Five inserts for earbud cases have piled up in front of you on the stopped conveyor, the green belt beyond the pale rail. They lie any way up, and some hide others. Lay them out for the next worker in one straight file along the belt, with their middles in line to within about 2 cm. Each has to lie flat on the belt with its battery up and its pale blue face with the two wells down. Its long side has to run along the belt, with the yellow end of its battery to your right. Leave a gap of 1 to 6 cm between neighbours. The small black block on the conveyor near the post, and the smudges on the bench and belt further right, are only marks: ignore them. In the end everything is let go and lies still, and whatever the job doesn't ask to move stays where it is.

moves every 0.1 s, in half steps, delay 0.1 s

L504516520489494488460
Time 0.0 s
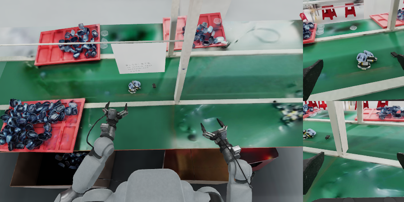C564 R579757344471526592596503529101e593766187 L449756374513527596599500487100e391771234

L507534542479490476460
L511534555478488472460e540528576
L508534557478486472478e529514578
L509534556478488472490
L512536556478488472500
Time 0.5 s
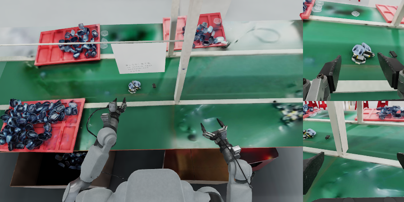C564 R579757344471526592596503529101e593766187 L452766385512543589596474500051e400776248

L505536557478486472500e534504572
L505536557476486470500e516490573
L502536557476486476500
L509538556476486473500
L511538555476486470500e517482565
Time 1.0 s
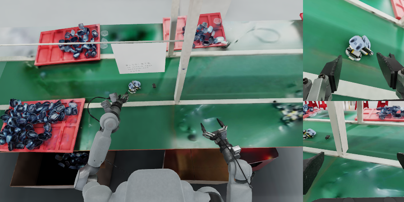C564 R579757344471526592596503529101e593766187 L455777400517560578583449521051e411777266

L503538556476486470500e499470565
L498536552477488477500
L503532546480490480500
L505522536486492483500e493472541
L497512521492494491500e470470524
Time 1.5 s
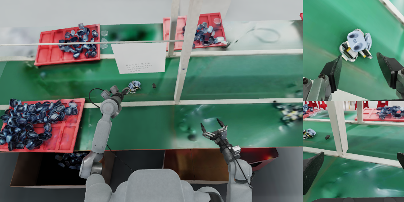C564 R579757344471526592596503529101e593766187 L457784409523568570570439537051e415774277

L493512517493496495500
L503514516492496491500
L502512517492496491500
L500508516493496492500e483478517
L499506514495496494500e478476517
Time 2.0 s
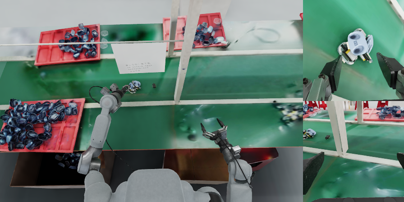C564 R579757344471526592596503529101e593766187 L458787413526570566564436543051e413770282

L496508514495496497500
L502510511495498494500
L502508511496498495500
L498504507e492490507
Le489490502
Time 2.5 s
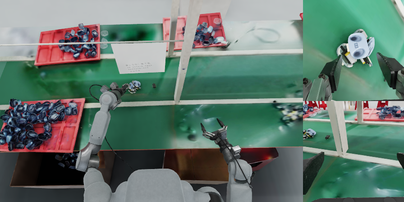C564 R579757344471526592596503529101e593766187 L458789416527572564561436547051e412767285

hold
hold
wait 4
L508518515500500500504
L514532528
L514532519497500503500
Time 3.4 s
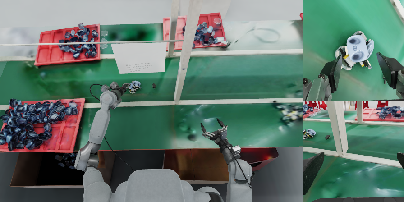C564 R579757344471526592596503529101e593766187 L459792419527572564561436546053e411765286

L510526518
L509520519
L508522515e498488513
L506518513e494486511
L502514511
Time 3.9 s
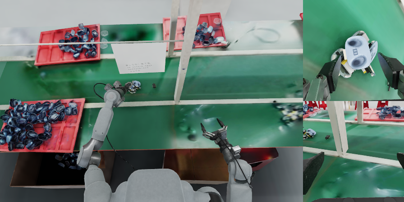C564 R579757344471526592596503529101e593766187 L461797423526573564562437547054e414764289

L502512509
L504510507
L504510507
L505510509
L505508506
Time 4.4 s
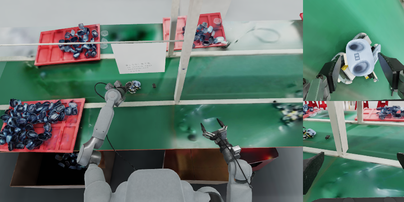C564 R579757344471526592596503529101e593766187 L461800425526573564562437547054e414763291

L504504502498500501460
L503502500501500502460e493492504
L503500500501500502460e491492502
L500502500498500501464
L503500500500500500464
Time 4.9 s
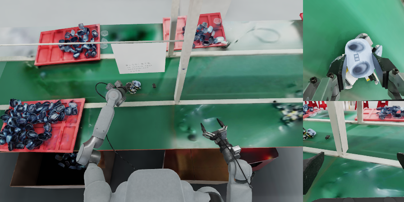C564 R579757344471526592596503529101e593766188 L461800425525573564562437547037e414762291

L503500500500500500464
hold
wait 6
R474504512505492496472 L500486500
R445508525506484492472 L500470500
R445510525505484493479e546486526 L501464502
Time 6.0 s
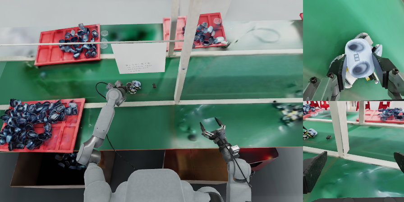C564 R574757346467524591594500534079e596766190 L462799425525574563562438548037e413762291

R445508525506484495494e551482527 L498462501510508496490
R439514527506482492500 L500462497516514494490
R439514527506482492500 L495468494516512494490
R437512528506480492500 L504472486516514494490
R434512531506480492500 L507474481519516494490e450494464
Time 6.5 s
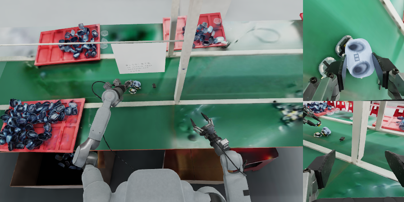C564 R558760352455522586587491548073e606765200 L463789424535564568563430533037e407761287

R438510530506482492500 L504478478519516494490e447490464
R437510528508482491500 L508484472517516495490
R436512530508480491500 L513488470519518494490
R437512528506480492500 L512490471517516493490
R438510530506482492500 L508492469516516494490e460486466
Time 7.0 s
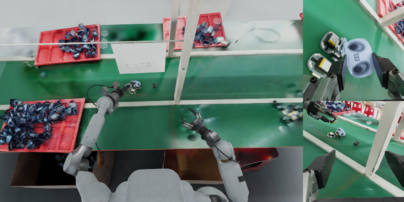C564 R542762360442521579577481561073e612766215 L466784418549549572562422511037e397761279

R434510531508482491500 L509488468519516494490e457480469
R437510528509482492500 L508494469517516495490
R438510530508480493500 L514498467516516494490
R437512531506480492500 L512496468519516494490
R440508531508482491500 L509498468517516495490e474486480
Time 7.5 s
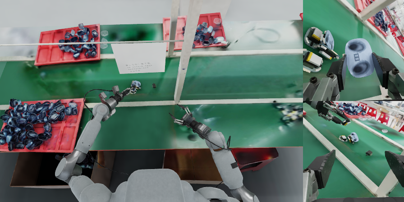C564 R526765367431520570563470571073e613768232 L470780411563532571557419487037e390759272

R438508530508482491500 L509498468516516494490e476482484
R435510533508482491500 L506498471517516495490
R438508530508482493500 L508498472516516494490
R438508530508482493500 L506500471516514494490
R437512534508482491500 L505498472519514494490
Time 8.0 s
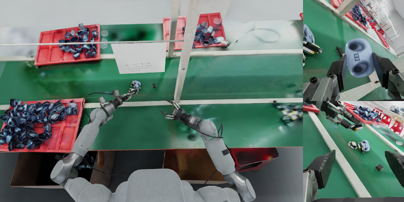C564 R509768374421522558547460579073e608771252 L474777402576515564547420463037e387757268

R438510533506482492500 L508500472516516494490
R440508531506482492500 L506500473516516494490
R444508530506484492500 L506498476516514494490
R450508525506486492500 L506498479514510495490
R462508520505490493500 L504498486510508496490
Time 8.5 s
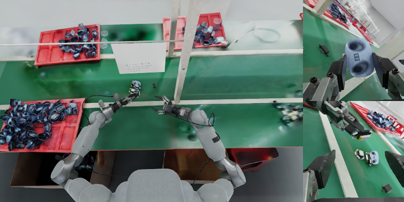C564 R495770380416525548532453582073e601771266 L476776395583503555538424447037e387758268

R469504516503492497500 L505498485510508496490
R475504514503492497500 L502498487510508496490
R479506513503492497500 L504498489507508496490
R482504510503494497500 L502498493506504498490
R485504508 L500496494506504498490
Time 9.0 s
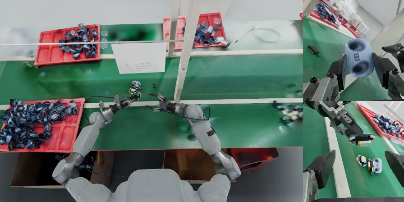C564 R489771384413526543526449582073e597771274 L478775392587497549532428439037e388758269

R486502505500496497500 L502498493506504498490
R484502506 L500500494504504499490
R487500509503496497500 L502498493504504499490
R488502505 L500498497504502499490
R495500504
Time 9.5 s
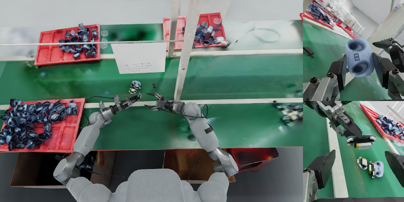C564 R486772385413527541522448582073e594770278 L478775389589493546528430434037e389759270

hold
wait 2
R481502509503494497500
R466504516506490498500
R466502516506490498500
R476508515
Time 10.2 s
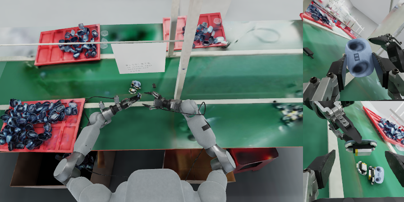C564 R481772387411527536517445582073e591769282 L478775390589493546528430434037e389759270

R481506511
R483506507
R485504508
R487504506
R487504506
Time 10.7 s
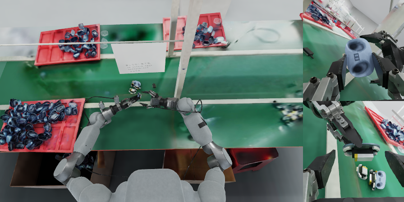C564 R477773389411527536516445582073e587769285 L478775390589493546528430434037e389759270

R487504506
R488502505
R494500502500498500460
R498500501500498500460
R501500502501500502460
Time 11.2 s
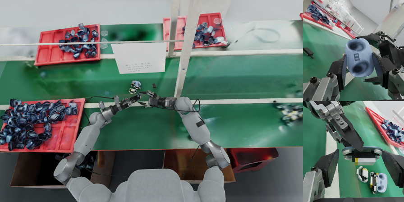C564 R475774390411527536516445582055e586769286 L478775390589493546528430434037e389759270

R499500498500500500460
R499500498500500500460
R499500498500500500460
hold
L499498498500500500517
L499498498500500500517
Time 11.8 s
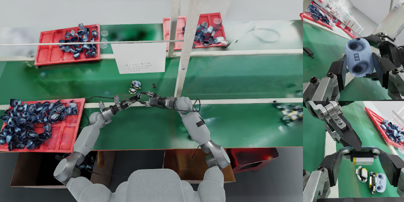C564 R475774390411527536516445582055e586769286 L478775390589493546528430434042e389759270

R507498496 L497500497500500500515
R515496492 L495502497500500500506
R529498493507496486490 L492502497
R536498495514492474490 L490502495
R535496504518490469490 L488502495
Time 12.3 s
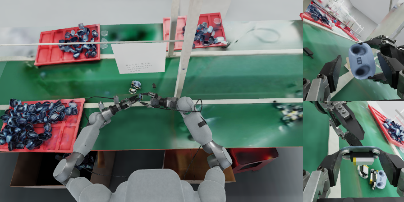C564 R479774389412534534508440579055e589766287 L477774389589493546528430434053e389759269

R532502506518490469490 L489502494
R533506511519490467490 L488502492
R533510514518490466490 L485502492
R532510515518488466490 L486502493501500502500
R530510516518488466490 L486502493505500503500
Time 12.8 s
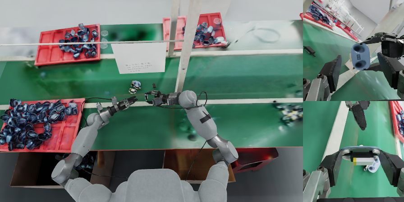C564 R487777391423554533480430568055e594757293 L474775388589493546528431434053e387758268

R533514519518490466490 L490504495508498506500
R531514518519490467490 L492504497508498506500
R530514516516490467490 L495502494511498506500
R530514516516490467490 L495502494511498506500
R529512517519490467490 L495504494511498506500
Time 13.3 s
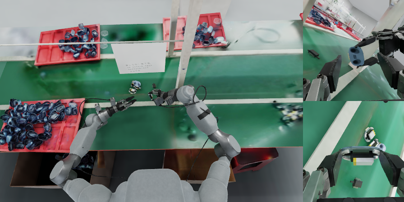C564 R496781395439570537452430554055e595749299 L472775387588494546533438429053e386757266

R527516516518488466490 L495502497511498506500
R527514516518488466490 L495502497511498506500
R526512517516490467490 L493502495511498506500
R526514514516488467490 L495502494511498506500
R523514514518488466490 L495502494511498506500
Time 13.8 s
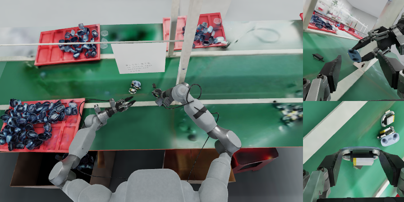C564 R503786400458580544428442537055e594744303 L471775386588494548538448423053e385756265

R526516514518490466490 L495502494509498508500
R522516513516488467490 L493502495509496508500
R525518513516488467490 L495500497511496506520
R525518513516488467490 L496502495510498505520
R522520513516488467490 L495504497511498506514
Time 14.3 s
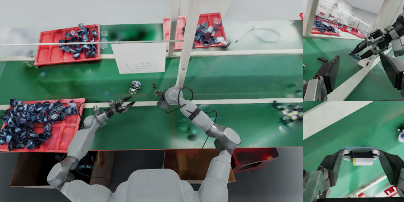C564 R511791404479582554410463521055e593741305 L470775385587494549543458420069e383756264

R522520513518488466490 L493504495511498506500
R521524511516488467490 L493502495511498506500
R518526511516490467490e492488509 L493502495509498508500
R514528509516490467490e489490512 L493502495509498508500
R509528508516488467490 L495500497511498506500
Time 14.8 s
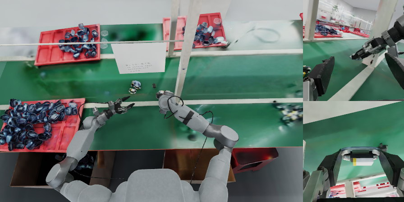C564 R517797408498575566401490508055e591739307 L468775385586495550546469417072e383755262

R504520502510492481490 L497502497505498503500
R500520500502498493490 L497502497504498502500
R501518504 L497502497505498503500
R501522502500500497490 L496502498505498503500
R504520502 L497500497505500503500
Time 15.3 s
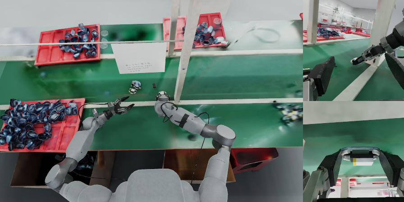C564 R517801409503572569400499505055e589740308 L467775384586494551549475416072e382755262

R500514500
R501512502 L497500497503498503500
R501514502 L496500498505498503500
R503518500 L499498496507500505500
R503514500
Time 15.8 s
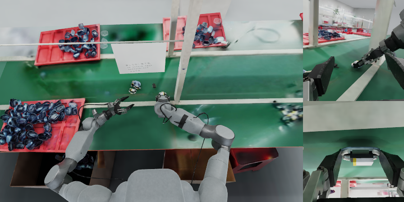C564 R517804409503572569400500504055e588740308 L467775384586494551550480415072e382755261

R501508502
hold
hold
hold
hold
R500502500500500500518
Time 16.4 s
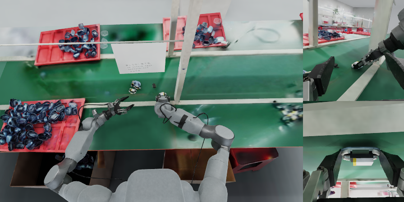C564 R517805409503572569400500504055e588741308 L467775384586494551550481415072e381754261

R500500500500500500518
R497490497500500500515
R496480495500500500505
R489464494503490497500
R488454495505482493500
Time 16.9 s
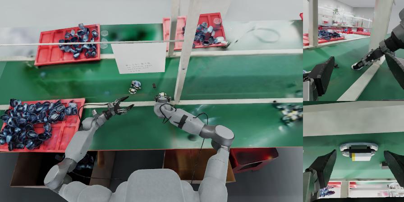C564 R516803408502572569400501502071e589740308 L467775384586494551550481415072e381754261

R482456497506474489460
R472462501509468486460
R466474503509466486466
R461482505508466485484
R461486507508468485494
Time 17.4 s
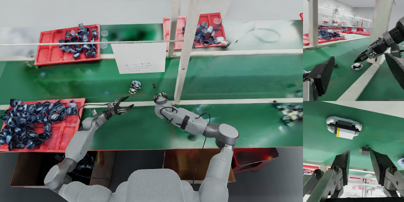C564 R507795408488567573405514472027e592732310 L467775384586495551550481415072e381754261

R461488510508468485500
R461492510508466485500e495450518
R462494512508468485500e493442522
R465494515510468484500
R462496515510466484500
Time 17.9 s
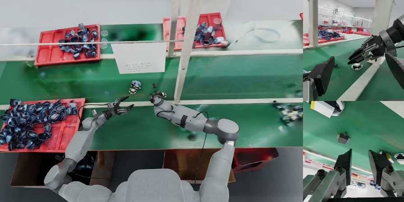C564 R496794410475564573419527448027e590724313 L467775384586495551550481415072e381754261

R467498513508468485500
R465498515508468485500e477448520
R462496515508468485500e473444521
R466494516510468484500
R469496516508472485500
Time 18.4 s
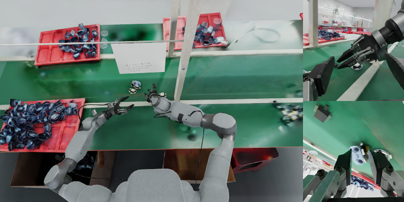C564 R485794412461563567443541428027e585714317 L467775384586495551550481415072e381754261

R475498514508476488500
R479494513508482491500
R495496510503492495500
R491496508502492496500
R488496508503488495500
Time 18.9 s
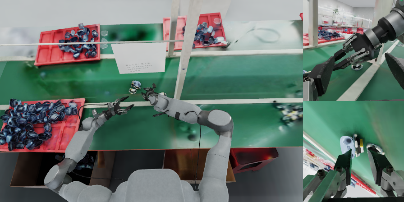C564 R480794414456564563458547423027e581710319 L467775384586495551550481415072e381754261

R488494508503488495500
R491496508503490495500
R489496509505490496500
R488496508505490496500
R497496505
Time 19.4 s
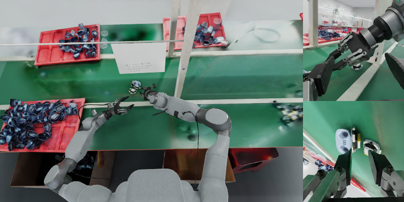C564 R476794415452564560469551420027e578708320 L467775384586495551550481415072e381754261

R500494506
R500496503
R500496503
R501496502
R501496502
R501496502
R501496502
R501496502
R501496502
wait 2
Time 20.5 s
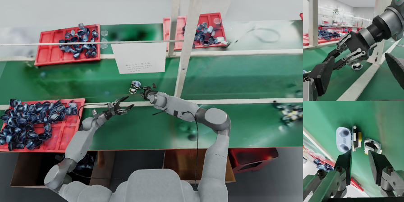C564 R476794415452564560469552420027e576708320 L467775384586495551550481415072e381754261

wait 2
R493514517497500500505
R487526530497500500505
R488526526
R493526519
R489524518499498498500
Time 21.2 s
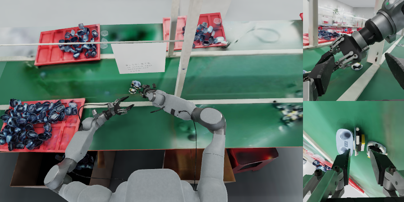C564 R474797420452565560469551420031e572710321 L467775384586495551550481415072e381754261

R488522513
R492518512e484526500
R494516511e489526499
R490514506
R491510505
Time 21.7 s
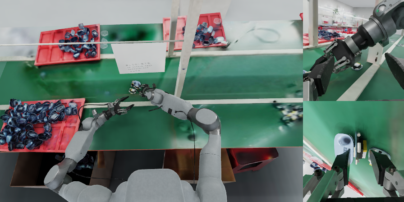C564 R472801423452565559470551419031e568714322 L467775384586495551550481415072e381754261

R491510505
R491512505
R493510504
R496508501498500501469
R497504500498500501469e503518497
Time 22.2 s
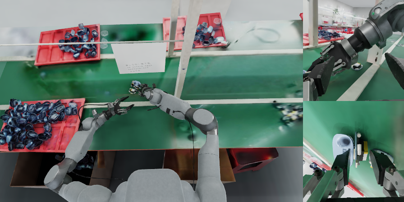C564 R471802425452565559470551419021e565716322 L467775384586495551550481415072e381754261

R496504498500500500480e503516497
R497506497498500501484
R500504497497500500484
R500504497497500500484
hold
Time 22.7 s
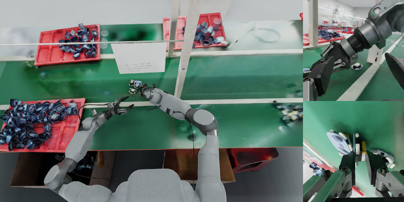C564 R470802425452565558470550419017e566717322 L467775384586495551550481415072e381754261

hold
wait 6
R501486492
R500470482
R497454479492508507490
R496444480483516514490
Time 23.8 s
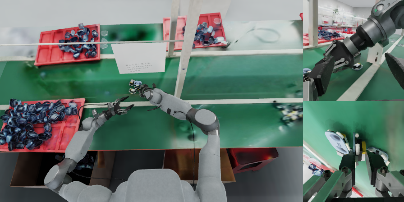C564 R471799421453568556465544417017e569715321 L467775384586495551550481415072e381754261

R496444477479518518490
R499450477477520520490
R498454473476520518490
R498456470476520518490
R501456470476522518490
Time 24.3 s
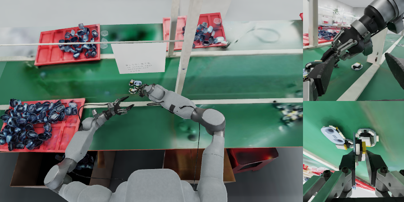C564 R471790413452573549446520418017e575713320 L467775384586495551550481415072e381754261

R502460469476522518490e523480496
R499464466476520518490e520472496
R506464471479520516490
R506464471478522517490
R502464466476522518490e523478493
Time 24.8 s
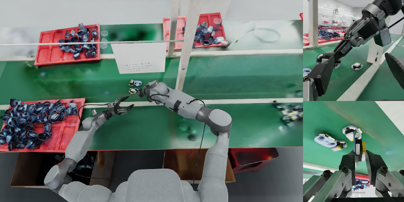C564 R472782403449576540428488432017e581710319 L467775384586495551550481415072e381754261

R502466463476520518490e522468494
R509464471478520514490
R507478486488512508490
R502478487491510508490
R504478480485514510490e514460495
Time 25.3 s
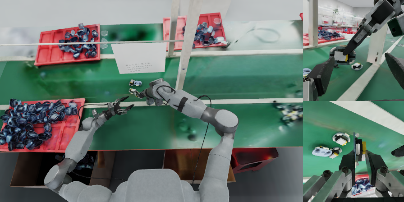C564 R473777395445577533422468446017e585707317 L467775384586495551550481415072e381754261

R504476483486514512490e513452494
R509484495495508504490
R507488496494506502490
R503488492493508504490
R505484496494508505490e506468495
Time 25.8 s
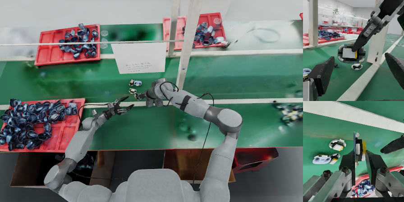C564 R473775391444577531420460455017e587702317 L467775384586495551550481415072e381754261

R503482495495508507490e506464495
R509486495495508504490
R506488492493508504490
R504490499497504503490
R501490504
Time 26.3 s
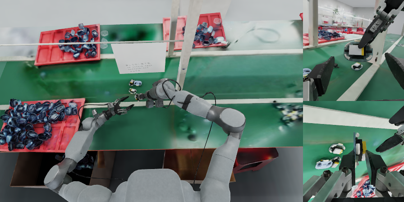C564 R474773389442576529420453462017e588698316 L467775384586495551550481415072e381754261

R502492506e499482498
R501492504e497482500
R502494506
R500494503
R500494503
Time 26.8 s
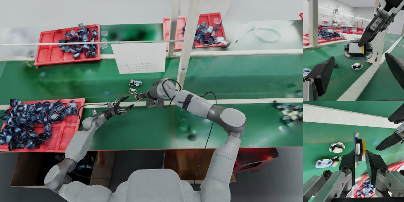C564 R474773389442576529420453462017e588696316 L467775384586495551550481415072e381754261

R500494503
R501494504
R501494504
R500496503
R500498503
R500498503
R500498503
R501498502
R501498502
hold
R503498503
R503498503
R503498503 L516500510498498507500
L529500517495496512500
L535492512496500511500
L528492510498502507500
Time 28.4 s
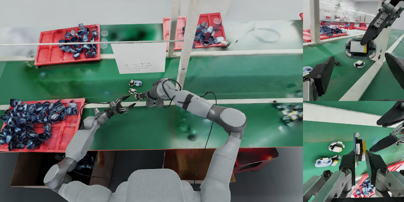C564 R474772389442576530420453462017e588696316 L471775387585502553553482417072e382754263

L523496511
L521500508
L517502507
L512502511
L512502511
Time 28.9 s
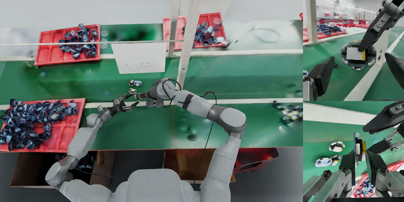C564 R474772389442576530420453462017e588696316 L475774389585502553552483416072e383754265

L514502509
L510504505
L505502503498498501460
L501502502498498501460
L503500497500502500460
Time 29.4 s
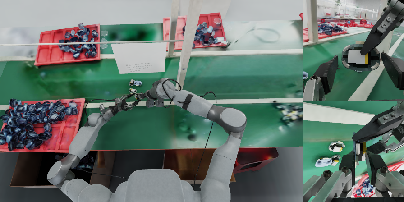C564 R474772390442576530420454462017e588696316 L477775390585503553553483417054e384755266

L500502500500500500460
L500502500500500500460
L500502500500500500460
R499500498500500500514
R499500498500500500514
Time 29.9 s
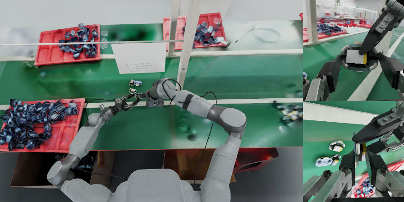C564 R474772390442576530420454462018e589695315 L477775390585503553553483417054e383754266

R502496499500500500512 L493502495
R505492496e500478497 L486502491
R509488495e503470495 L470504489490492506490
R512486495 L462504490481482511490
R513484494 L460504497479478516490
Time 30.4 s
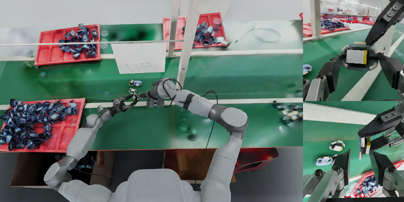C564 R475770389442576530420453462030e590692314 L470777389580511559560479423054e380751263

R513482491 L464510502478478517490
R518478490500494506500 L464510510476478515490
R521476487498490513500 L464510516476478515490
R528478489499490514540e537488478 L465510520476478518490
R528482483499490514540e536486477 L464508523476476518490
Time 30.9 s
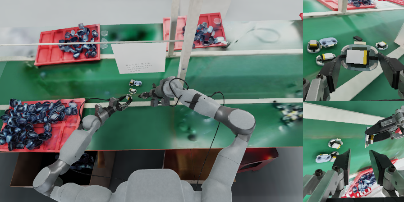C564 R480765386435571526426447458041e596691311 L459783392562539569579474444054e375745259

R534486481498488513533 L464506523478476517490
R534488484499488514515 L467508523478478517490
R532492485498490515505 L469508525478478517490
R531492481498490515500e527494479 L467506526478476517490
R532492482499490514500e521486482 L467508526478476517490e513482555
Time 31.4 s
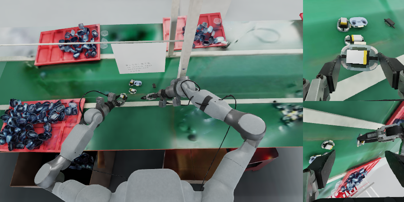C564 R487761381423561517439437451073e605692305 L448788398537563568593479469054e376742266

R538494485499488511500 L466510527476476515490e506452564
R538494485499488514500 L461518529476478518490
R536496487498490515500 L461520529477478520490
R535498485496490514500e511492488 L461524526475476520490
R533496487498490515500e506482492 L463526524475476520490e533438580
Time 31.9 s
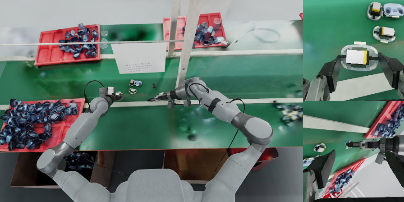C564 R496758376414550507454429446073e610693301 L439794403512582556599488495054e381733282

R539498487499490511500 L467530523476476521490
R536498487499492511500 L472534519477478520490
R522498494499496508500 L486524512486486512490e535472546
R520504493498494507500e494486502 L489518509495494507490
R521498490499492508500e491480505 L490522506
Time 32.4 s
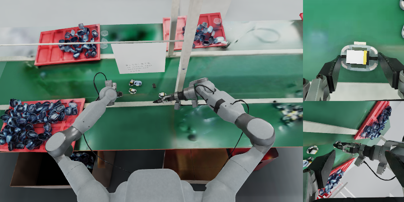C564 R503757372409540499467424443073e612691299 L434801407494590544599501511054e389724297

R524502495500494506500 L497524503498498501490
R514500498 L499518498e505472512
R511502498500498503500 L500512500e503462513
R513500494500496506500e493488504 L494506502
R516502494500496506500e490484506 L496508501
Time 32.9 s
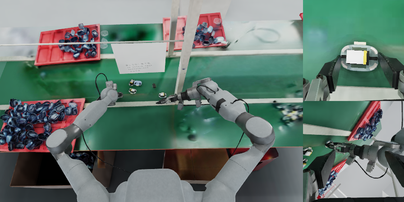C564 R506756371407536495473423442073e611690300 L434805407493590543599502512054e390720298

R514502495500496503500 L501510502
R512498495500496506500 L501510502e506474510
R509500498 L500508500e505466512
R504506499e493492504 L494500500
Re493490504
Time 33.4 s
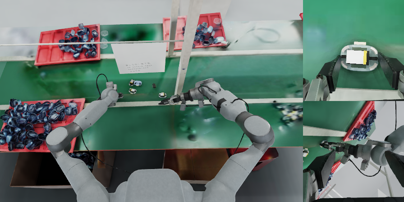C564 R509756370406533493477422442073e610689300 L434807407493590543599502512054e391717300

hold
hold
hold
L501498502498500501517
L500500500498500501517
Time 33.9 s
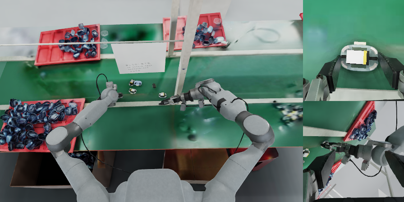C564 R509756370406533493477422442073e609688301 L434807407493590543599502512060e390715300

L500490500500500500515
L499480498500500500506e497468503
L500466497502502490500e482460489
L499456498507504483500
L503460503510502475461
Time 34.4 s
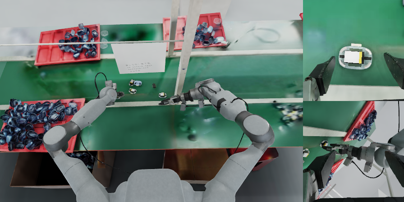C564 R509756370406533493477422442073e609688301 L435800407502589545599493510065e387711297

L521464508511504467461
L530476516511506464471
L528490520512504465489e483502480
L528500523512504465500e489506488
L524506521511504467500
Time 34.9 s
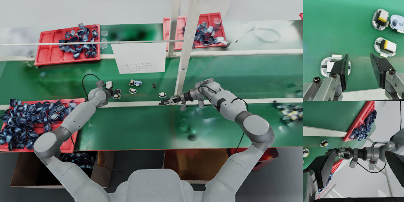C564 R509756370406533493477422442073e609688301 L444794411530579553593463503031e382712291

L521510524511502467500
L525512523511504467500
L525512523511504467500
L527512524509504465500
L523514523509504468500
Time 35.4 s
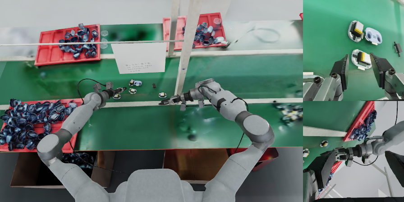C564 R509756370406533493477422442073e609688301 L453795417556559558576435493031e383719291

L516514521507502475500
L510512518506500479500
L505506512504500489500
L502508509503500492500
L509502511504500489500
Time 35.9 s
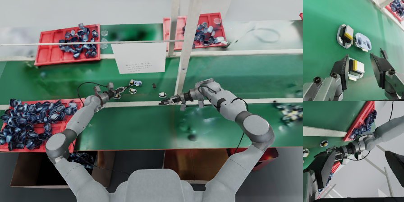C564 R509756370406533493477422442073e609688301 L456795421566545560564424488031e387726294

L509510508502500487500
L509506508502502487500
L506506510504502489500e520512514
L506506510503500492500
L501510504
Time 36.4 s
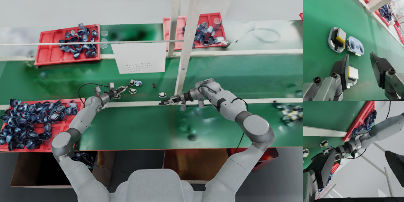C564 R509756370406533493477422442073e609688301 L459796423571536561555418484031e391729296

L498506501
hold
hold
hold
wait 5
L508500501499494514536
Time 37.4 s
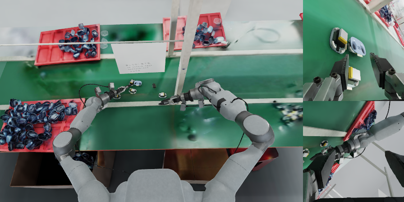C564 R509756370406533493477422442073e609688301 L459797423571536561555418484031e391729296

L518498500498488531536
L536482495501490534526
L541478496501492534508
L536488495499490535500
L534486497499490535500
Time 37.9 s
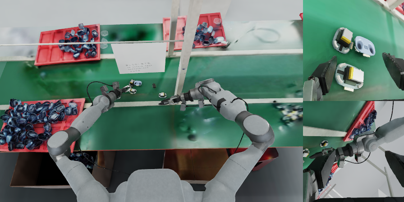C564 R509756370406533493477422442073e609688301 L462798424547557568580440495066e390723297

L539486495499492535500
L537486500500490537500
L534486499500490537500e542494535
L536488498499490535500e549498537
L533488501499490533500
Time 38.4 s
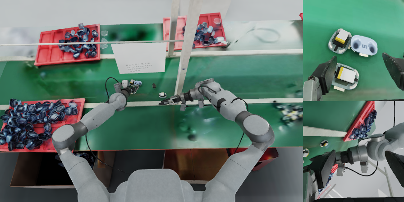C564 R509756370406533493477422442073e609688301 L468797424517569570595470506066e397718305

L528488502501492528500
L520490501500492524500
L513494502500492521500
L514492504500492521500
L512492505500492524500
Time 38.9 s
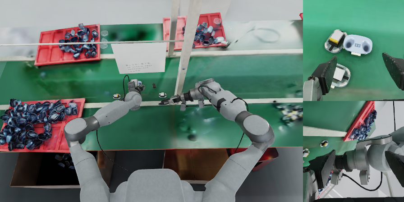C564 R509756370406533493477422442073e609688301 L473796423495572570599493514066e409717312

L511492506500496516500
L504494505501498507500
L493496504
L498496504
L500494503
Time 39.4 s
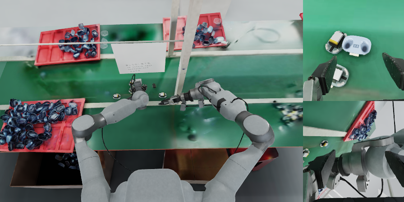C564 R509756370406533493477422442073e609688301 L474796424489571569599500516066e415716315

L497494503
L498496501
L498496501
L498496501
L498496501
L498496501
L498496501
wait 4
L495516515500502500506
L491530529500502500506
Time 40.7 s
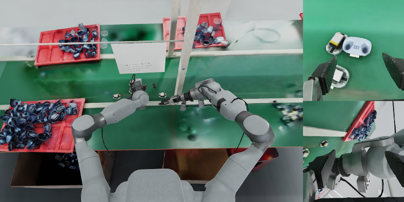C564 R509756370406533493477422442073e609688301 L474796425489570570599500515067e416717316

L487532525
L492526518
L497522518500502500500
L496524517
L495522512
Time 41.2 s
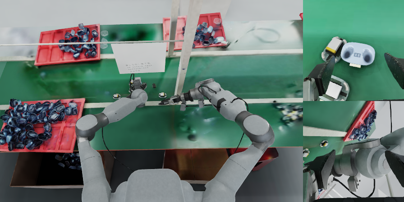C564 R509756370406533493477422442073e609688301 L472802431490570570599500515071e419719316

L496518511
L498516510
L498512507
L500512506
L501514507
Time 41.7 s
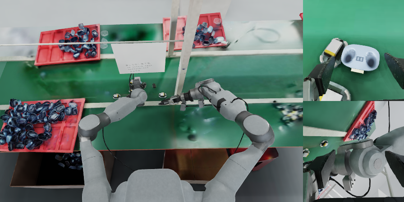C564 R509756370406533493477422442073e609688301 L472804434490570570599500515071e421721317

L500514506
L498508501499500498460
L500504500499500498460e499512496
L500504500498500501460e500512497
L502506499499500498460
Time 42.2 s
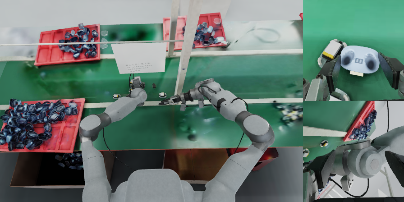C564 R509756370406533493477422442073e609688301 L472805435490571570599500515054e422722317

L502504499499500498460
L500504497500500500460
L500504497
L502504499
L500504497
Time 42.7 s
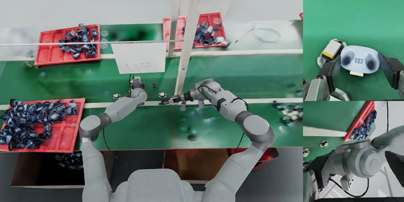C564 R509756370406533493477422442073e610688300 L472805435490570570599500515054e420722316

L500504497
L502504499
L500504500
L500504500
L502504499
L502504499
L502504499
R500500500500502500500 L502486499
R502500499501504502500 L502466499
R503500497501506504500 L506442492495504486490
R502500499500506503500 L512430487492508473490
R499502496500504503500e503488495 L513432473491510465490
R499500496503504503500e503486495 L524442455491512463490e422496462
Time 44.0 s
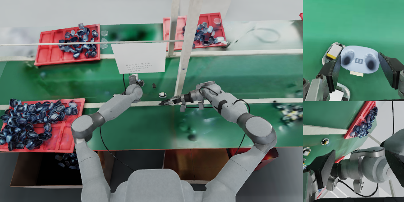C564 R509756369405531497477422442073e611688299 L473793431504575566598485511054e411718313

R503504495501506502500 L531454444491514463490e425506457
R502502496500506503500 L534460438491514463490
R502502496 L531466435490512464490
R502502496501504502500 L531468435490512464490
L520482462494508478490
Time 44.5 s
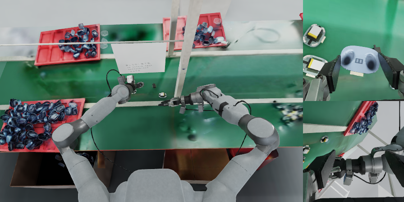C564 R509757368404529501475422442073e613687297 L481783416536574557589454503054e395718303

R503500497500504503500 L517484461494508478490
R500500500500506503500 L529476445492510470490
R502502499500506503500 L523470438491510465490
R502500496501504502500 L528470435490512464490
R502500496501506502500 L528472435490512464490
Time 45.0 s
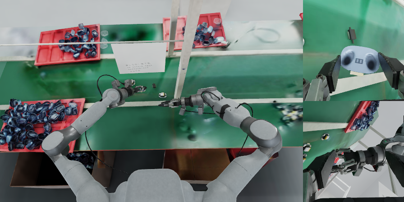C564 R509757368404528505474422443073e615687295 L486777403559565548574433500054e386720294

R500500497500506503500 L527472437490512464490
R500500497500504503500 L526472435488512465490
R502502499501506502500 L524472436488512465490
R503502497501506504500 L527472437490512464490
R500500494501504504500 L527474437490512464490
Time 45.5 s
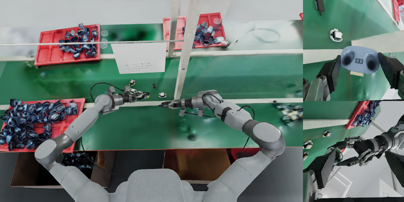C564 R509757368404525510473422444073e618688293 L494769386582545535548412500054e380723286

R500502497 L514486461493506480490
R500502497498504501500 L512488468494506484490
L518478463494508478490
R502502496501504502500 L515484460494508478490
R502500499 L507492478497504487490
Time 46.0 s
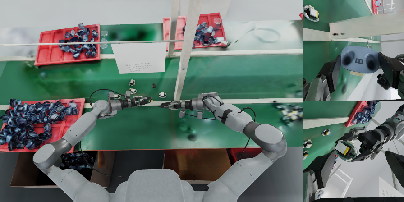C564 R509757367404524513473422444073e619689291 L498764376592529526530405503054e377726282

L505492482496502490490
L508486479497504487490
L510490478495504488490
R503500500498502501500 L508494485496502490490e497492500
L507492486498502491490e498490501
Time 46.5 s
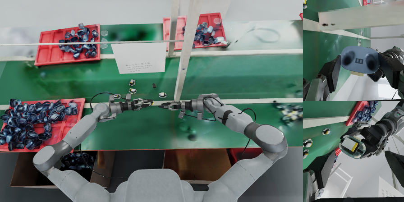C564 R509757367404523514473421445073e620689290 L500762372595521523520402505054e377727280

R500502500501502502500 L504496486498502494490
L504492486499504493490
L505492485498504491490
L502498493
hold
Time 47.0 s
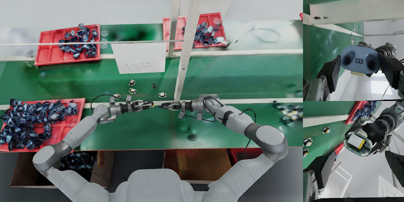C564 R509757367404523515473422444073e620689291 L501761368596516521515401506054e377727280

hold
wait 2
R481506503
R466510506
R461512505
R470508505
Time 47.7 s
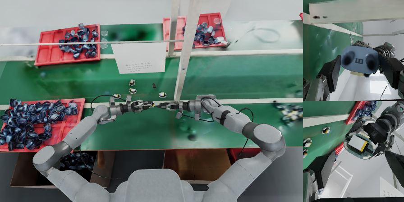C564 R504759368404523515473421444073e618690293 L501760368597516521515401506054e377727280

R476506505
R479504503
R483504502
R490504501
R490504501
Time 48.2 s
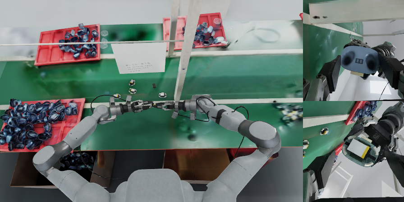C564 R499760368404523515473421444073e615691296 L501760368597516521515401506054e377727280

R487504503
R484502503
R489502502e500510503
R494502502500500500460e503510500
R498502501500500500460
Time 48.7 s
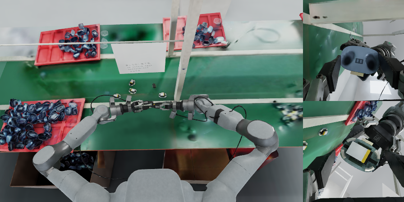C564 R497760369404522515473421444064e614691297 L501760368597516521515401506054e377727280

R501502502500500500460
R501500502500500500460
R501500502500500500460
R501500502500500500460
L500500500500500500517
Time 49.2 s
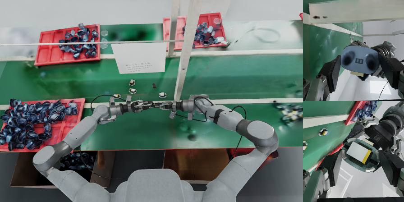C564 R497761369404522515473421444054e615692297 L501761368597516521515401506054e376727279

L500500500500500500517
R510498499 L496498498500500500515
R517496495 L490498498500500500506
R523496499490510504490 L483498496
R525496502480520507490 L480498496e491480492
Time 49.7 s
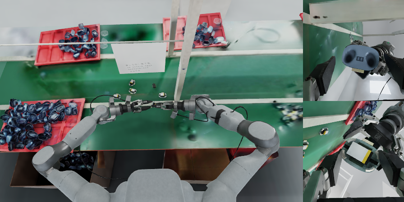C564 R500760370404522518472419448054e616693295 L499760368597516521515401506070e376726279

R518508505474524510490 L476496494501500504500e488476489
R508514512474524510490 L472498492502500506500
R499520514474524510490 L467498499506500510483
R498518515472524511490 L464504505509500516483
R495520515472524511490 L467506513512500516487
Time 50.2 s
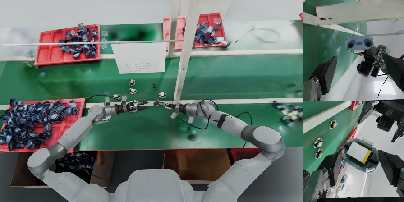C564 R503763374408519535471407476054e620695291 L492761368595522522522402503057e373722276

R496520517474524510490e506524495 L470510521512498516500
R495520515474524510490e506526495 L473516527510498518500
R493518517474524512490 L473516529510498518500e502474511
R489518515474524512490 L477518531510500518500e503472516
R489520515474524510490 L478520530510500518500
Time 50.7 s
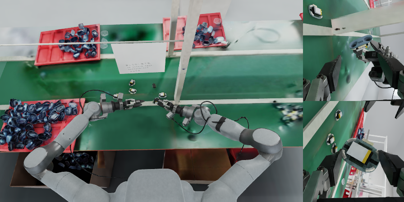C564 R503768381417521552479402506054e621700291 L485764374591534525536407493053e373718277

R488518513474522510490 L480520531510498518500
R488516513472522511490 L481520533510498518500
R489518515472524511490 L484518533510500518500e509476519
R486518515475524511490 L482520534510498518500e510472521
R486518515475522511490e492524509 L479522534511498519500
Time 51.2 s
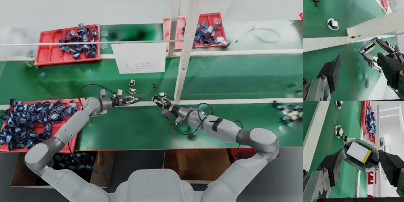C564 R502773386428528564493406533054e619703293 L481769382585544529550415485053e375714281

R488518513472522511490e492524509 L480522531510500518500
R489516518472524511490 L482520531510500518500
R485516516474524510490 L482520534510498518500
R488516516475524511490 L484518533510498518500e511472519
R488516516475522511490 L482520531510498518500e513468521
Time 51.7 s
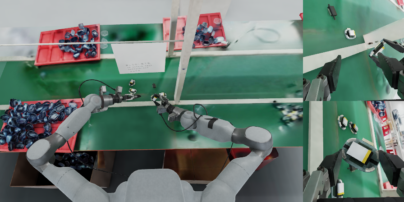C564 R501778391441538571513418555054e616707297 L477774390577554534562425478053e377711285

R489516518474522510490 L480520531511500519500
R490514519474524510490 L481522533510500518500
R490514519475524511490e480528517 L482520534510498518500
R489516521475524511490e478530517 L481520533510498518500
R492518521474526512490 L481520533510500518500e514476519
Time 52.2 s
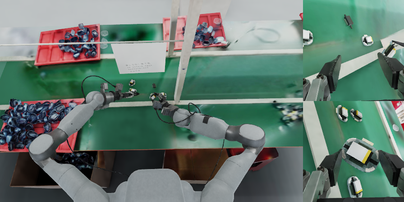C564 R499783396453551572534435568054e611712301 L473779398567562540573438472053e380707290

R491514524475526511490 L481520533510500518500e517472522
R493516522474524510490 L480520531511500519500
R491516524474524510490 L478520533511498519500
R494516524475526511490e463496527 L481520533510498518500
R493518522475526511490e461488529 L482520531510500518500
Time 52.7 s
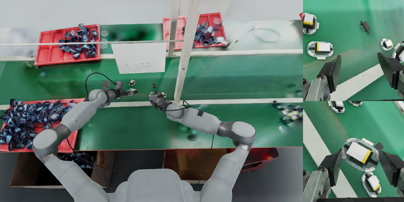C564 R498789401464565567557459571054e603716307 L468785406557568547582453467053e384704294

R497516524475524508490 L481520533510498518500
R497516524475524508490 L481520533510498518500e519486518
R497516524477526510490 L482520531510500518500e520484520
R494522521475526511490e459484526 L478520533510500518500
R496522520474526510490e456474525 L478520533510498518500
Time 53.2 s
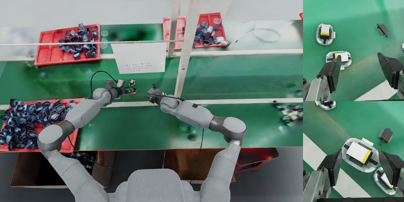C564 R496795405471577556576483563054e594717312 L464789414546571553588470463053e388703299

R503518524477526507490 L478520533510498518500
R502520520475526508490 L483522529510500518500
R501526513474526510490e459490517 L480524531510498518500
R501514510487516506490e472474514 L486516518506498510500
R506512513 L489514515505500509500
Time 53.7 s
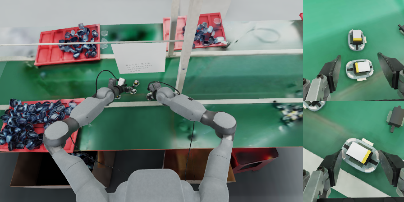C564 R496800408476586545588500548054e585714317 L461794421536572560591485463053e393703302

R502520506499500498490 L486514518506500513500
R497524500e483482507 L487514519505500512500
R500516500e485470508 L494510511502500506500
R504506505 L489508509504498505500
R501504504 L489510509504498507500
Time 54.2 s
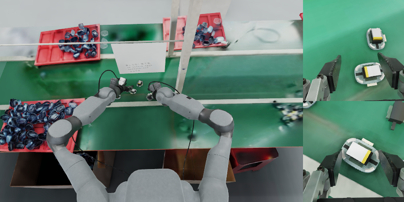C564 R496804409476586544588500547054e581710319 L458796425531571563592493462053e395704304

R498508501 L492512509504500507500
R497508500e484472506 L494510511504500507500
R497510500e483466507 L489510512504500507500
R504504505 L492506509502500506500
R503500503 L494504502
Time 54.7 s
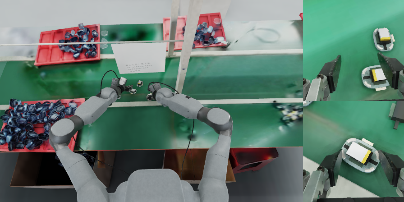C564 R496806409476586544588500547054e579706319 L457797427527571565593499462053e397704306

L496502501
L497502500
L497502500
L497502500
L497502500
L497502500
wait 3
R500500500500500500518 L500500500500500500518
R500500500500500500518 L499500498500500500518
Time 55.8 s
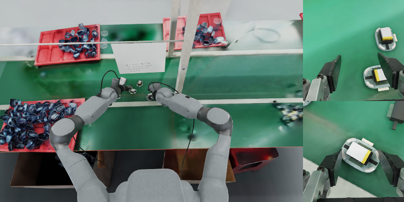C564 R496806409476586544588500547055e579705319 L457798427527571565593500462058e397704306

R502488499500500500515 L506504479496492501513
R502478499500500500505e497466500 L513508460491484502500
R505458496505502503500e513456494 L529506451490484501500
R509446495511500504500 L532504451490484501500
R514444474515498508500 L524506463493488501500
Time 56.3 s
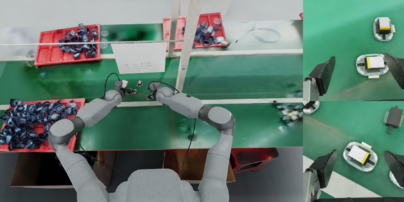C564 R496799408475584548588500547070e583700318 L458800419516576563597500476070e397704306

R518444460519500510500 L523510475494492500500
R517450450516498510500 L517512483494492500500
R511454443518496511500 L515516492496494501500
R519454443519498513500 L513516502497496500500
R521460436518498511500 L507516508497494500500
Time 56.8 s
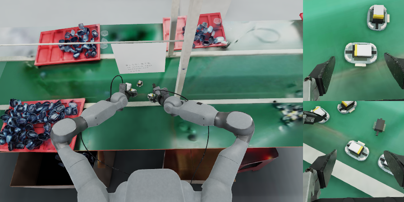C564 R502785398467571562588500547070e599696309 L462804416511579560598500481070e399705307

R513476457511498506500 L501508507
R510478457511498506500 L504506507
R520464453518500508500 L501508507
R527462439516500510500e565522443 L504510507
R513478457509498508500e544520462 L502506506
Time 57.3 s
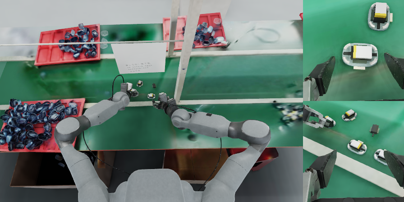C564 R507776387463559572588499547070e613697299 L462806417509580560599501484070e401706309

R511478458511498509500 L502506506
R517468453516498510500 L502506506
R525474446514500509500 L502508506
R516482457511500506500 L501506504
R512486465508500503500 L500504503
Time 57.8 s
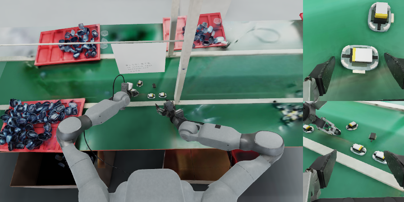C564 R511768378458546578588500547070e623700288 L462808419510580560599500484070e402707309

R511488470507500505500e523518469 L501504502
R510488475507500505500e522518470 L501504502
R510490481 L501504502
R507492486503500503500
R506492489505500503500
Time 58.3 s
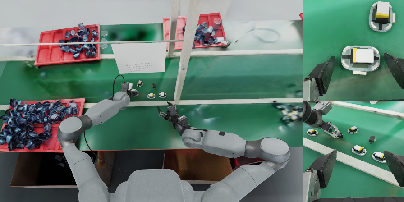C564 R513764372457540581588500548070e627702282 L462808419509579560599500484070e403708310

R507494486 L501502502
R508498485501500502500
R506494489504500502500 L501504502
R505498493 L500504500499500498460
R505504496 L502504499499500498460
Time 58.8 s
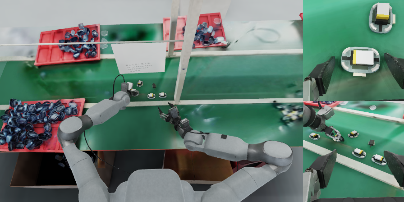C564 R514763370456537582588500548070e629703279 L463808420510579560599500483057e403708310

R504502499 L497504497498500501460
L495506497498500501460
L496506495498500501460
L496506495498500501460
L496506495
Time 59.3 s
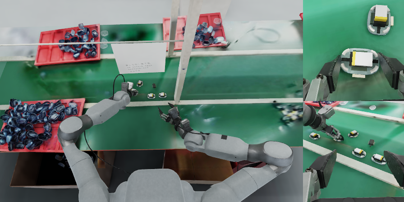C564 R515763369456537582588500548070e629703279 L463808420510579560599500483054e403707310

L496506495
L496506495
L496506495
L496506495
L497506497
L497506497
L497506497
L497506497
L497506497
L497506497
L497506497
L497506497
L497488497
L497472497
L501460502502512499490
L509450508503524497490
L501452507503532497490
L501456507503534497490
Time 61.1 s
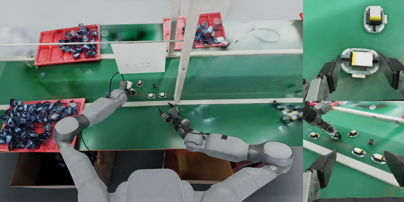C564 R515763369456537582588500548070e629703279 L463802418519580556595500467054e400703308

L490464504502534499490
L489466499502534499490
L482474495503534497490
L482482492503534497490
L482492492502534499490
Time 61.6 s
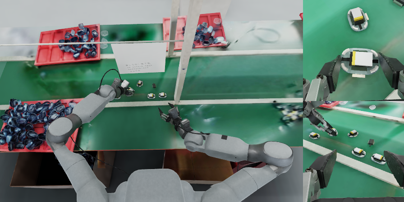C564 R515763369456537582588500548070e629703279 L460799414537581546579499438054e397699305

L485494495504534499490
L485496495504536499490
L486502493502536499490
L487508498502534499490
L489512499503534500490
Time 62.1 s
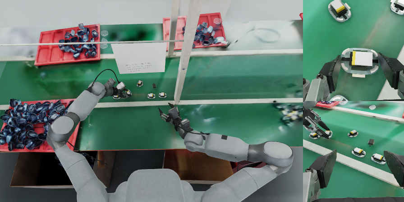C564 R515763369456537582588500548070e629703279 L457801409551580531554499416054e399700307

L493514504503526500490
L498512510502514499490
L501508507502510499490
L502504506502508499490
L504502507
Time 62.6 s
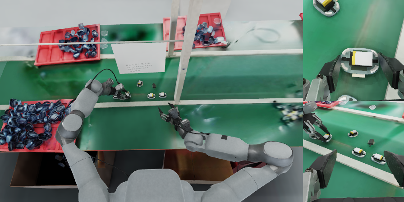C564 R515763369456537582588500548070e629703279 L455805409555580523541499409054e404705311

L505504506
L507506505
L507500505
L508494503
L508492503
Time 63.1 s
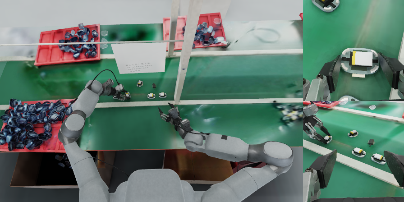C564 R515763369456537582588500548070e629703279 L455808410555580523541499409054e406707311

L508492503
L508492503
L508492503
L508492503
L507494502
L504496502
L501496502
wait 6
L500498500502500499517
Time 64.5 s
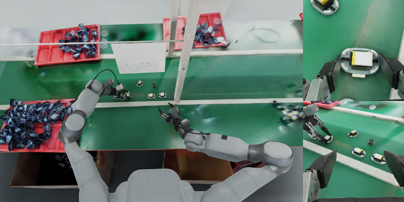C564 R515763369456537582588500548070e629703279 L456807410555580523540499408054e405707311

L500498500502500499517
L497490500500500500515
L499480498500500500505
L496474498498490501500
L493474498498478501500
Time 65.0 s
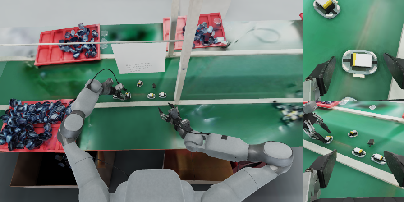C564 R515763369456537582588500548070e629703279 L455804410554580526543500410069e403704310

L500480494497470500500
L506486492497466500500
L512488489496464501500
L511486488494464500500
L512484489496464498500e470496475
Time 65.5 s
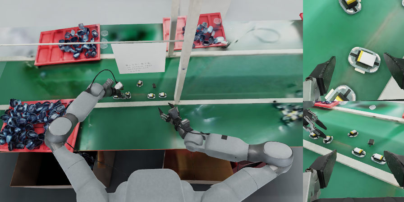C564 R515763369456537582588500548070e629703279 L453800411542581540571499429069e395698304

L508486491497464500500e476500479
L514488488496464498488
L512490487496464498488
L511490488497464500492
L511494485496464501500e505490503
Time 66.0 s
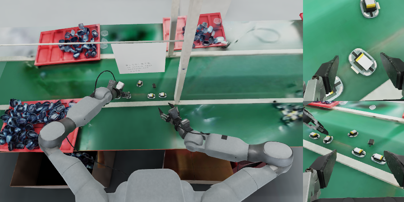C564 R515763369456537582588500548070e629703279 L453796410525582551591498460059e391697300

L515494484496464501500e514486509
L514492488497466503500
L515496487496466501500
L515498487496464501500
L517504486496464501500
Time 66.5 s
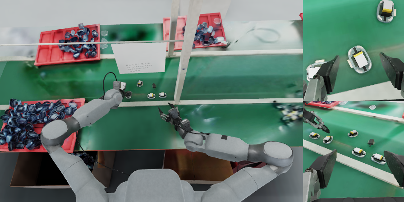C564 R515763369456537582588500548070e629703279 L454795408505584553600498494059e395697303

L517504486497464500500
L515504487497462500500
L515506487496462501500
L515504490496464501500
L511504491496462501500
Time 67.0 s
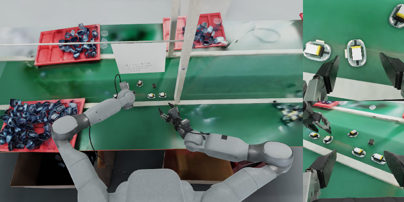C564 R515763369456537582588500548070e629703279 L457795405486586549596499530059e403700310

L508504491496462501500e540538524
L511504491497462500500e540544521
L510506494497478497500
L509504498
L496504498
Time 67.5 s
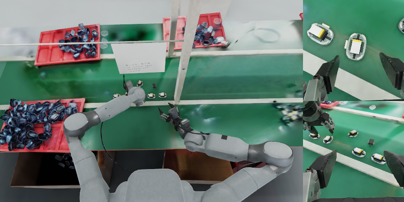C564 R515763369456537582588500548070e629703279 L458795404475587543586499551059e411705314

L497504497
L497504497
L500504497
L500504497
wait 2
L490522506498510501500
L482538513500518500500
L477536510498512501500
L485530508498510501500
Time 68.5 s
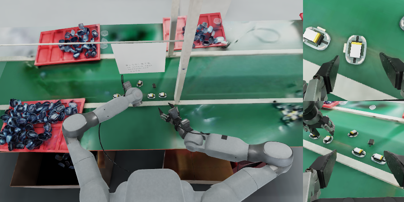C564 R515763369456537582588500548070e629703279 L456801405478587544590500544059e409707313

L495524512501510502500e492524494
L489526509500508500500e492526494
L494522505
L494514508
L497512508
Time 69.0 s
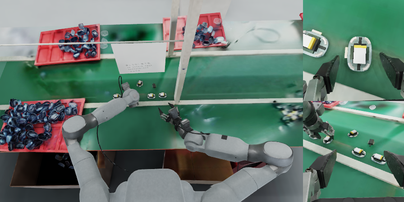C564 R515763369456537582588500548070e629703279 L455806408481587546592500539059e407711312

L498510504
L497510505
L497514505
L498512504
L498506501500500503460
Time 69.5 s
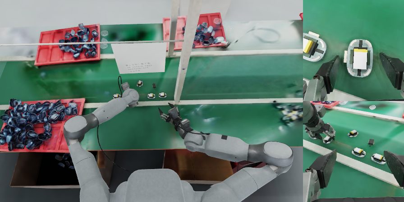C564 R515763369456537582588500548070e629703279 L454808410481587546592499539059e408712313

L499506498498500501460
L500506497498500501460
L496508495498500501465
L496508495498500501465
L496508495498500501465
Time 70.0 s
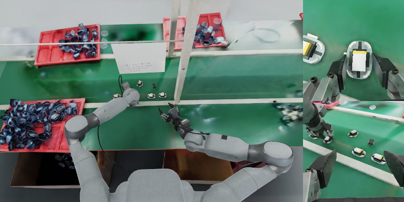C564 R515763369456537582588500548070e629703279 L455807410481587546592500539036e409712313

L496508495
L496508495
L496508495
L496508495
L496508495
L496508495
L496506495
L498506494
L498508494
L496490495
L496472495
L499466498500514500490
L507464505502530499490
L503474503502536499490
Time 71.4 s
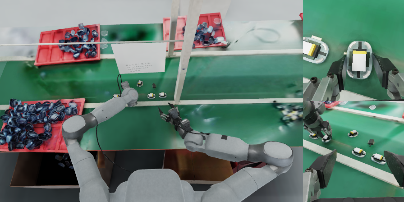C564 R515763369456537582588500548070e629703279 L454803409487587547597501525036e404709310

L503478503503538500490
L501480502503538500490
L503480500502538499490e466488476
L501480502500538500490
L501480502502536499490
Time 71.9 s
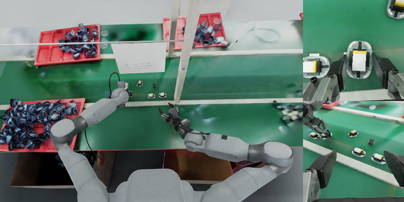C564 R515763369456537582588500548070e629703279 L455800409505587549599500490036e397704305

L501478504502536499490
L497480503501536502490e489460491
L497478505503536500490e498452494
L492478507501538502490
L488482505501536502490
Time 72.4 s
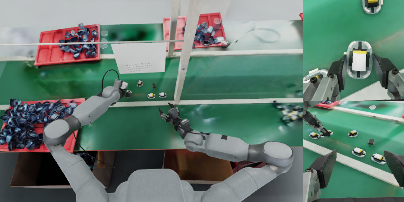C564 R515763369456537582588500548070e629703279 L456798408521587545591500458036e394697303

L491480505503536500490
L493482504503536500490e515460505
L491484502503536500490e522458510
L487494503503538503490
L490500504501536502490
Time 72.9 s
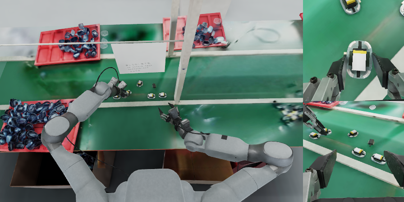C564 R515763369456537582588500548070e629703279 L455796407535587535571500429036e397692305

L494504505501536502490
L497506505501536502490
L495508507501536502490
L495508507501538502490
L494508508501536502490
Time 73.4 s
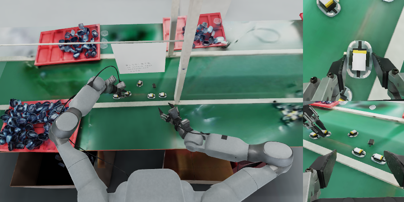C564 R515763369456537582588500548070e629703279 L455798406545587521541500409036e405695310

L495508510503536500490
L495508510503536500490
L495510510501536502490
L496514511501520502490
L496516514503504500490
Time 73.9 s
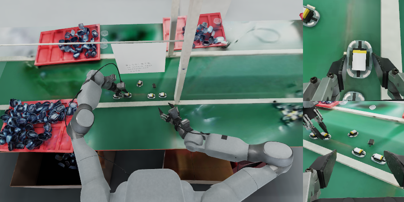C564 R515763369456537582588500548070e629703279 L455802407549587506512500401036e417705317

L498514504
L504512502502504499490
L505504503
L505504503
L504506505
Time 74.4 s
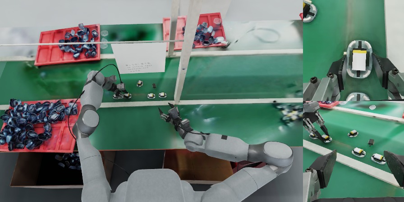C564 R515763369456537582588500548070e629703279 L454805407549587506511501401036e420711318

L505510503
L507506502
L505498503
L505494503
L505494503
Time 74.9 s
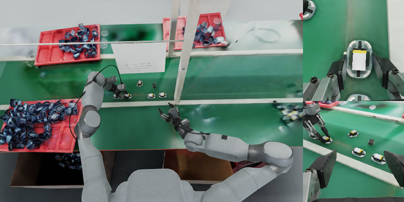C564 R515763369456537582588500548070e629703279 L454807407549587506511501401036e421712318

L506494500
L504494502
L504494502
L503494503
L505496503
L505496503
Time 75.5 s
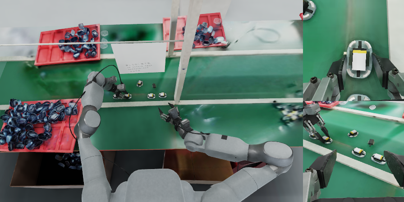C564 R515763369456537582588500548070e629703279 L454807407549587506511501401036e421712318

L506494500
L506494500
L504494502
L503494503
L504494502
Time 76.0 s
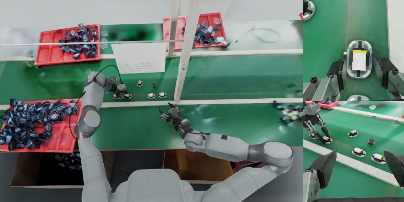C564 R515763369456537582588500548070e629703279 L454807407549587506511501401036e421712318

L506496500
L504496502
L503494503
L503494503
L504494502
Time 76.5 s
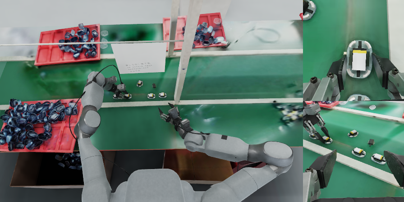C564 R515763369456537582588500548070e629703279 L454807407549587506511501401036e421712318

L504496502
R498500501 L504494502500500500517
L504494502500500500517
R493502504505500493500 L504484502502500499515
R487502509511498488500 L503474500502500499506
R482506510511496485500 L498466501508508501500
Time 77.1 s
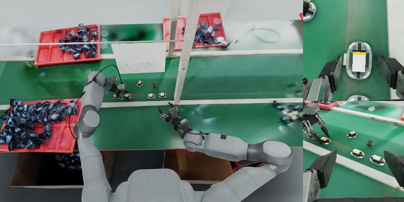C564 R513762370457535583587494548070e628703281 L454805407549587506512501401052e420710318

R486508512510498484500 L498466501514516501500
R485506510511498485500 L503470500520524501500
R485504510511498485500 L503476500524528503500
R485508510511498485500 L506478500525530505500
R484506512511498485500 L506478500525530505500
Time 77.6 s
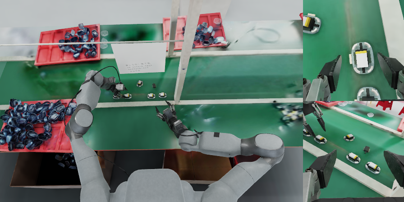C564 R509763374460532586584476548070e622703290 L453799408548587513488522403052e414701315

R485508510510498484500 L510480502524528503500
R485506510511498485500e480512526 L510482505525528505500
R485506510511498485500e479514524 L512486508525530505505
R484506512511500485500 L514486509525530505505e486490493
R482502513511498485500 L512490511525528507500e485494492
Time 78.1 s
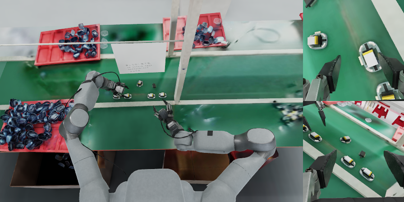C564 R506763376463528589580461546070e617704296 L454797410547586520464539415056e411696314

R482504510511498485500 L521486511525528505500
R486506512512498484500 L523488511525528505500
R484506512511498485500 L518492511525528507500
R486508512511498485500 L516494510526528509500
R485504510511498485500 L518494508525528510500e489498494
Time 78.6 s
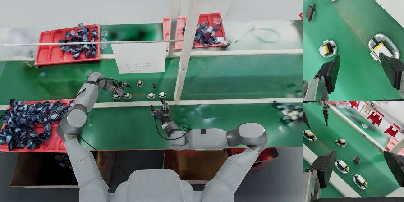C564 R502764379465523591573446542070e610704302 L457796414548583529442554439057e410695313

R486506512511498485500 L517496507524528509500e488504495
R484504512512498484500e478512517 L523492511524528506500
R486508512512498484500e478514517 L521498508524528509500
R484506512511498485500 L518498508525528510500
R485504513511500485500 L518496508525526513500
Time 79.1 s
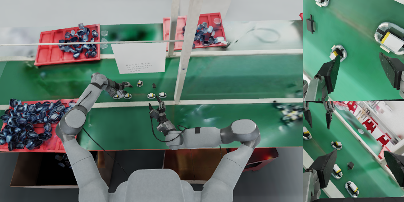C564 R498764382466518592563432537070e604705307 L460797417547581535425558469057e409694313

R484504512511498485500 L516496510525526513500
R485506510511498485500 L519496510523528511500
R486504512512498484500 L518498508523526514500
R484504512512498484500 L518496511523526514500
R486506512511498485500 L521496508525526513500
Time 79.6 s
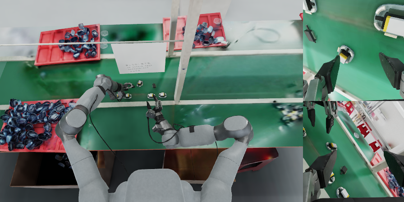C564 R494765385467513593553420530070e598705311 L463797420546578542414550500057e410692313

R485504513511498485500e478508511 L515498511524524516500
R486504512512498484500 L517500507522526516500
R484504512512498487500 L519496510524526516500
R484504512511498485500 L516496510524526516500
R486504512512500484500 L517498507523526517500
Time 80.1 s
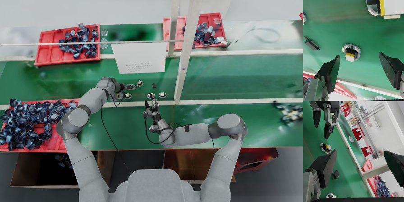C564 R490765387466508594541411522070e592706314 L466798423545575549411533531057e413691314

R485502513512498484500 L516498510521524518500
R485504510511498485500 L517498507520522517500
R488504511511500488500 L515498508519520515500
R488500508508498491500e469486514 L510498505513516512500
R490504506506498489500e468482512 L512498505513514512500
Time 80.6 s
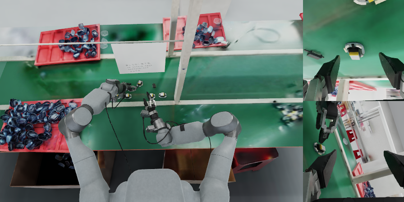C564 R487766389466503594530406514070e586706317 L468798426543572554415513551057e416689315

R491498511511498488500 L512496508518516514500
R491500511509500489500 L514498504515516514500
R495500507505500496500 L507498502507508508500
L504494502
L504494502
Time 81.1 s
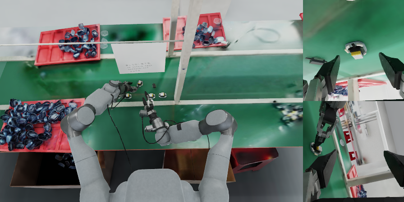C564 R485765391465500594525403509070e581704319 L469799427542571557419501559057e418688315

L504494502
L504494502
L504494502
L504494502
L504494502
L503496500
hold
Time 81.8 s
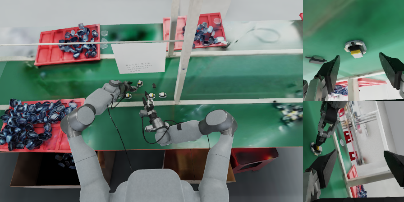C564 R485766391465500594524403509070e581704319 L470798427542571557419501559057e419689316

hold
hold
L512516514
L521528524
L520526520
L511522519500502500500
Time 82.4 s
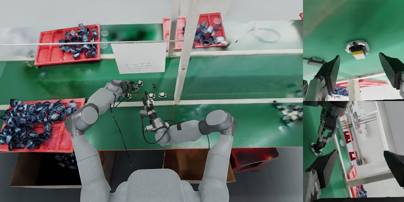C564 R485766391465500594524403509070e581704319 L473801430542571556420501559057e421692317

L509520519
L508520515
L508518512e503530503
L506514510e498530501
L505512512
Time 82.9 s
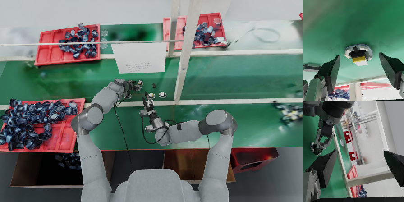C564 R485766391465500594524403509070e581704319 L476805433543571556420500561057e425699319

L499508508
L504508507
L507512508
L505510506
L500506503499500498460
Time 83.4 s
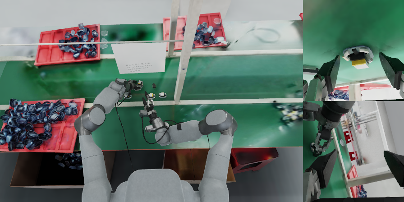C564 R485766391465500594524403509070e581704319 L477807436543571556420500560057e426702320

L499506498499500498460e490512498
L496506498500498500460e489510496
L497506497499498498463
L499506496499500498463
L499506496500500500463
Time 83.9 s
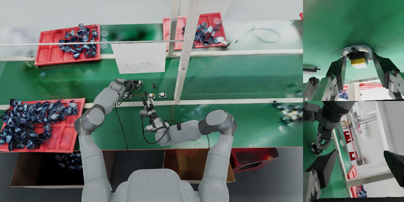C564 R485766391465500594524403509070e581704319 L477807436543570557420501560038e425703320

L497506497
L497508497
L497506497
L497506497
L497506497
L497506497
L497506497
L497506497
L497506497
R505502496503498497500 L497488497
R509502492505496496500 L497468497
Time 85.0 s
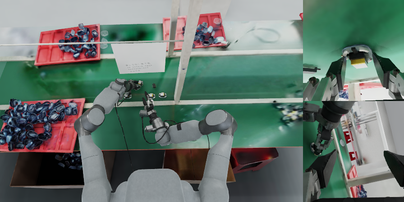C564 R485766391464499593524403508070e582704319 L477807435543570557420501560038e424703319

R515504492503494495500 L500458500495490491490
R514502495505494496500 L505450506493480480490
R514502495506494495500 L507458502492478473490
R515502492506494495500 L506462498492476470490
R516500494506496495500 L505466493491474471490
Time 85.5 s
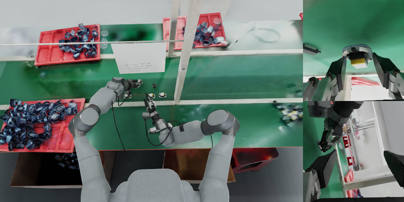C564 R488767389459497591519402505070e583703318 L476799435545567559413519545038e418700317

R513500494505496496500 L511466491492476473490
R513502494505494496500 L512464489492476473490
R516502494505494496500 L511466488491476471490e456506480
R516502494506494495500 L511466488491476471490e457508479
R513500494506494495500 L512470484491476471490
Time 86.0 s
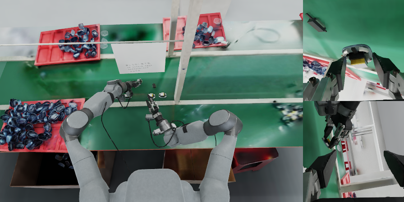C564 R490767386453494588515401502070e585701317 L476793432547562564413544521038e408700313

R514500495505496496500 L514472482491476471490
R516500497506496498500 L511474482491476471490
R514500495507494496500 L510474481492476473490
R517502495506494495500 L510474481492476473490
R516502497506496495500e523502490 L511474479491476471490
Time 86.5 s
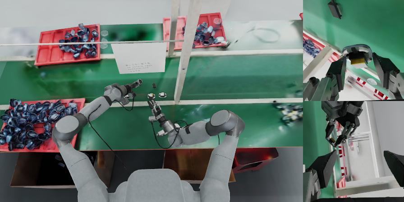C564 R493768384448492585512401498070e587700316 L477788427546556569424565497038e399702307

R516500497506496495500e526506488 L511476479491476471490
R516504497505496496500 L511476479491476471490
R514504495505494496500 L511476479491476471490
R514504495505494496500 L510476481491476471490
R517500498506496495500 L510476478491476471490
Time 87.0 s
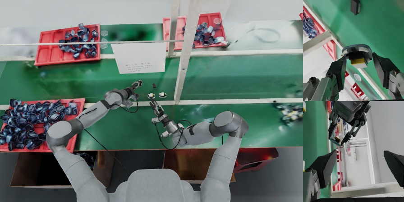C564 R495769382443490581509401494070e591701315 L478784422543551575447581475038e393706303

R517500498506496495500e525506489 L510476478490476474490
R516500500505496496500e528508486 L510478478490476474490
R512502508505496496500 L511476479491476471490
R499500511506494498500 L510476478491476471490
R498500515506494495500 L508476479492476473490
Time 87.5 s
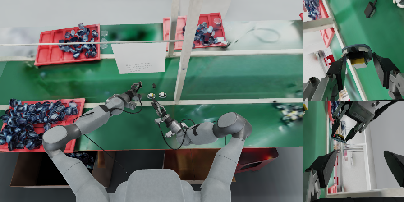C564 R498769382438488578505401489070e594701313 L478780416537549579476587458038e388710298

R493498514506494495500 L511476479492478473490
R493496514506496495500e506504498 L510476478491478471490
R492496512506494495500e507506496 L508474479491476471490
R493494517506496498500 L508476479491476471490
R493496519 L511476479491476471490
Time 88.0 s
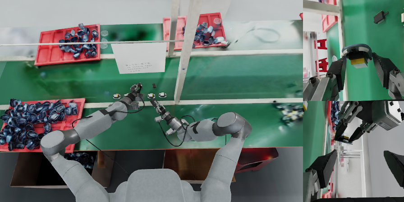C564 R496769385434487574502401484070e593701314 L479776411531548582509585448038e386716295

R485496519 L507476481490476474490
R483496520 L508476479492476473490
R483494520 L508476479491476471490
R485494519 L509478476489476472490
R488496516 L508474482492478475490
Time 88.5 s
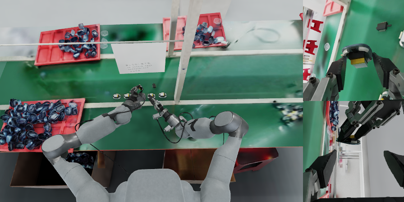C564 R491768390434487573502401484070e590701315 L480773405523549584542573446038e385721293

R491496514 L509476486496482480490
R492498512 L506482489497486484490
R495498507 L506488492498494491490e504472510
R494498505 L505486493498494491490e504472510
R495498507 L502484493496488490490
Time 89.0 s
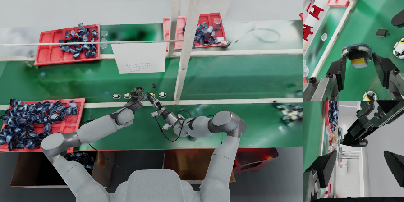C564 R490768392434486574502401484070e588702316 L480770402519550584558564449038e386718295

R494498508e504506499 L508484491495486486490
R494498508 L511484491497490487490
R500498506 L506488495498496494490e502476506
R501498504 L504492499e501470507
L501490504
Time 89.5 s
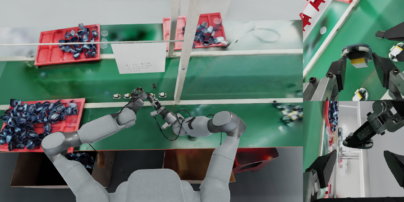C564 R488768393433486573502401484070e588703316 L481769400517552584566557451038e387717296

L501494502
L501494502
L503492503
L503492503
L501494502
L501494502
L501494502
L501494502
L501494502
L501494502
hold
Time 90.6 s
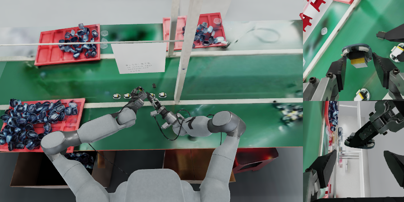C564 R488767393434486574502401484070e588702316 L481768401517551584566557451038e387715296

hold
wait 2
R486496512497498500500
R474492522496498498500
R470484524497498500500
R475486520
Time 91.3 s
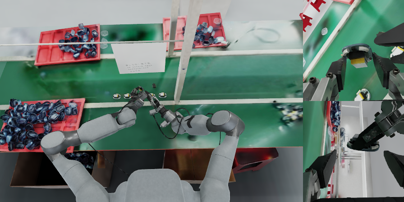C564 R485767396433489574501401487070e586702317 L481768401517551584566557451038e387715296

R480492517
R483494514
R486496512
R487498509
R487498509
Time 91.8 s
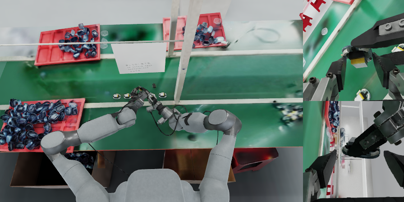C564 R482766400433489574502401486070e584702318 L481768401517551584566557451038e387715296

R487498509
R488498508
R491500502499500498460
R494500500497500500460
R495498497500498500460e506504498
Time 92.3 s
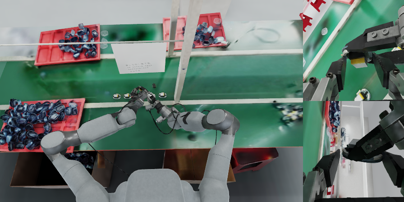C564 R480765402433489574501401487054e582702318 L481768401517552584566557451038e387715296

R497500497500498500460e506506498
R497500497500500500460
R497500497500500500460
R496502498
R496502498
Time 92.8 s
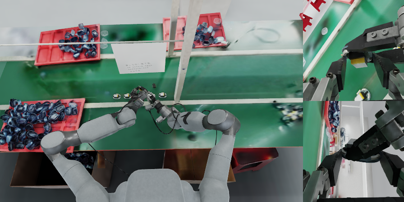C564 R480765402433489574501401486054e583702318 L481768401517551584566558452038e387714296

R497502497
R497502497
R497502497
R497502497
R497502497
R497502497
R497502497
R497502497 L500500500500500500518
L502500499500500500518
R503502492 L499496490500500500515
R509500489 L491492487500498500505e494456500
R518502487492506509490 L485486476e489444494
R522502486482510519490 L479478470
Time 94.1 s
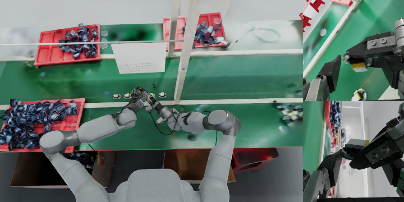C564 R482767399435490576505401491054e585704318 L482765396518551584566557451054e385710294

R512512489479512524490 L467480457
R503516497479512524490 L457482448
R499514498485508516490 L464488462e473458466
R500510503488508516490 L458494465e473452463
R499514508485512519490e506538495 L440494462
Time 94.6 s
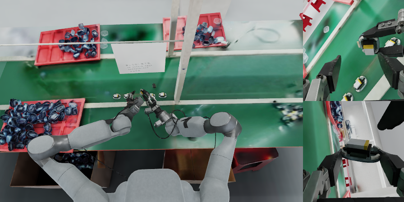C564 R483770398443492582521402505054e587710317 L475761387518551584566557451054e378703287

R498514507485510516490 L439498463
R498514510483512520490 L443500465
R498518513479514524490 L436500463e462478427
R495512507486508515490 L453502477e478474453
R495510510488508516490 L479502492
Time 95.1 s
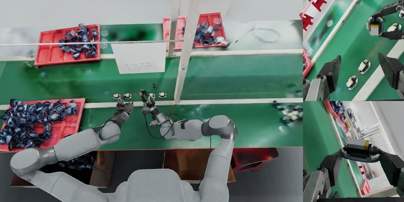C564 R481775399451497587537409518054e586718316 L462760378518551584566557451054e371698274

R496518514480514523490 L492502499
R492522512476514527490 L493504501
R491518514477514528490 L491504502e504478502
R493520517477516525490e494546490 L491504502e505472503
R491520514477516525490e494548490 L490504504
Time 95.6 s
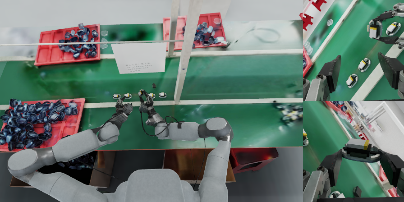C564 R479781402462507592558424529054e584726315 L462760378518551584566557451054e371695273

R493520514476516527490 L490504504
R492520512476514527490 L490504504
R493520514478514527490 L490502504e503480500
R495522515478516527490 L490504504e504474502
R493524514476516527490 L490502504
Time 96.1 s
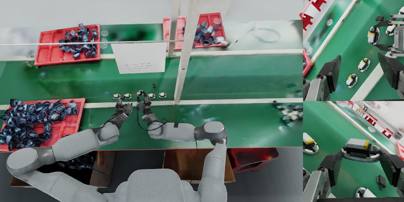C564 R477788405471520594578448535054e581736313 L462760378518551584566557451054e371692274

R493520514476514527490 L489504502
R496520514477514525490 L490502504
R498522515477516525490e488540486 L491504502e504482502
R496524514477516525490e487542485 L491504502e505478503
R499526511476516527490 L490504504
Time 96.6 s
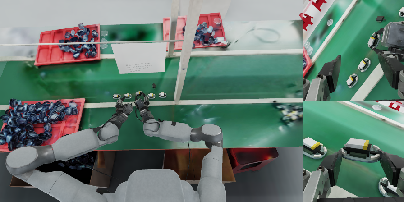C564 R475795407477534591592476533054e577743311 L462760378518551584566557451054e372689275

R499526511476516527490 L490502504
R499524511476516527490 L490502504
R501522510485510516490 L490504504
R506518510495504504490 L491504502e507480502
R507520508 L491504502e507476502
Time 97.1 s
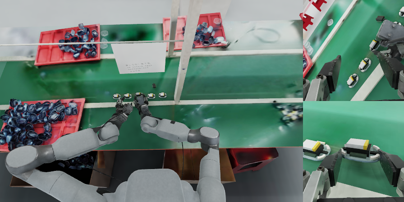C564 R474801408478545587597497526054e575749309 L462760378518551584566557451054e373687275

R502516506498502501490 L490502504
R503510503 L489504502
R503510503 L490502504
R504512505 L491502502
R504516505 L491502502e506484500
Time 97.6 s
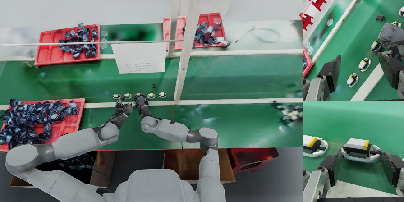C564 R474804409478545587597498525054e574750308 L462760378518551584566557451054e374684276

R504512505e496512493 L491504502e507480502
R504506505e498510494 L490502504
R503502503 L490504504
R504502502 L491502502
R504502502 L491504502
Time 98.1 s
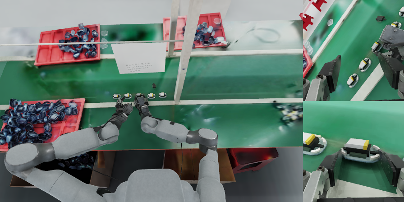C564 R474805409478545587597498525054e573751308 L462760378517551584566557451054e375682276

R504502502 L491504502
R504502502 L491504502
R504502502 L490504504
R504502502 L491504502
R504500502 L493502504
L493502504
L493502504
L493502504
L493502504
L496502501
L497502500
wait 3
R500500500500500500518
R500500500500500500518
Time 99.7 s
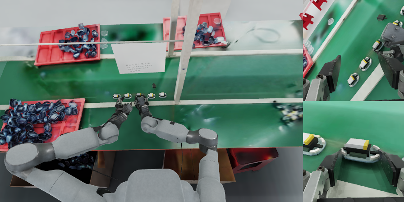C564 R475805409479545587597498525055e573751308 L461760378517551584566557452054e375682276

R500492497500500500515
R499484496500500500505
R496468493
R496458493
R499444477503498503530
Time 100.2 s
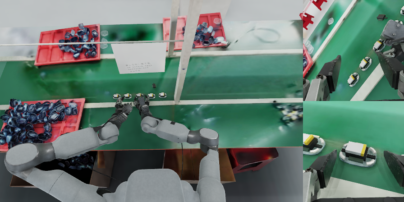C564 R476802408479546586597497525070e576750307 L461760378517551584566557452054e375682276

R501438462501498502530
R498444449501498502522
R494454447503498503507e522510486
R498468452e520516483
R498480462
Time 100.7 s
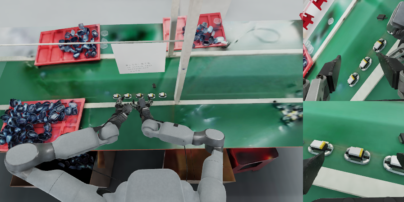C564 R478791397479545587597497524100e581749306 L461760378517551584566557452054e375682276

R498482470
R498486473
R499488477
R497490481
R497490484
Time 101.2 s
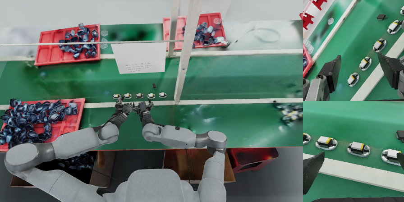C564 R478788391479545587597497525100e584750304 L461760378517551584566557452054e375682276

R497492484
R500492484
R500492484
R498494489
R495496494
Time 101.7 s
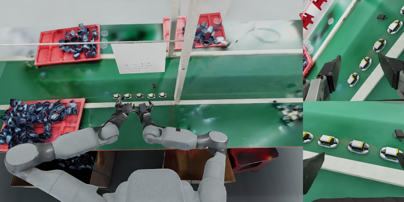C564 R479787388479545587597498525100e585750304 L461760378517551584566557452054e375682276

R496498498
hold
hold
hold
hold
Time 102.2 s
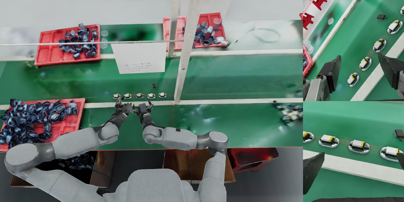C564 R479787388479545587597498525100e585750304 L461760378517551584566557452054e375682276

hold
hold
hold
hold
hold
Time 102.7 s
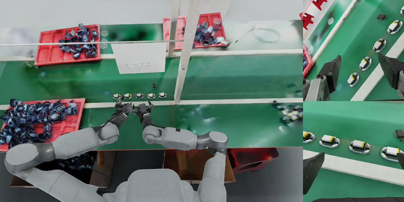C564 R478786388479545587597498525100e585750304 L461760378517551584566557452054e375682276

hold
hold
hold
hold
hold
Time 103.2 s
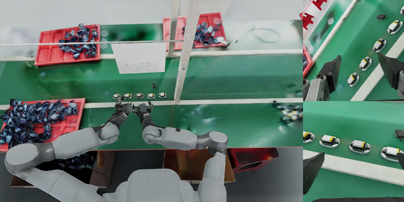C564 R478786388479545587597498525100e585750304 L461760378517551584566557452054e375682276

done
